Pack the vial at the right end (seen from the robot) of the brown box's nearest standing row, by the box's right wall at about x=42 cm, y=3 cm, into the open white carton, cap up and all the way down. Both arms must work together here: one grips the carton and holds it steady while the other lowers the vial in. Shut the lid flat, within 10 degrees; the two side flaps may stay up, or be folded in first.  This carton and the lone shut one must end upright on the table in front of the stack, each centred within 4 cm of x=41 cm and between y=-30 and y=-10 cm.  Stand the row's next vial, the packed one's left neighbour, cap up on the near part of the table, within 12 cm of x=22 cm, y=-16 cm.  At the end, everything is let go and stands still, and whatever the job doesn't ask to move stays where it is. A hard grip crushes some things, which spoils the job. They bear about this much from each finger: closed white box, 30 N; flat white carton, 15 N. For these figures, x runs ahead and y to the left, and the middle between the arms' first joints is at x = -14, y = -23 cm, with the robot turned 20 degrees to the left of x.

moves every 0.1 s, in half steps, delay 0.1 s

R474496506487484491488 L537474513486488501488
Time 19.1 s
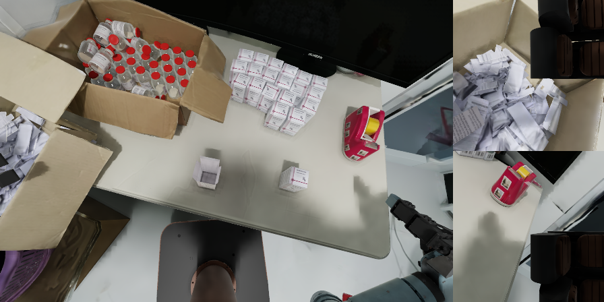C571 R598585252495565576400499494145e597578174 L389584263498584554577467555147e380574204

R443492515475468484488 L574448524472476500488
R437488515475464484488 L583440531474472502490
R437488517475464484489e522494480 L585442531474472504491e566506498
R439488515475464484487e521494482 L585444533474472504490e558500503
R439488513475464484489 L583448533474474504492
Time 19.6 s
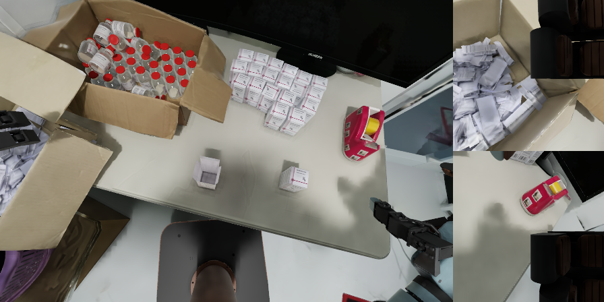C571 R585583255488582556407510466115e602577171 L408570270488595528561485578121e397575207

R437488517475462484486 L582458547474474502492
R437488517475464484489 L581468557476474502494
R437488515475464484488 L578482568478478502495
R435486515473464486489 L575496576480480502500
R431492518473464486487 L573502576480482502495
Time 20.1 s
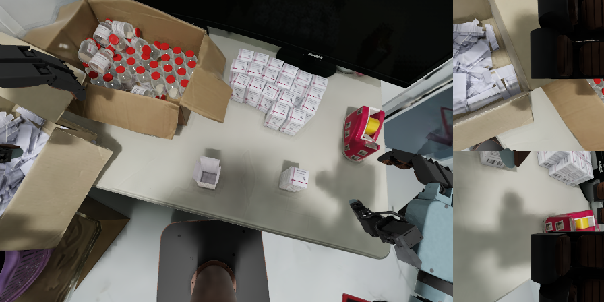C571 R569580259490596527426511434085e607576172 L430562286483598499540508591104e415568216

R427498520475464486490 L573504576480482500500
R426514524479468486494 L573504578480482500500
R420526527481470490495 L573504578480484502500
R443530519487480493500 L571504578480482502493
R469532511494490499500 L571506578480482502492
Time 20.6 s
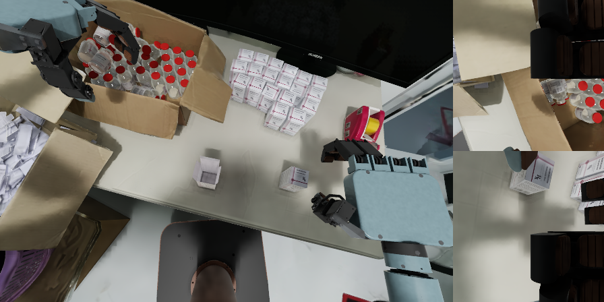C571 R551585264500600502450502413067e602578179 L449564309485596476522527594095e430554223

R484518505 L558522571491480515495e512460523
R494502502 L548538566502480526500e507476509
R494498502 L528556552511482537495
R494498502 L519562537518484543500
R494498501 L514554519512492527500
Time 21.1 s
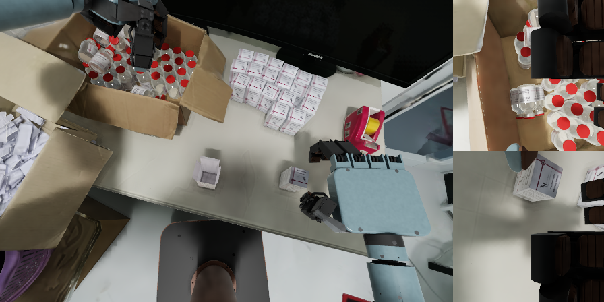C571 R548588265500600499452500412067e602578180 L461573328470591472495528596080e435545227

R496498500 L506546503505498512500e484518497
L502526500e480514502
L496508500
hold
hold
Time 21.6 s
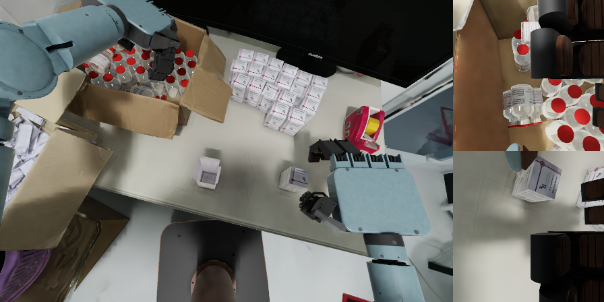C571 R548588265500600500453500412067e602578180 L463581329463589474490524597079e435547226

hold
L498520504
L495542510498500498500
L495542506
L496532504
L498518502
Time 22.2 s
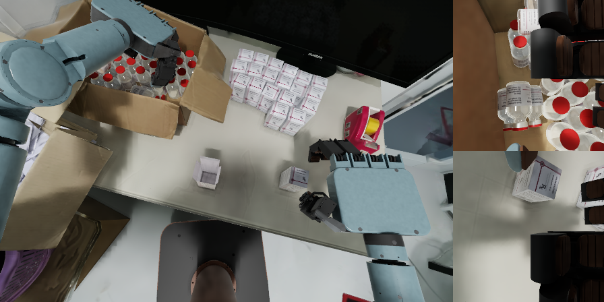C571 R548588265500600500453500412067e602578180 L462588331464590474490524597079e433547227

L500504500e490502503
hold
hold
hold
hold
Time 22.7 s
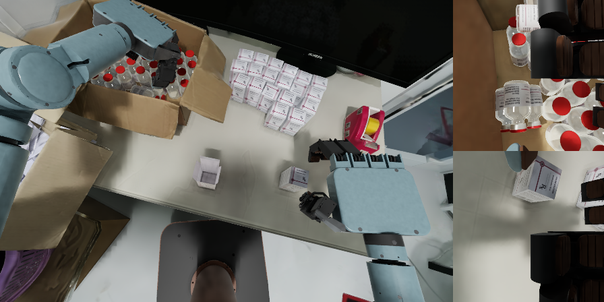C571 R548588265500600500453500412067e602578180 L462590331464590474490524596079e431548227

L500502500
L498504500
L498504500500500502500
L500504500
L500504500
L500504500e486504503
L500506500e484504505
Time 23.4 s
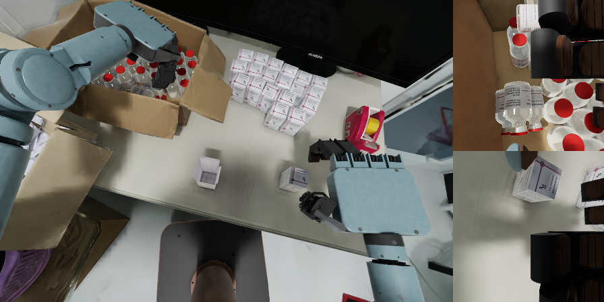C571 R548588265500600500453500412067e602578180 L462591331463589474490524596079e431548228

L496506502
L498504500
L500500500
L500500500
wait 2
R498520504500496498500 L502494498
R499540508500490498500 L506486496
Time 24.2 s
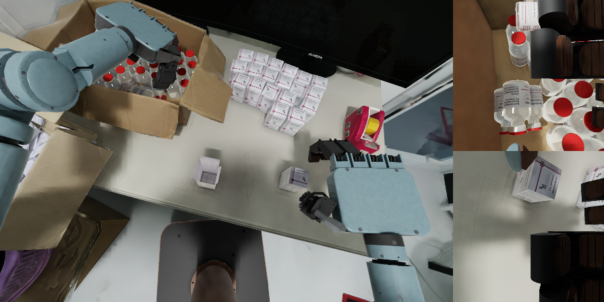C571 R548589266500600500453500412067e602578180 L461591331463589474490524597079e430548228

R504546506500492498500 L519490484
R506548501 L528498474
R502538500 L521506482
R502526500 L509510493
R500514504500500500483 L502510498
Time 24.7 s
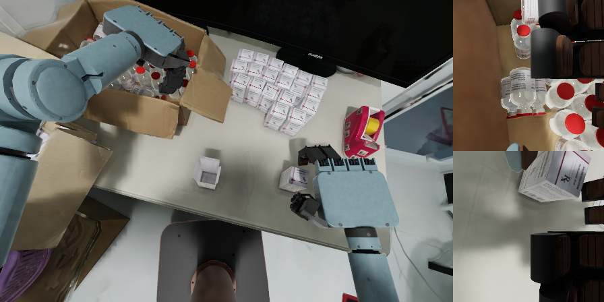C571 R548600266500600500457500410067e607577181 L466590327463589474490524597079e433549225

R499508508500500500483 L500510498
R497506506500500500486 L500506500
R497504506500500498487
R498502504
hold
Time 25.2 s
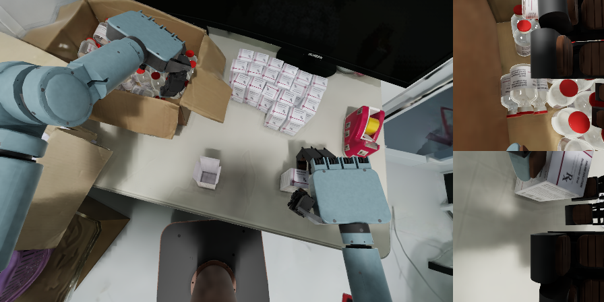C571 R547602268501600500457501410037e608577183 L466592327463589474490524596079e433550224

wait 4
R499474506500496500500 L499500494502502500500
R497446512500492500500 L497502490
R485462535500472502500 L493506489502504504494
R473486556500454502500 L493504489504506506494
R479494566502452500500 L490506499504506504496
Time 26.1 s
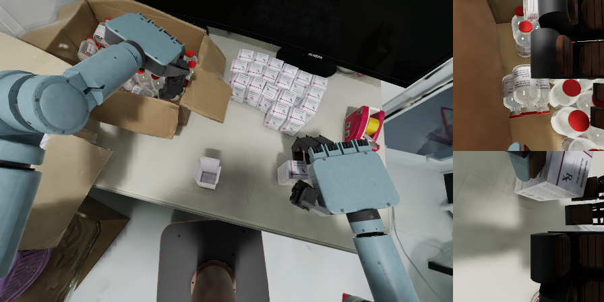C571 R543595273501600499473499404037e612575188 L465592325461589477492522597074e431553223

R480496568502452500500 L487506509502508504500
R484498570502452498500 L487504509502506506500
R482498570502452498500 L491502507502504504500
R479486562506458498500 L502502498494502497492
R496498543504474496500 L504500498494500495492
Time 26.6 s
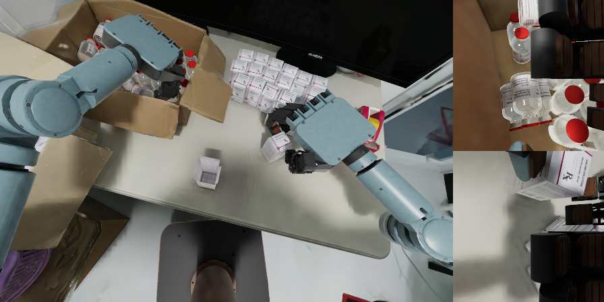C571 R535594290499600500521500402037e627564209 L463594326457588480497521598065e426555224

R487502531502484496500 L506498496491500493500
R487500531506482498500e538394613 L504500496492498495500
R510504529505482494500e536394595
R508510547505474492500 L507500493492500495494
R486510567506462496500 L511502485485498489494
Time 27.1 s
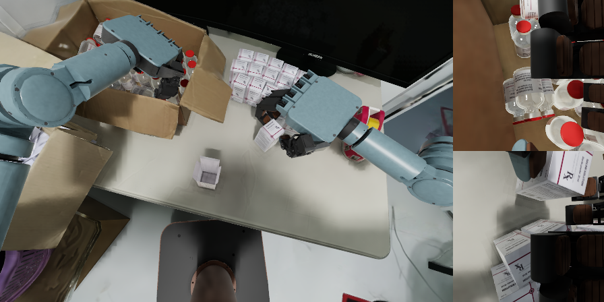C571 R532595298498600498540499408037e629548228 L464594325461588474498527596058e427553226

R486520567507474493500e432432580 L511500487485498487493
R489530557507488493500e435488540 L513502487483498487495
R490530527 L506490496489498493500
R495526508 L500476504
R498514502 L503490508509494487495
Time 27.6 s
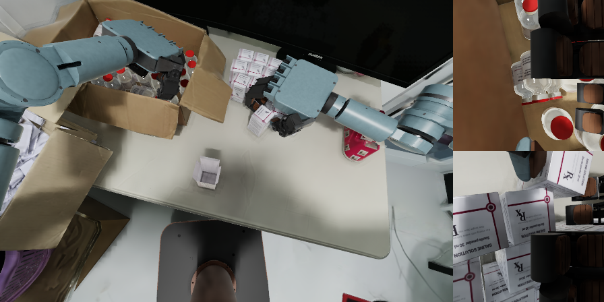C571 R528601310500600501553501415037e618537244 L466593322470588462499539592046e427550228

L507506507516488477495
L504518502516488475496
Re503512492 L504518502516488473500
Re505514492 L502518502516488473495
L504518502516488473500
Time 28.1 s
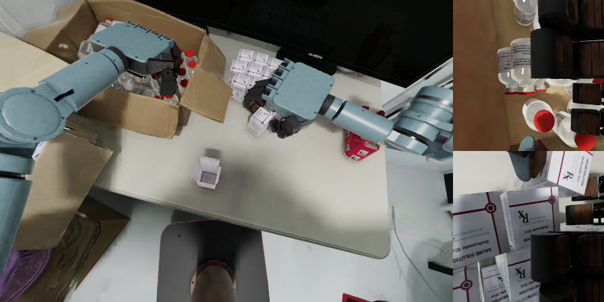C571 R528602310500600501553501415037e617539243 L468593325496597474496525597036e424559221

L502514498507494485500
L498508496
hold
hold
hold
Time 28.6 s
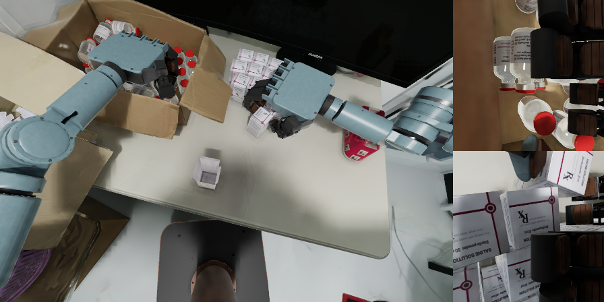C571 R528602310500600501553501415037e617539243 L468595325505598479494521598032e420563217

hold
hold
R498500498500500498508
R496500498498500498508
R502496498498500500513
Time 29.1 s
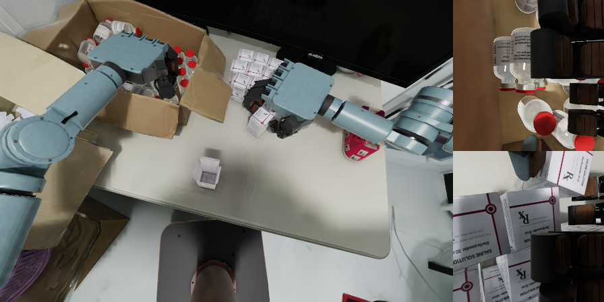C571 R528602309500600500553500415041e617539243 L468595325505598479494521598032e420563217

R510492497500500500511
R504472498
R502452500
R501438492502506498500e539490485
R505434484502510498500e548502474
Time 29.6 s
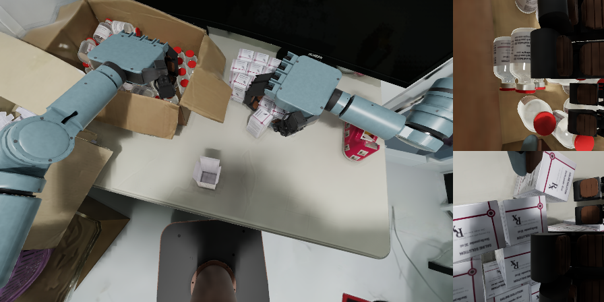C571 R528595308501600500553500415051e621537242 L468595325505598479494521598032e420563217

R505430461500516502513
R508426447500524502513
R503460464496514502505
R497494486
hold
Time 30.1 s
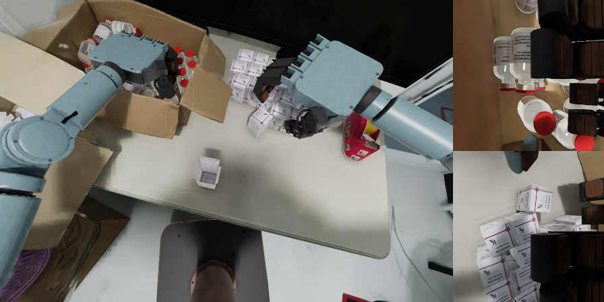C571 R530580301501600501540500408062e628550227 L468595325505598479494521598032e420563217

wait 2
R485504469499516514500
R473510442500532528500
R470518424495538537507e356664295
R463514423493536537507
R462516425493536537507
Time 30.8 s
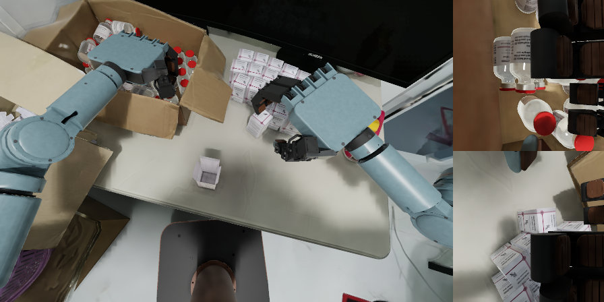C571 R526582290484599504518507402067e608574198 L468595325505598479494521598032e420563217

R464518429495536535500
R458524429495536535500
R454528436495536533500
R449536440497536532500
R443540445497534532500
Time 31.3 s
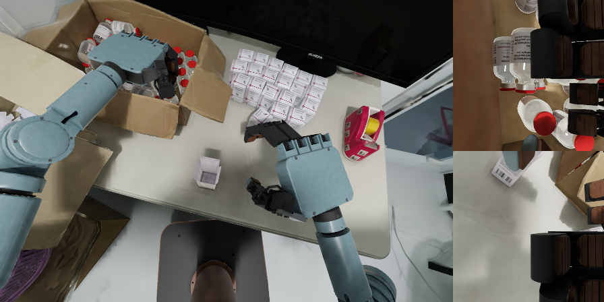C571 R516587273457589514480506402072e577574161 L468595325505598479494521598032e420563217

R455538466496520518500
R469532489499508508500
R484516497e502508522
R496504500e509508511
hold
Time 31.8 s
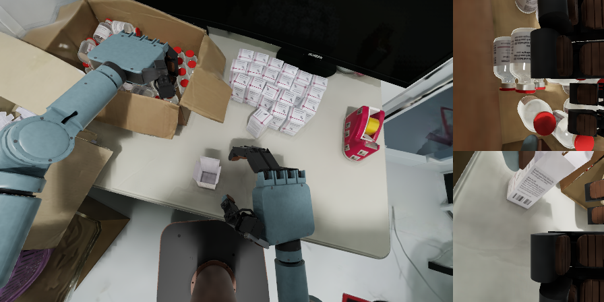C571 R507594266447583520466501406073e568570159 L468595325505598479494521598032e420563218

hold
hold
R485518509498496498500 L496504496491514509500
R471534518498490498500 L491508493481530516500
R469538517500492500500 L488510499487522511500
R471540510e501514558 L490516503493512507500
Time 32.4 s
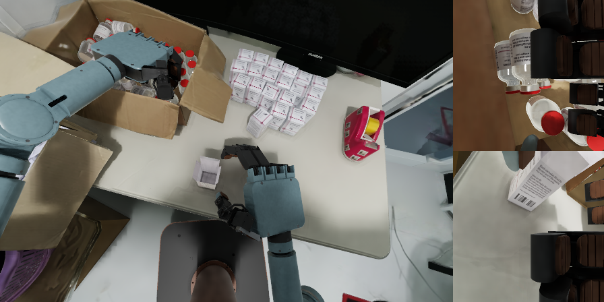C571 R503599268447583517470500405073e568572164 L467596324496596471505529596032e415560223

R477534508e504512552 L496512500496506504500
R482524505
R492512503
hold
hold
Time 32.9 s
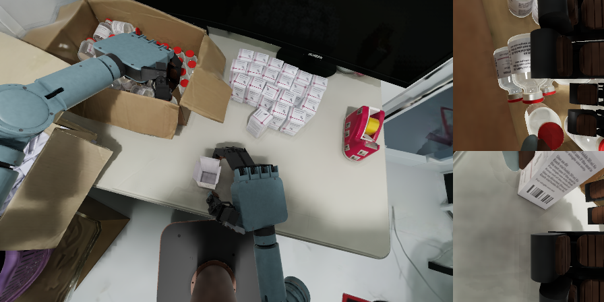C571 R499607270447584516471500404073e568574173 L466599324492595469509532594032e413557227

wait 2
L500500496492502501500
L497500492486502501500
L496502496490502501500
L498506498
L498504498
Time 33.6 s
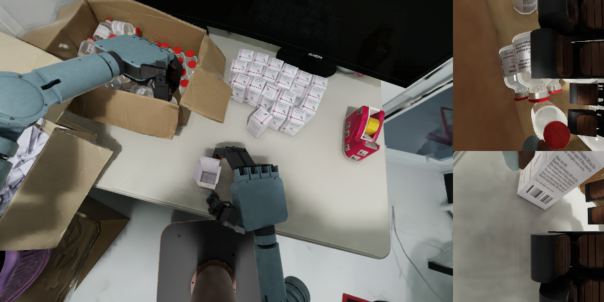C571 R499607270447584516471500404073e568574174 L466599322491592462510538592032e413555229

hold
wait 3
R499496508500496500500 L498504498498500500508
R499494514502492500500 L496508498496500500508
R501496510502496500491 L498510500
R499502506500500500491 L500510500
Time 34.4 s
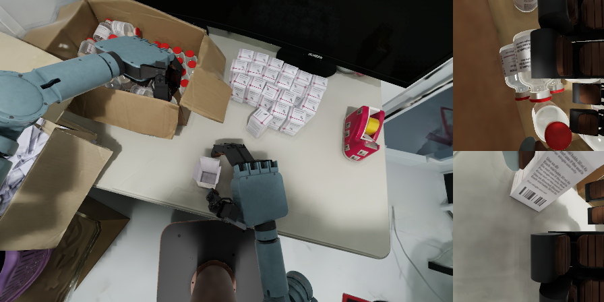C571 R499605272447583515474501403071e569575175 L466600322491592461510539591037e413555229

R496504502500500500484e514506523 L500506500500500500491
R496504498500498500487e516506523 L498504498500500502491
R492504497500498500486 L498504498500500502490
R494504499500500500488 L500502502500500500495
R496504498 L500500502500500500495
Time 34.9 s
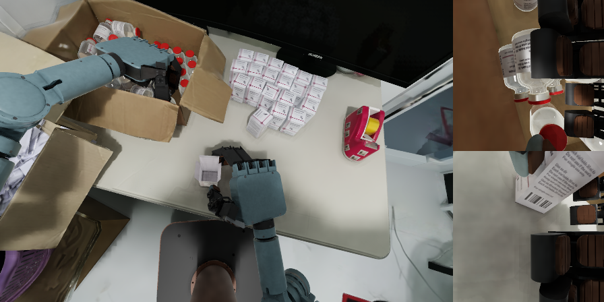C571 R498606272446583515474501403042e571575178 L465601323492592461510539591022e413555229

L500500500500500500495
hold
hold
hold
hold
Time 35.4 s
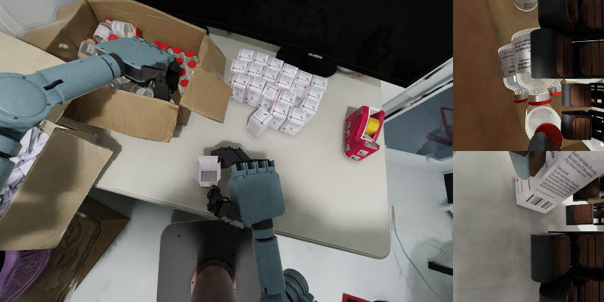C571 R497606272446583515474501403039e570575179 L465601323491592461510540591016e413555229

L500498502500500500513
L500494502500500500513
L500488502500500500517
L500482502500500500513
L500470502500500500517
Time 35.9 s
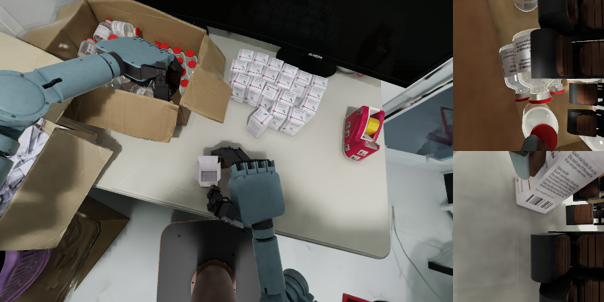C571 R497606272446583515474501403039e570575179 L465600322491591461510540591034e413554229

L500458502500500500513
L500474502502500500505
L500494502
hold
hold
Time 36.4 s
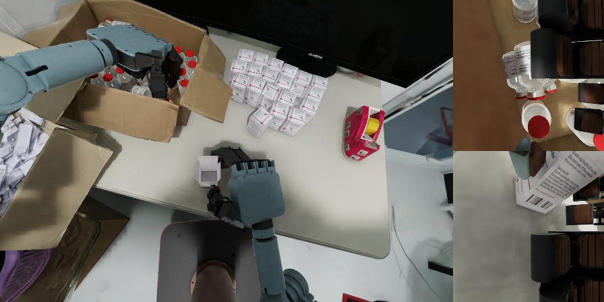C571 R497606272446583515474501403039e570575179 L465594323491592461510540591048e413553231

hold
L493456489485502515519
L484414475470502531519
L481410465475502534535
L478432448479504534529e546442518
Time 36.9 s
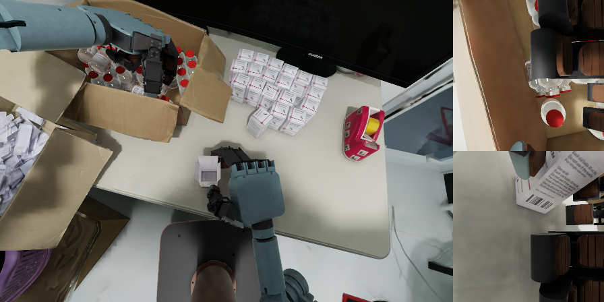C571 R497606272446583515474501403039e570575179 L463584318477582448503554584073e417544236

L475446438481506534538e549462504
L480454431480506530529
L476470430486506529532
L472484426492508527523
L480508456495506514510e520530476
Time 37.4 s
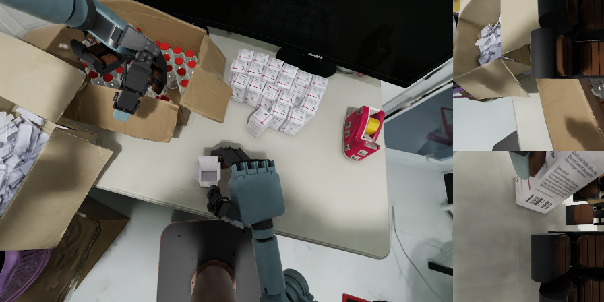C571 R497606272446583515474501403039e570575179 L455572299452561437489567574136e424535238

L491528485e524530474
L501520490
L502506496
hold
hold
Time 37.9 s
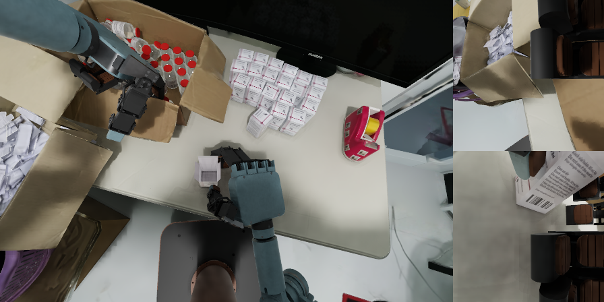C571 R497606272446583515474501403039e570575179 L453575295448558437487568572142e427540234

hold
L500502502
hold
L500504500
L500506502
L500506502502498500500e515504491
L500504502e517504489
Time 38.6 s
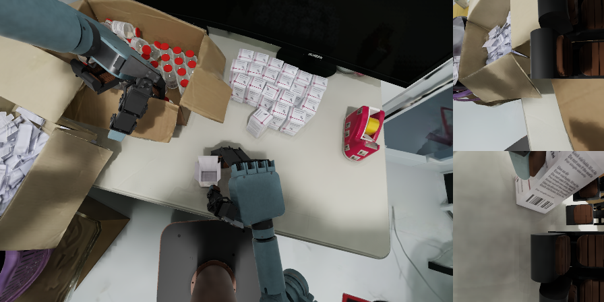C571 R497606272446583515474501403039e570575179 L453576295448558437487567573142e427540234

L504506500
L502506500
L502504502
L500504502
L500504502
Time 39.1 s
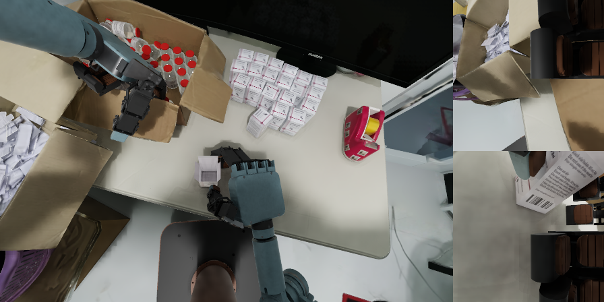C571 R497606272446583515474501403039e570575179 L454577295449559437486567573142e429541233

L500506500
L500506500
L500506502
L500506502
L500506500e509502493
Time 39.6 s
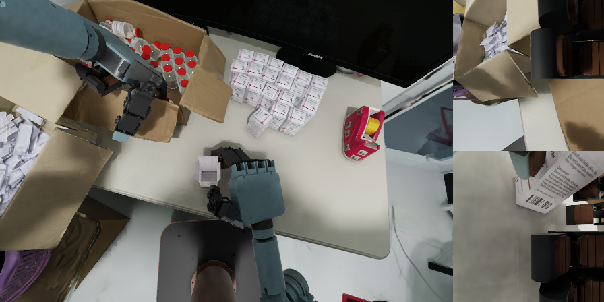C571 R497606272446583515474501403039e570575179 L454578296449559437487567573142e429542232

L502504502e512500495
L506502501
L502500504
L502500506
L502500504
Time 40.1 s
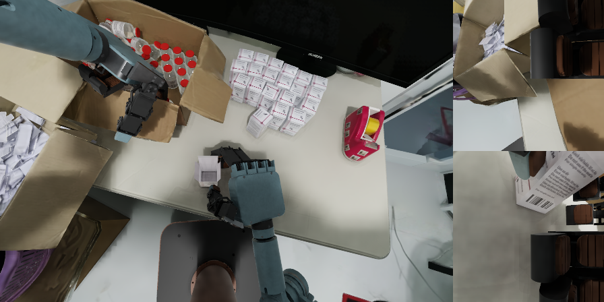C571 R497606272446583515474501403039e570575179 L454579296449558437486567573142e431541232

L502500504
L502500504
L502500504
L502500504
L502500504
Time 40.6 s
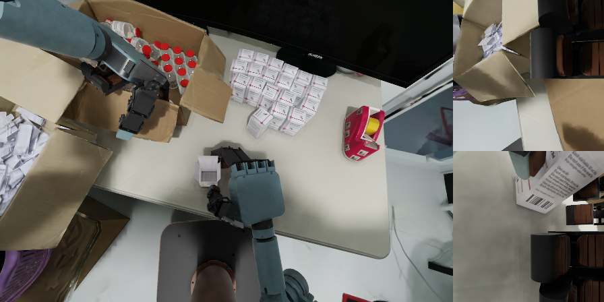C571 R497606272446583515474501403039e570575179 L455579297448558437487567573142e431540232

L504502504
L504500506
L502500506
L502500504
L502500504
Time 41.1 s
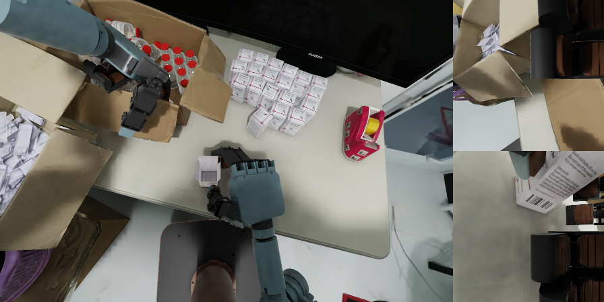C571 R497606272446583515474501403039e570575179 L456579298448558437487567573142e431539233

L502500504
hold
L502502504
L502502504
L502500504
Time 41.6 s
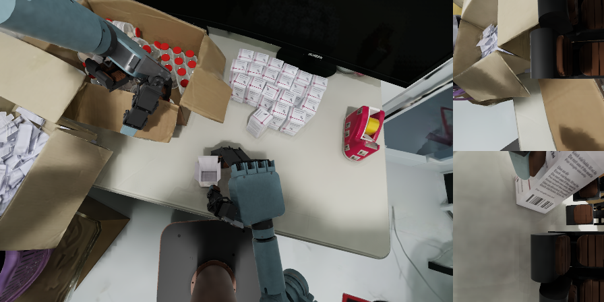C571 R497606272446583515474501403039e570575179 L456579299448558437487567573142e431538233

L502500504
L502500504
L504500504
L504500504
L502500504
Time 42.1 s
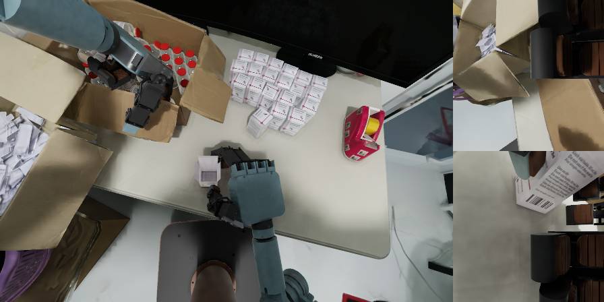C571 R497606272446583515474501403039e570575179 L457579300448558437487567573142e432537234

L500502504
L502502504
L502500504
L502500504
L504500504
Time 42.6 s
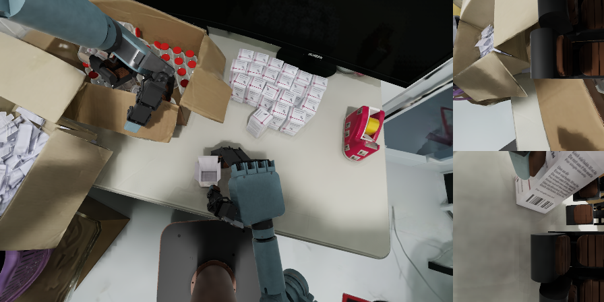C571 R497606272446583515474501403039e570575179 L458579301448558437487567573142e432535234

L504500504
L502500504
L502502504
L502502504
L502500502
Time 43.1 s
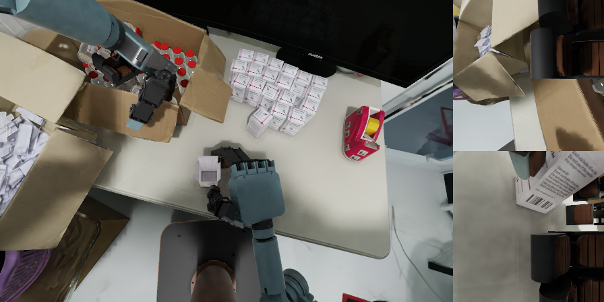C571 R497606272446583515474501403039e570575179 L459579302448558437487567573141e432534235

hold
hold
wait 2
L498492500
L496484498
L491490489
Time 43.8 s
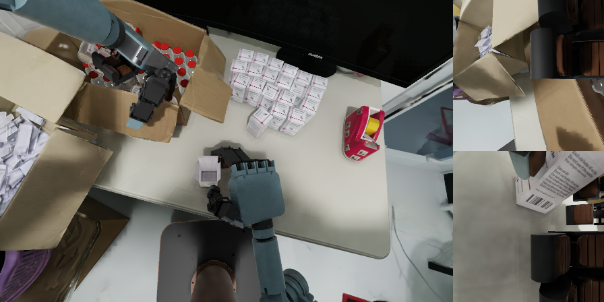C571 R497606272446583515474501403039e570575179 L459578302449558437486567573142e432534235

L486498481
L491506487
L496508494
L498504496
hold
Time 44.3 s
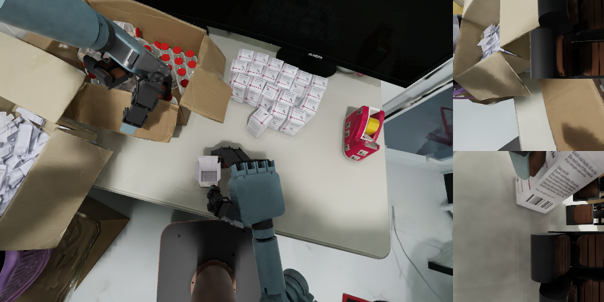C571 R497606272446583515474501403039e570575179 L457578299449559437487567573142e432537234

hold
hold
L500506500
L500514500
L500516500
L500514500
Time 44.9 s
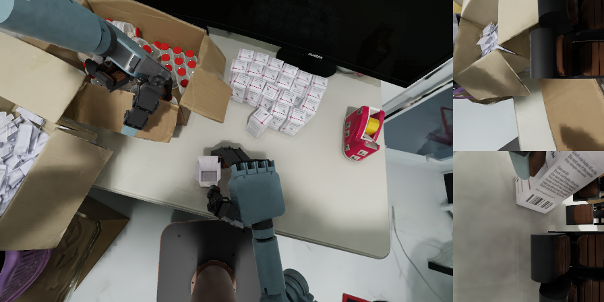C571 R497606272446583515474501403039e570575179 L457579299449559437487567573142e432538233

L502508504
L507502507
L507500509
L507500509
L509500509
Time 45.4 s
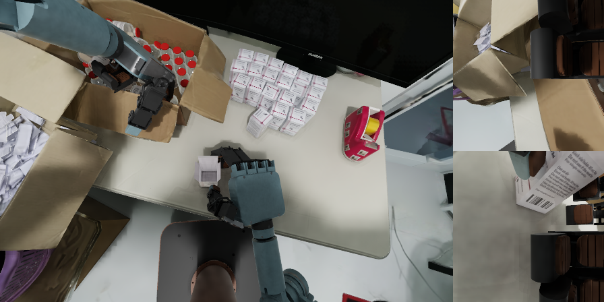C571 R497606272446583515474501403039e570575179 L457581300448558437487567573142e432537234

L509500511
L507498507
L504498504
L500498500
L498496496
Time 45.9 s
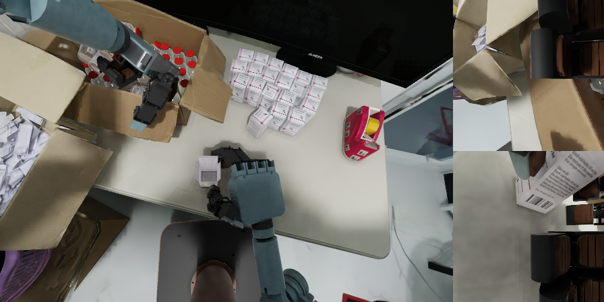C571 R497606272446583515474501403039e570575179 L459581302449558437487567573142e432534235

L500478500
L500462502
L512472529509494483475
L523488556515488467475
L523506558519488464471
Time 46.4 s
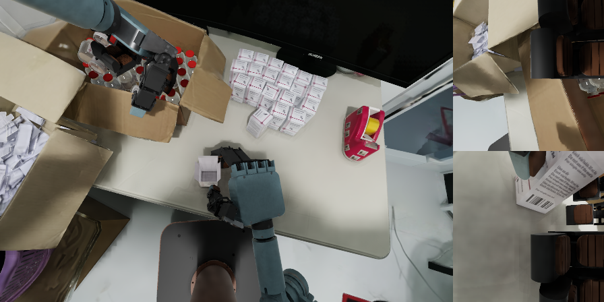C571 R497606272446583515474501403039e570575179 L462575306456566439491564576119e432533235

L523518554521488466475
L522532550521488468472
L522542548524488470476
L515554537530486473479
L510562525534486477482
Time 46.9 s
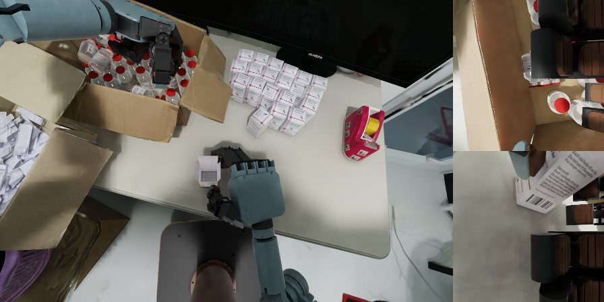C571 R497606272446583515474501403039e570575179 L468582322488588454499546589055e429545230

L505568514537488481485
L501572506535488483489
L500546498517492491500
L496518494
hold
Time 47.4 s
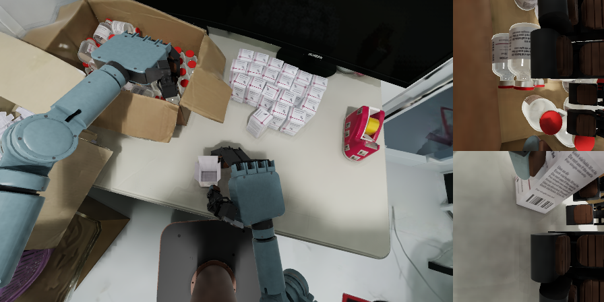C571 R497606272446583515474501403039e570575179 L469596325504598479495522597030e421563218

hold
hold
L496506502498504502500
L490512503499510506500
L490514503500506504500
L496516500
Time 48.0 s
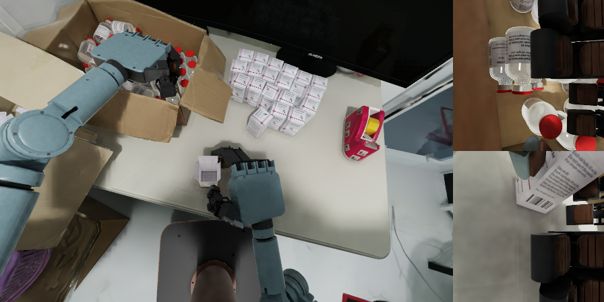C571 R497606272446583515474501403039e570575179 L468597326502598478498522598031e418562220

L498510500
hold
hold
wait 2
L498508496
L498518494
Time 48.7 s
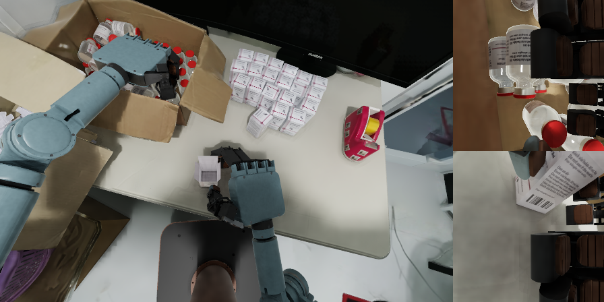C571 R497606272446583515474501403039e570575179 L467599326502598478498522598030e416562220

L500516496
L500512500
L500506500498500502492
L500502500498502502493
hold
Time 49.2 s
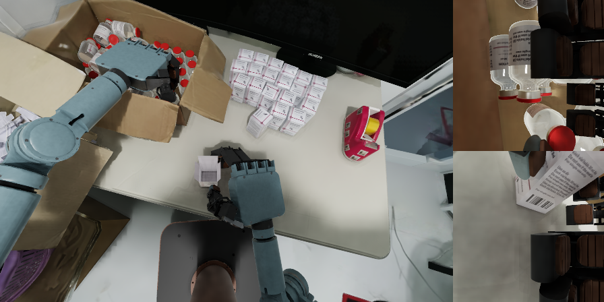C571 R497606272446583515474501403039e570575179 L467602325501598478498522597026e414562221

hold
hold
hold
L500500500500500500492
L500500500500500500492
hold
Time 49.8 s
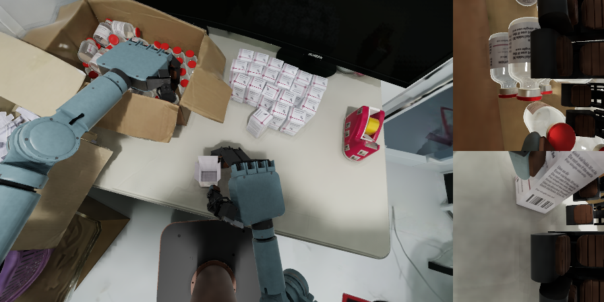C571 R497606272446583515474501403039e570575178 L467602325501597478498522597020e414562221

hold
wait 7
R512492501500504500500 L500480500
R524484502 L500458500
R542490502500508500500 L500428500500506498500
R559498505500514500500 L500406500500514498500
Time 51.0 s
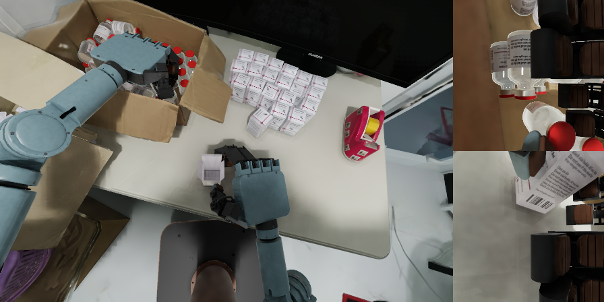C571 R501604272446583517472501404039e572575177 L467596325500597477500523597019e417562221

R561502505500514500500 L498396502502518500500
R561502505500512500500e531506489 L498394504502518500500
R536510503500506500500e524506502 L500396496502516500500e507468532
R512518499 L503398488502516502500e512468527
R504512500 L518436452504512500500
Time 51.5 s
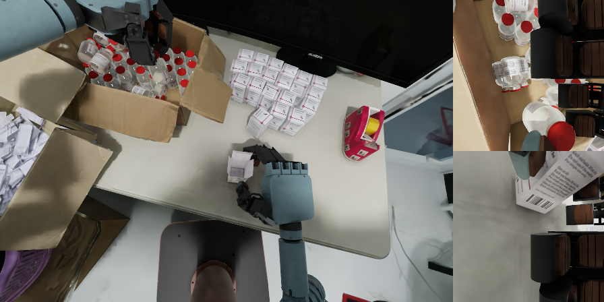C571 R515606273448583522463501407039e578577173 L467568324496597477516523596019e416556227

L527474419504506498500
L530500405502504500500
L532508405504504500500
L532510403e545540418
L532510401502502500500e555534409
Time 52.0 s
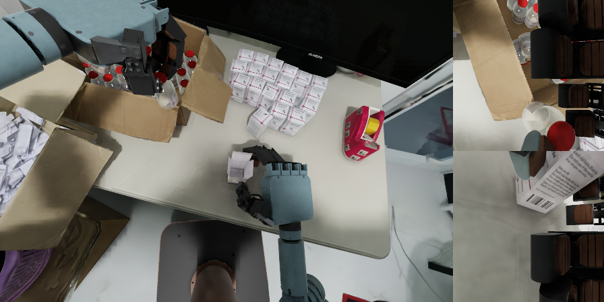C571 R515606273448583522463501407039e578577174 L475563301496598481522519596019e420564216

L534518405
L531530411502502498500
L522554430
L514574447e493526412
L505584465e484522427
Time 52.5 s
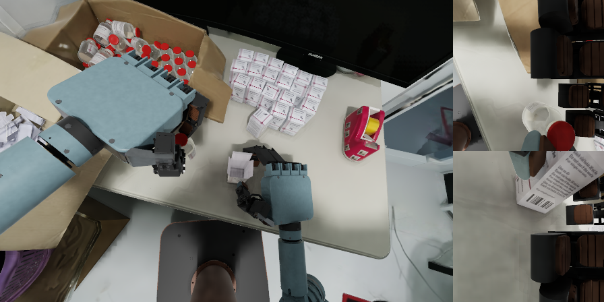C571 R515606273448583522463501407039e578577174 L482571279496599484523517596019e425572194

Re507502509 L504586478
Re507502509 L501588484
L501588484
L499576486
L499564490
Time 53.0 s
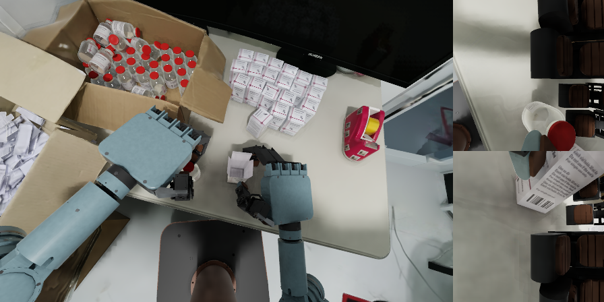C571 R514606273448583522463501407039e578577175 L483594274497598483523517596019e417577182

L500542496
L498524498
L500510500
hold
hold
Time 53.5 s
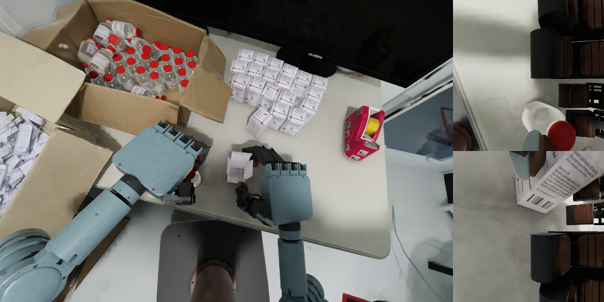C571 R514606273448583522463501407039e578577175 L483602273497598482523518596019e412578181

hold
L500502500500500500517
L500500500500500500517
L500500500500500500506
hold
hold
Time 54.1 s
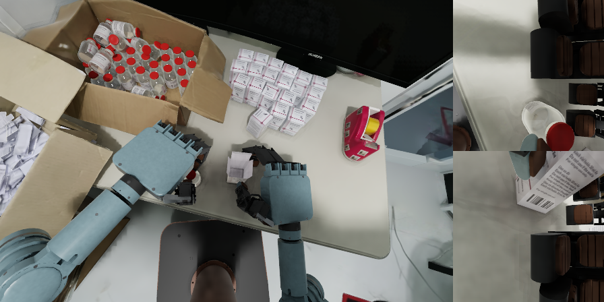C571 R514606273448583522463501407039e579577175 L483602273497598482523518596030e412578181

hold
L500474500
L498450500
L521430488498510498500
L542418474494520499500
L559432481494518499500
L571448490496514498500
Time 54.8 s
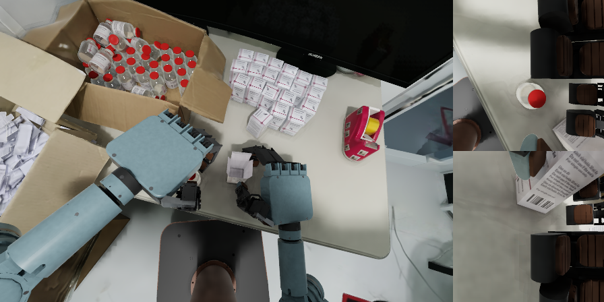C571 R514606273448583522463501407039e579577175 L489587270495598480532521592030e420576184

L580476495498508498500e565470509
L585498503e558472499
L550502500
L510500499
hold
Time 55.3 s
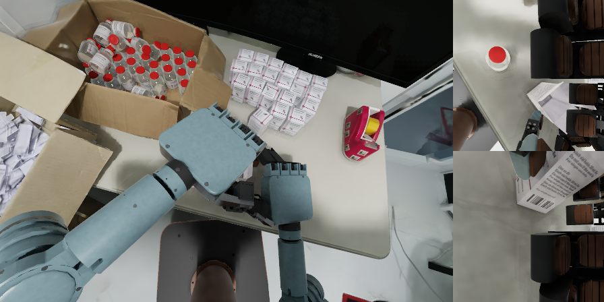C571 R514606273448583522463501407039e579577175 L506583268495597478537522590030e433570188

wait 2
L506514505
L515528509498498500500
L512526523
L505520538
L504518544e482496550
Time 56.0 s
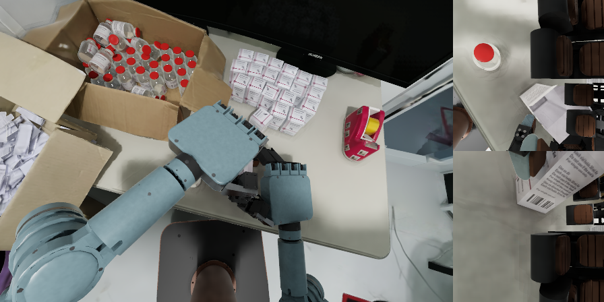C571 R514607273448583522463501407039e579577175 L508586273496597478536522591027e432569191

L504516546e482494552
L503514540
L503506536
L502502522
L501496512
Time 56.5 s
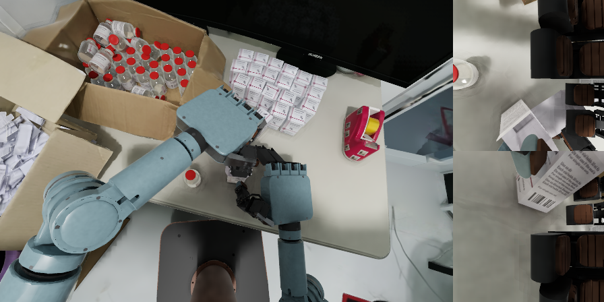C571 R514607273448583522463501407040e579577175 L509590283495597477536523590029e430567201

L498468502
L496442498
L498462500
L500490500
hold
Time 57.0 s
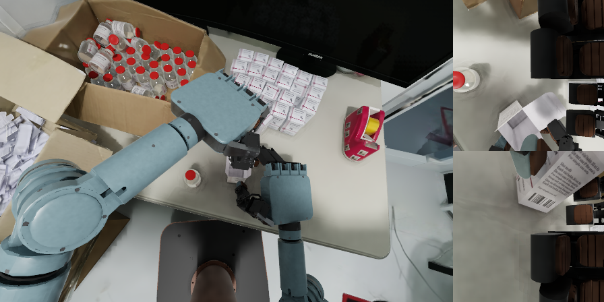C571 R514607273448583522463501407040e579577175 L509582284495597478536522590030e433565203

hold
hold
hold
L476468524498496504523
L452434548497490510523
L437432563499486512532
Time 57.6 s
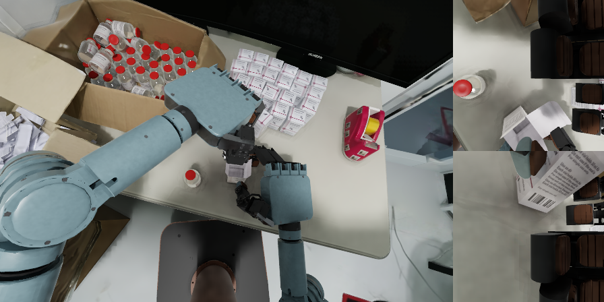C571 R514607273448583522463501407040e579577175 L505579287492597476533526591047e433564205

L429450566499486512524
L424472571499486512529e481472560
L420486573497486512522e473474558
L416494573497486516529
L418492571497486514522
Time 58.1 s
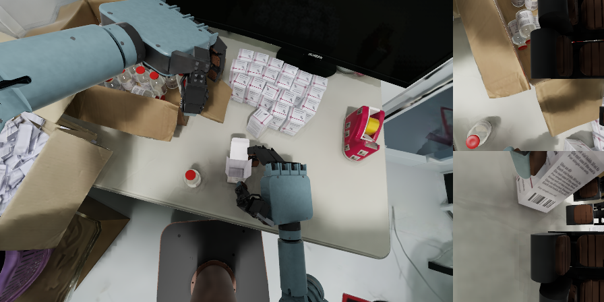C571 R514607273448583522463501407040e579577175 L485570306484595472517531594100e433555219

L431506564497486514527
L445518559497484516520
L471534541495486514518
L496544522497488512511
L503526508499492508500
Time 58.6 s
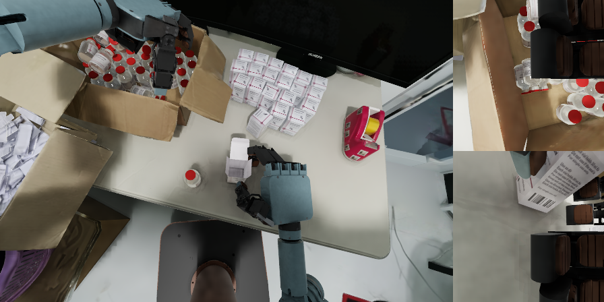C571 R514607273448583522463501407040e579577175 L470575321475591466499535594140e430548228

L502504500
hold
hold
hold
L497502488487500509500
L496504478471500518500
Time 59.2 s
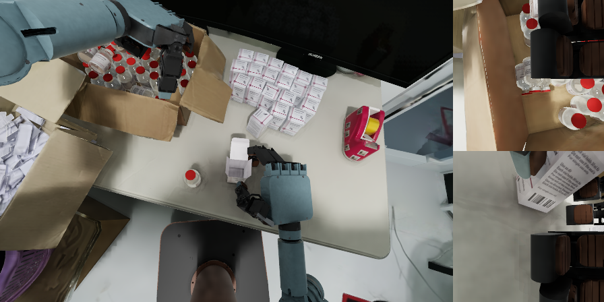C571 R514607273448583522463501407040e579577175 L470578320472588462495538592142e432545229

L498500478470498523500
L500502476472498522500
L503508486485500511500
L503514494496502502500
L502512496
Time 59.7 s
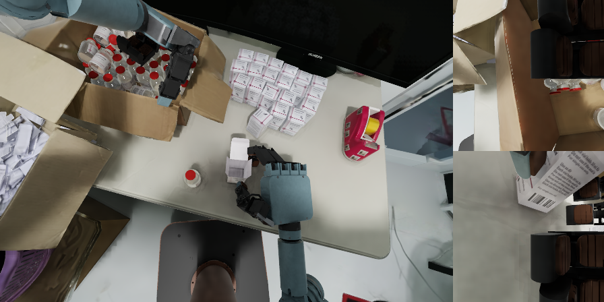C571 R514607273448583522463501407040e579577175 L470580315460573445487555582142e436529235

L500504498e510498495
Le510496495
hold
hold
hold
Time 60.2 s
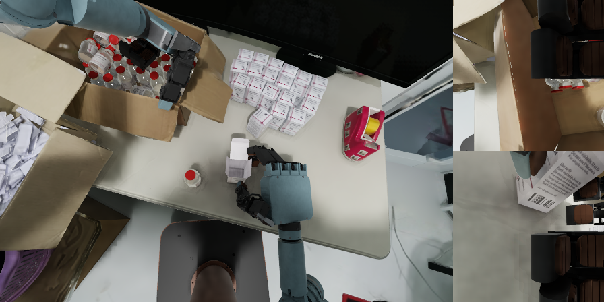C571 R514607273448583522463501407040e579577175 L470581315460573444487556582142e437529235

L500502500
L500504500500498502500
hold
L500502500
L500504502
L500504500
L500504500
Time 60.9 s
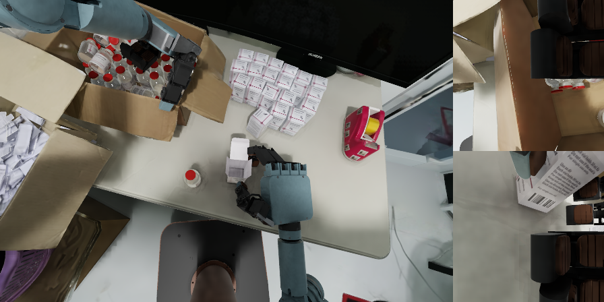C571 R514607273448583522463501407040e579577175 L470582315460572444486556582142e437529235

L500506500
hold
L500504500
L500504500
L500504500e510498495
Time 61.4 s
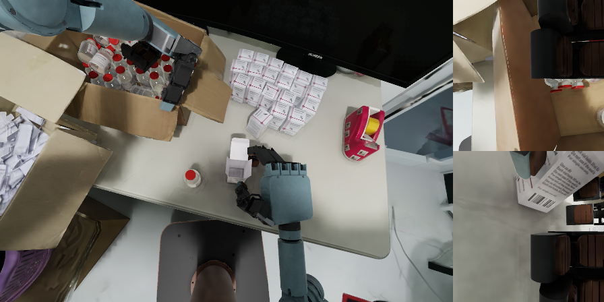C571 R514607273448583522463501407040e579577175 L470583315460572444487556582142e437529234

L500504500e510496495
L504506498
L502504500
L500504500
L500504500
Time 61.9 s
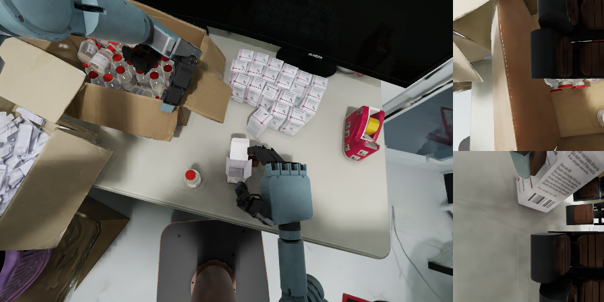C571 R514607273448583522463501407040e579577175 L470584315460572444486556582143e438529234

L500504500
L500500500
L500500500
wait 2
L500500500500502498500
L498498498498502496500
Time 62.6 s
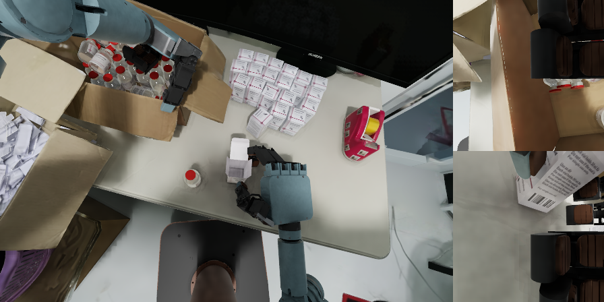C571 R514607273448583522463501407040e579577175 L470584315460573444487555582142e438530234

L491502491495504490500
L485502485497508484500
L471508484496512482500
L459512487494518480500
L455508492495518484500e447536511
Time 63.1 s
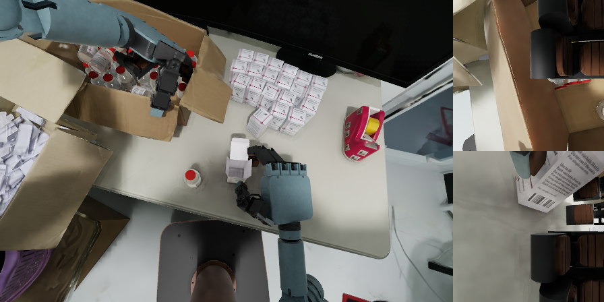C571 R514607273448583522463501407040e579577175 L466585312464575445502559581144e434538232

L455506494497518490500e449524514
L467504495500514496500
L484500495500506498500
L494496499
L500492500
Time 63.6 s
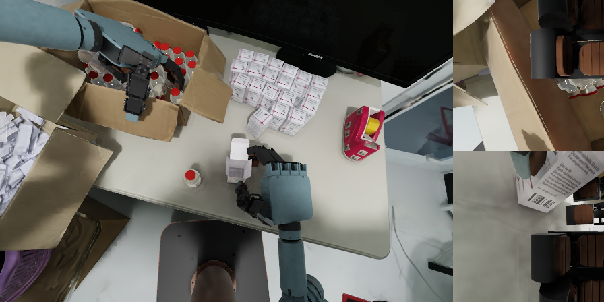C571 R514607273448583522463501407040e579577175 L458586310462576447515561578145e426543234

L500478504
L499464508
L512476525501492492471
L527492538503484484471
L531496538503484484471
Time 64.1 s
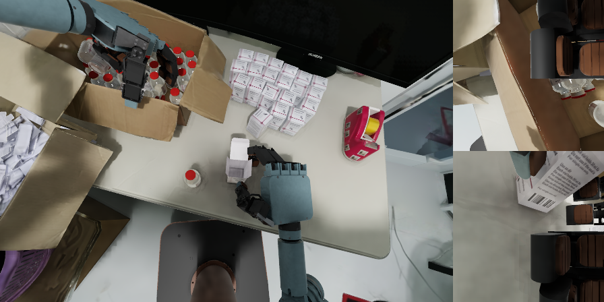C571 R514607273448583522463501407040e579577175 L459581314468578446513560579115e426539236

L529498538501484484473
L529504538506482481470
L529510536514480481474
L520534520529478486484
L509554509541476489487
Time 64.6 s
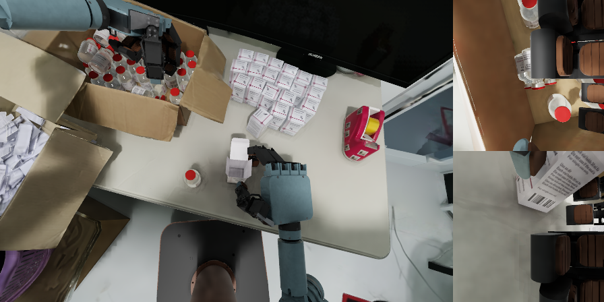C571 R514607273448583522463501407040e579577175 L466583324492587451507550586051e428541234

L506564501541478491487e490608408
L506568496541478491490e457596419
L501542494524490496500
L499518492
hold
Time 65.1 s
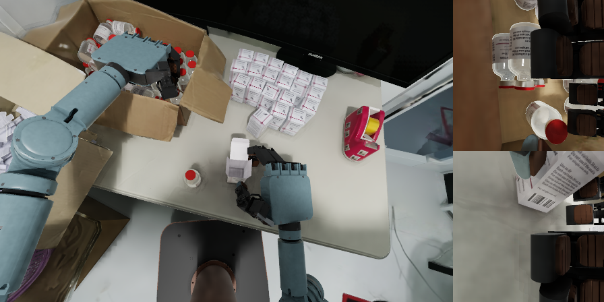C571 R514607273448583522463501407040e579577175 L469596325504598479495521598031e426562216

hold
hold
hold
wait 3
L504506502498502496500
L508514505496506494500
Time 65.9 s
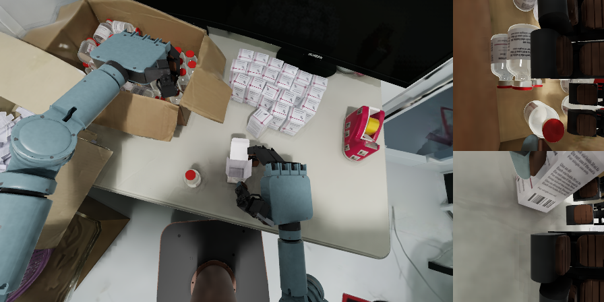C571 R514607273448583522463501407040e579577175 L469596325505598479495521598031e425562216

L504516504
L500514502
L500508500
hold
hold
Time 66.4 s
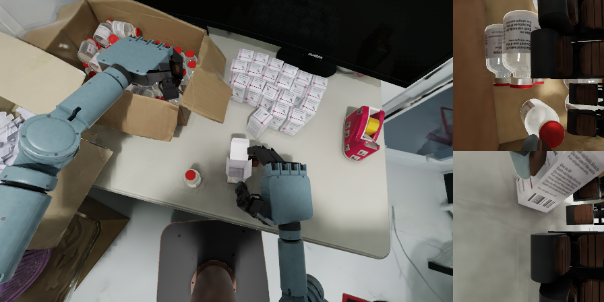C571 R514607273448583522463501407040e579577175 L470599326507597477498523597031e420562219

hold
L502510496
L501518492
L499516494
L498512498
L498506500500502500493
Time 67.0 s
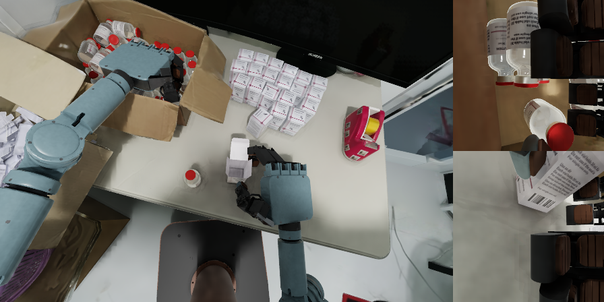C571 R514607273448583522463501407040e579577175 L470601325507597477498523597030e418563219

L500502500500502500493
hold
hold
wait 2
L500500500500500500493
L500500500500500500494
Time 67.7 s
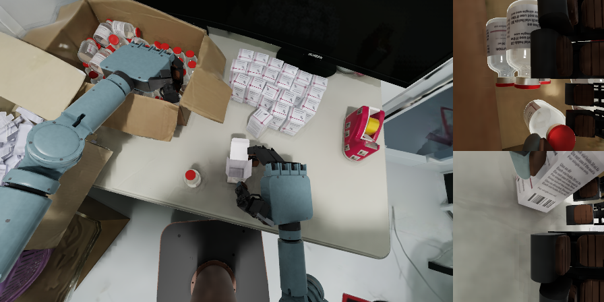C571 R514607273448583522463501407040e579577175 L470602325507597477499523597024e417562220

hold
hold
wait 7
L500478500
L500456500
L500426500500508498500
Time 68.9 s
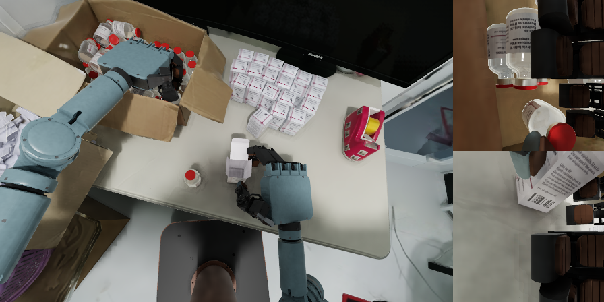C571 R514607273448583522463501407040e579577175 L469599325505597478499522597020e419562219

L500402500500516498500
L498392504502516500500
L498390504502516500500
L505396494502518500500
L515400483502518500500e514464529
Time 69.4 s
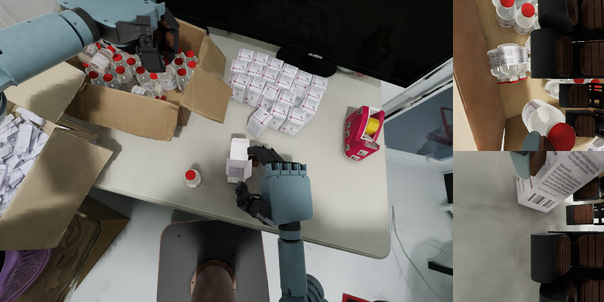C571 R514607273448583522463501407040e579577175 L470573324503597477514523596020e424557223

L538440455502514500500e532490493
L560478429502510498500
L565498416502510500500
L565502416502510500500
L567506418502508500500
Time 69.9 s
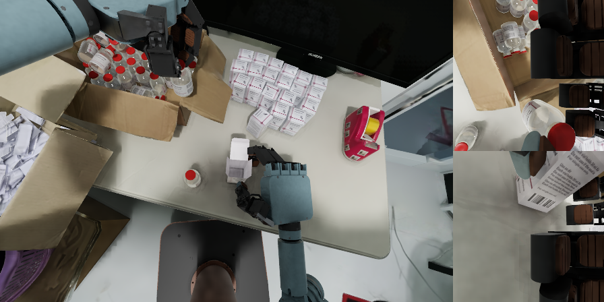C571 R514607273448583522463501407040e579577175 L483562308500598478525521594020e431557219

L567506418502508500500
L567504416500508498500e508522455
L567504416500508498500e502520456
L562512421502510502500
L564516420502508500500
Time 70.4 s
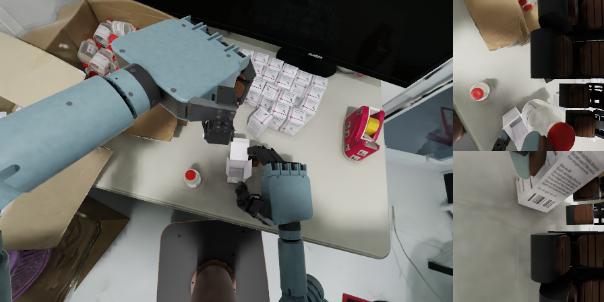C571 R514607273448583522463501407040e579577175 L501563285499598479533520592020e436563205

L540546448
L518578476
L505566492
L502542496
L500520498
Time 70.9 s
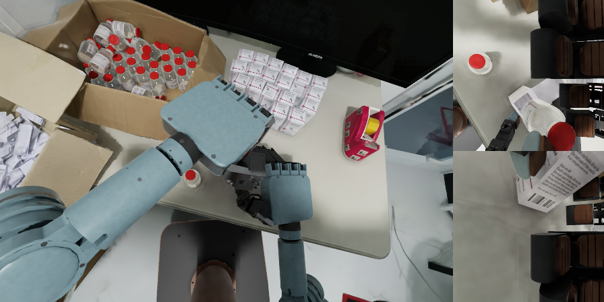C571 R514607273448583522463501407040e579577175 L509576276500598480535519592020e434567195

L500504500
hold
hold
L498510498500504500500
L498522498
L498526502
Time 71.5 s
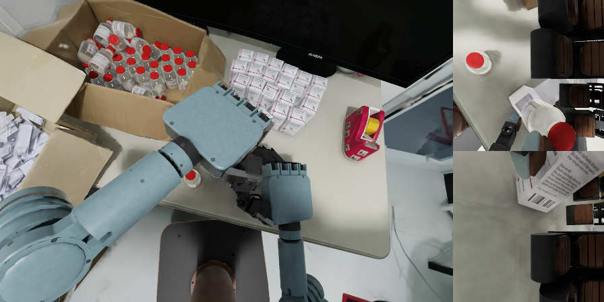C571 R514607273448583522463501407040e579577175 L509579276499598480536519591020e432569195

L500524500
L500512500
hold
hold
hold
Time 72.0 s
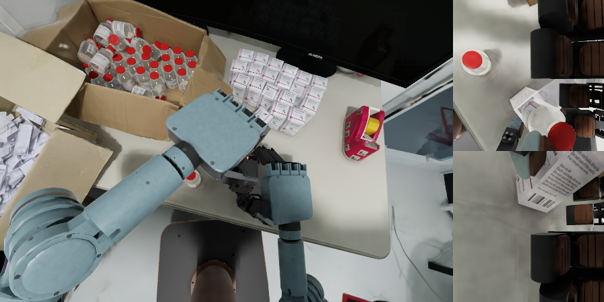C571 R514607273448583522463501407040e579577175 L509583276499598480537519591020e430570195

L500502500
L500504500498500502500
L500506500
hold
L500504500
L500504500
L500504500
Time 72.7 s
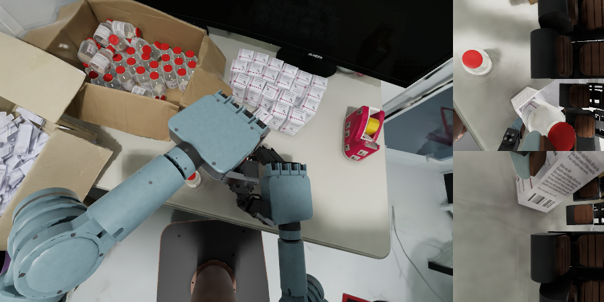C571 R514607273448583522463501407040e579577175 L509584275498598479537520591020e430570195

L500506500
L500506500
L500506500
L500504500
L500500500
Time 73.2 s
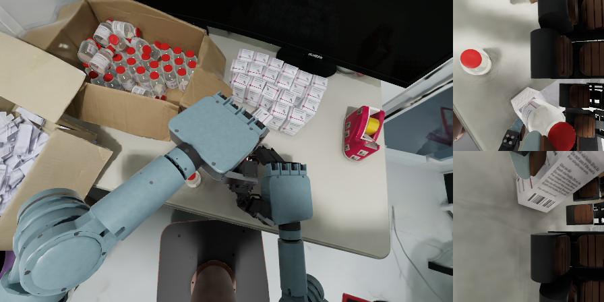C571 R514607273448583522463501407040e579577175 L509585276499598479536520591020e429570195

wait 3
L500492500
L500482500
L500488500
hold
hold
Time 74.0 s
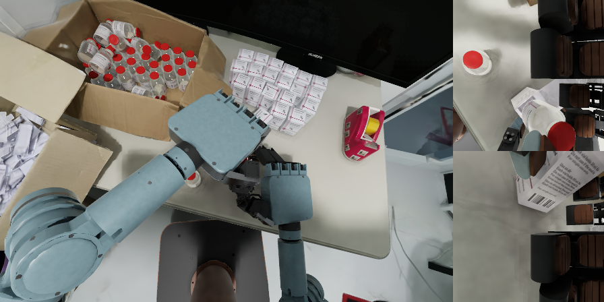C571 R514607273448583522463501407040e579577175 L509583275498598479537520591019e430569195

hold
L500502500
L500504502500498498500
hold
L500504500
L500506500
L500506498
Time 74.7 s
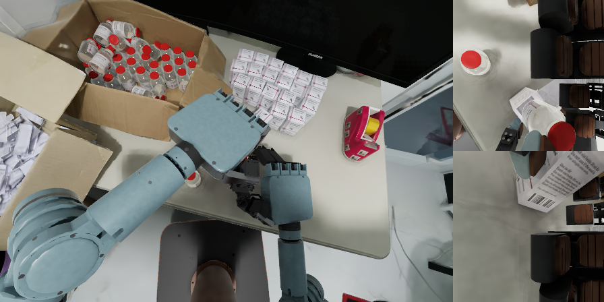C571 R514607273448583522463501407040e579577175 L509583276499598480536519591019e430569195

L500506500
L500506500
L500504500
L500504500
L500506500
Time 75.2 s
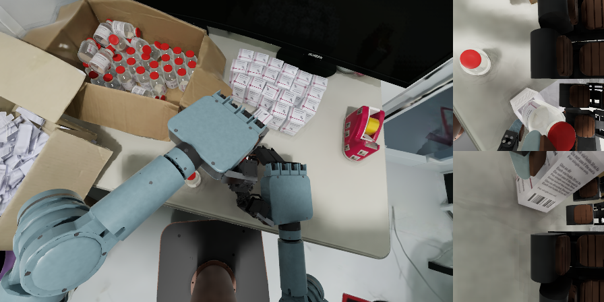C571 R514607273448583522463501407040e579577175 L509585276499598479536520591019e429570195

L500504500
L500504500
L500504500
L500504500
L500506500
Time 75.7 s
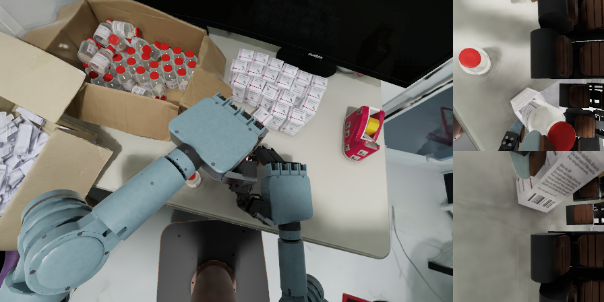C571 R514607273448583522463501407040e579577175 L509586276499598479536520591019e429570195

L500506500
L500504500
L500504498
L500506498
hold
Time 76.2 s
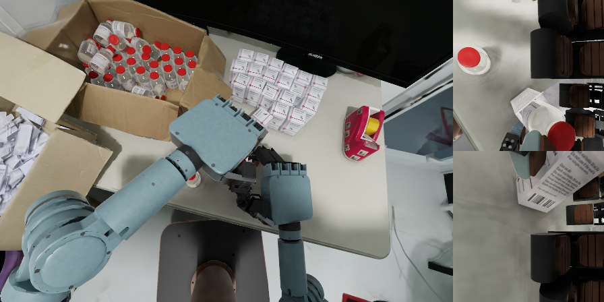C571 R514607273448583522463501407040e579577175 L509587276499598479536520591019e428570195

hold
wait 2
L500510500504498500500
L498518502508496499500
L498522500508494497500
L500522500510492497500
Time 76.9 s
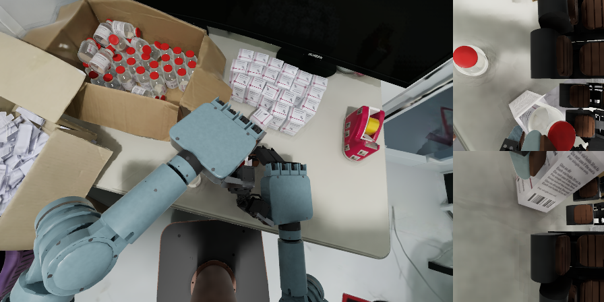C571 R514607273448583522463501407040e579577175 L509589276501599483534516593019e427572193

L500522498512490497500
L500520498512490497500
L500516496510492497500
L500512498508494497500
L500508498504498500512
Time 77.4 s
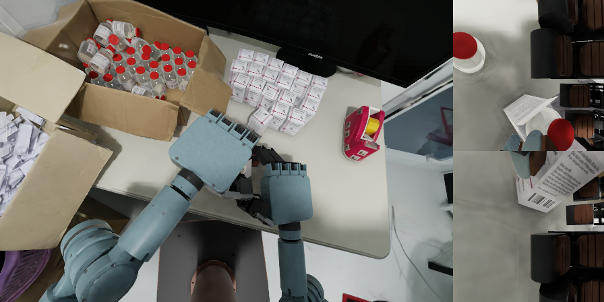C571 R514607273448583522463501407040e579577175 L509594276505600494526504597019e424574188

L500504500500500500512
L500500500500500500506
hold
hold
hold
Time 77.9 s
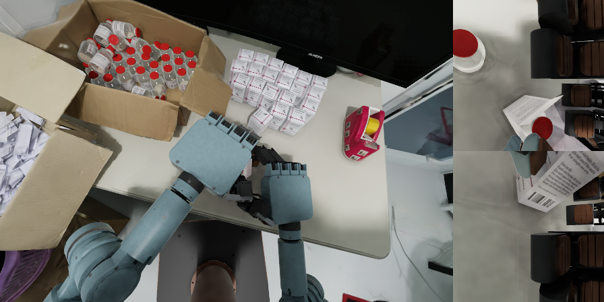C571 R514607273448583522463501407040e579577175 L509594276505600496525503597023e424574187

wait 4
L500488498500500500505
L498478496500500500505
L498466504488506505500
L497458512479514510500
L497450516479514508500
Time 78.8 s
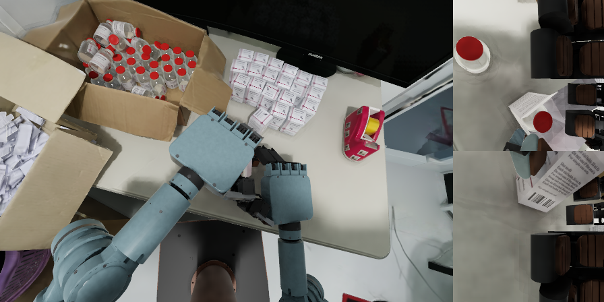C571 R514607273448583522463501407040e579577175 L509590276501599488530511595028e428572188

L498452518479514508500
L499470512490508505500
L499488506
L500500500
hold
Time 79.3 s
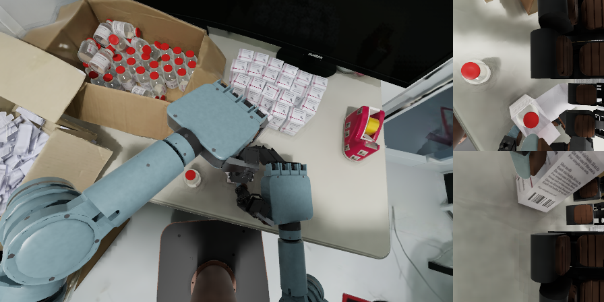C571 R514607273448583522463501407040e579577175 L508582279495597478536522591028e434567197

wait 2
L504500524498498502500
L506500548499494506500
L506514548500496504500
L508532542
L502544526e469502535
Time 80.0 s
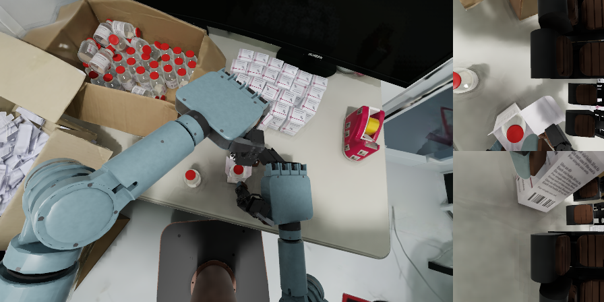C571 R514607273448583522463501407040e579577175 L510585287493597477533524591029e435564203

L499548508e468508521
L498538498
L499526490
L496512478
L495500468
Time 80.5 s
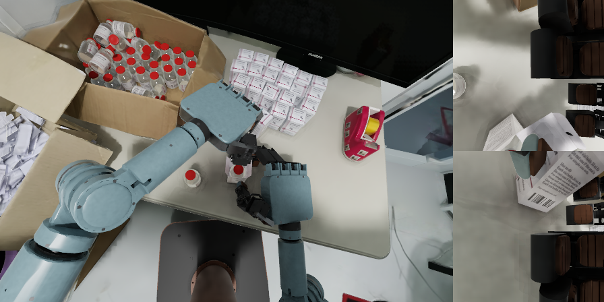C571 R514607273448583522463501407040e579577175 L509594288493597477533524591029e430565205

L497486470500500502500
L498478474500500504500
L502476474500502504500
L502476472e507502483
L495480470502504502505
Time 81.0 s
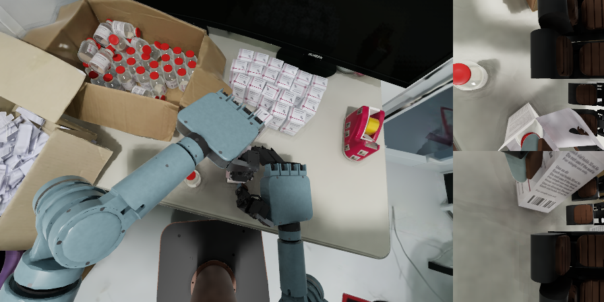C571 R514606273448583522463501407040e579577175 L508590280489597478533525591031e432567199

L491488469506508501500
L486494473507520493507
L480500478509532491506
Re507502509 L471510484511536491510
Re507502509 L471514484513538489509
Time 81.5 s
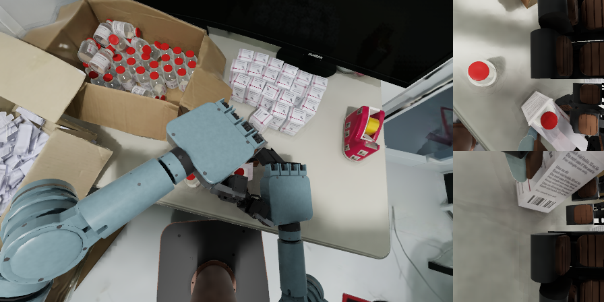C571 R514606273448583522463501407040e579577175 L505587272491599486551516584040e418572201

L469522489509534487511
L471526492503530486508
L486524495497516490500
L498520496496500496500
L500516498
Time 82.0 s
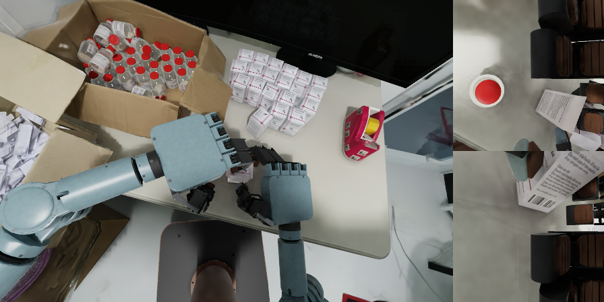C571 R514607273448583522463501407039e579577176 L499593270498600494571506570052e401571208

L500512498
L500506500
hold
L502482500
L500464500
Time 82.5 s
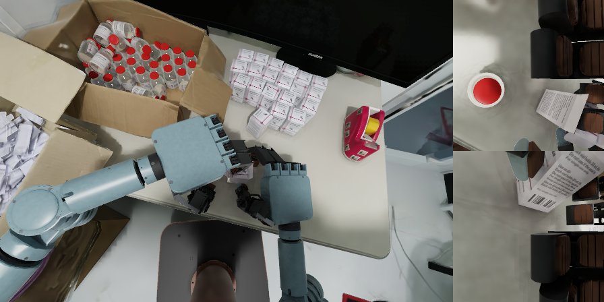C571 R514607273448583522463501407039e579577176 L500594270499600493571506570051e401572208

R500498500500502500513 L490442505
R502498498500502500513 L481426508
R504496498500500500519 L451434508501496508500
R506492498500500500516 L426448508497492512500
R504490496495494484507 L415456511497490512500e443480517
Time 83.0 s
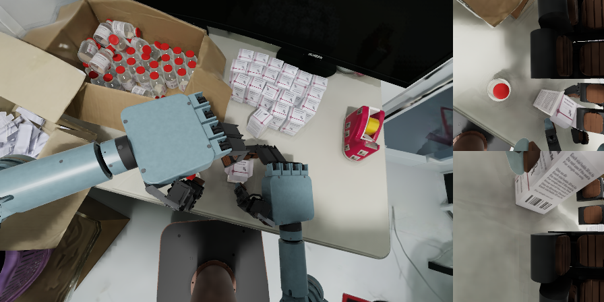C571 R515605273448583522462502407059e580577175 L493578270497599489569510572052e391566215

R502490496489488467500 L412458509497490512500e451484508
R502486496489488467500e517500485 L410466510497488510507
R500484496489488469500e505498486 L406476510497486508507
R499484494489488467500 L405486512499484506508
R502486496489488467500 L405492512499482506506e461510467
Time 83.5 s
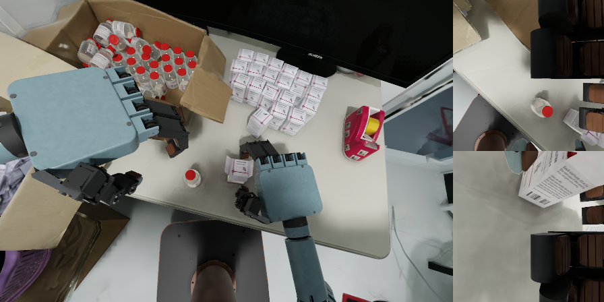C571 R516603272476597509474503404063e582577170 L468569272490598484559519578059e375561217

R498486496489488469500 L424492506498488504500e481516469
R498484496489488469500 L448490502
R496490496493494485500 L474494500
R496496498 L494500501
Re506504505
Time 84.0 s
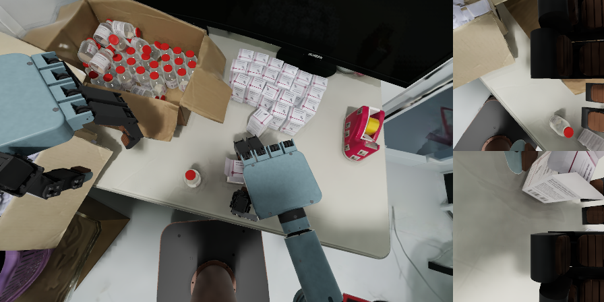C571 R515600271500600500483500401064e572573164 L453567273489598482553521582062e367561213

Re508504505
hold
hold
hold
hold
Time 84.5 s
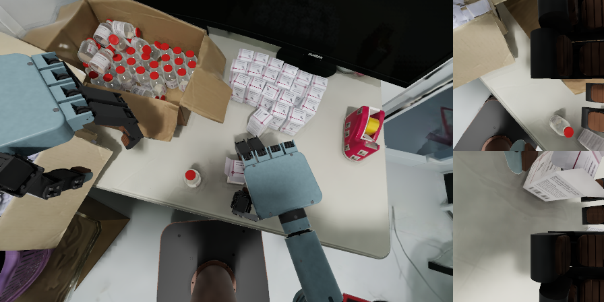C571 R515601271501600500483500402064e573573164 L453567273489598482553521582062e367561213

R497502506500498500487
R493506511500496500487
R493506513502498500484
R493504511502500500487
R497502506
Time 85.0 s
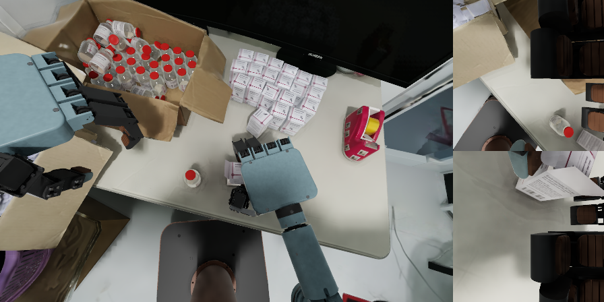C571 R514602273500600500484500401042e573574167 L453567273489598482553521582062e367561213

Re509504509
Re509504507
hold
hold
hold
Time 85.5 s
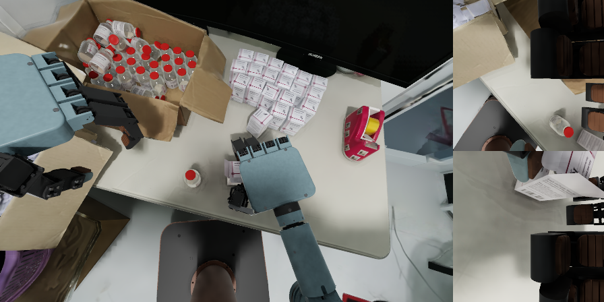C571 R514602273500600500484500401039e573575169 L453567273489598482553521582062e367561213

R503478514500492500500
R504456528498484500500
R500460550498492502500
R492472569e487506565
R490480577500504504500e512514591
R491482579502506502500
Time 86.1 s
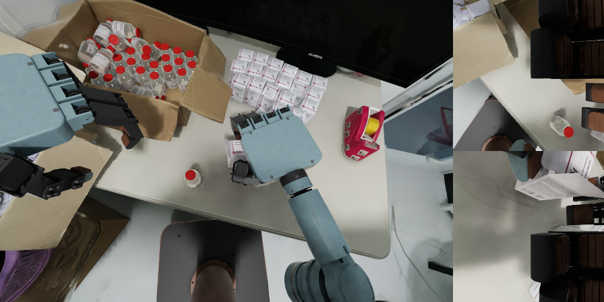C571 R513595286500600499490499400039e568574177 L453567273489598482553521582062e367561213

R496488577502508500500
R502494572500510500500e511496583
R512500565500514498500e521496579
R519504561502514496500
R516514551502514498500
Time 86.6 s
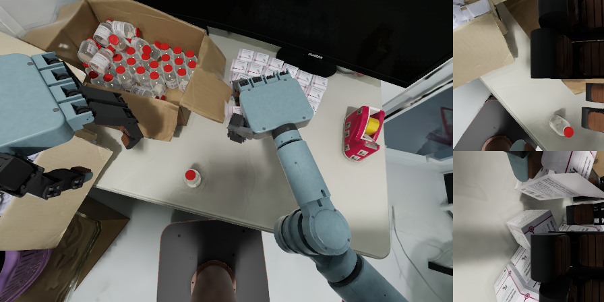C571 R514593305499600499480499402039e570574198 L453567273489598482553521582062e367561213

R514522543502514498500
R508530523500510498500
R502536506500508498500e514496523
R502530500e516498519
R504522500
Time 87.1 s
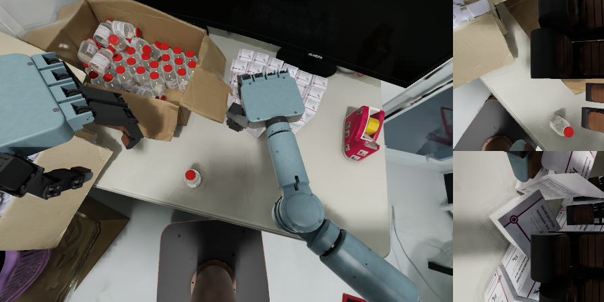C571 R516601312500600499470499405040e571571207 L453567273489598482553521582062e367561213

R502510500
hold
hold
hold
R502502502
R504502500500502500500
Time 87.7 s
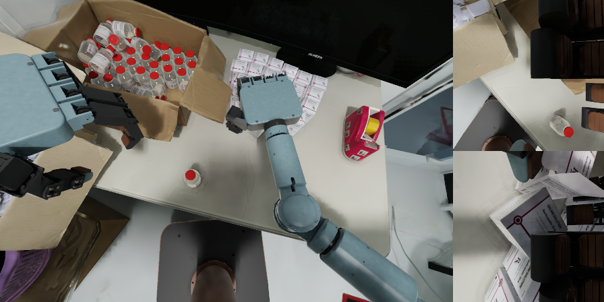C571 R516602312500600500470500405039e572571207 L453567273489598482553521582062e367561213

R501500494502502500517
R497500488500500500518
R499476492500500500507
R500452496
R503442492e504502496
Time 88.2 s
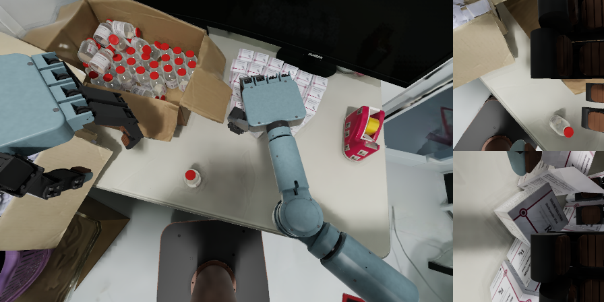C571 R518599311502600501469501405053e572572205 L453567273489598482553521582062e367561213

R507438485e507504493
R523440464500500502507
R537444445500500504507
R539448443498500504507
R539448443498500502505e523512464
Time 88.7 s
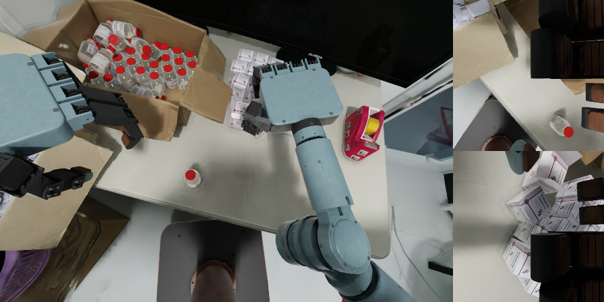C571 R523583302502600501469501405060e572574198 L453567273489598482553521582062e367561213

R530464453e532512479
R525484466
R514494481
R501498494
hold
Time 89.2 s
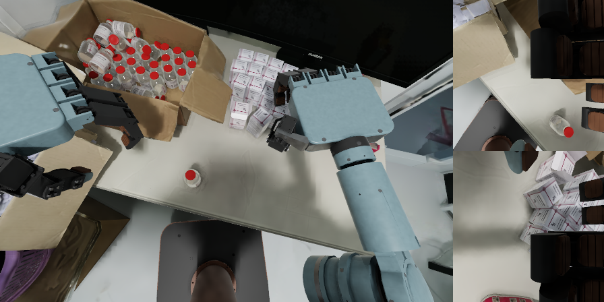C571 R530576292500600500469500405063e577576191 L453567273489598482553521582062e367561213

hold
hold
hold
hold
hold
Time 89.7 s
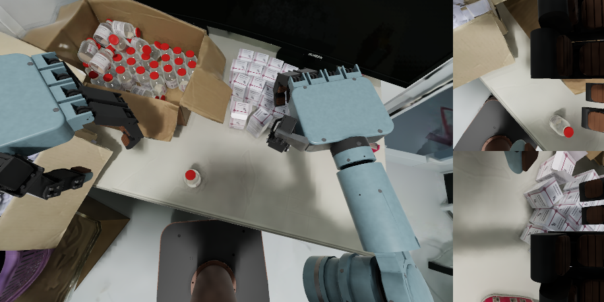C571 R530576292500600500469500405063e577576191 L453567273489598482553521582062e367561213

hold
hold
hold
hold
hold
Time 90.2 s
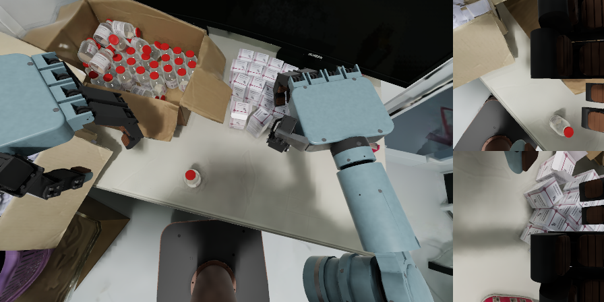C571 R530576292500600500469500405063e577576191 L453567273489598482553521582062e367561213

hold
hold
hold
hold
hold
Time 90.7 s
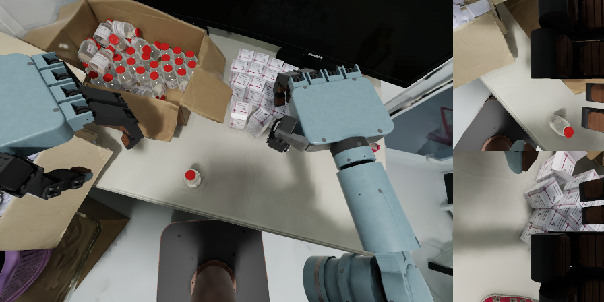C571 R530576292500600500469500405063e577576191 L453567273489598482553521582062e367561213

done
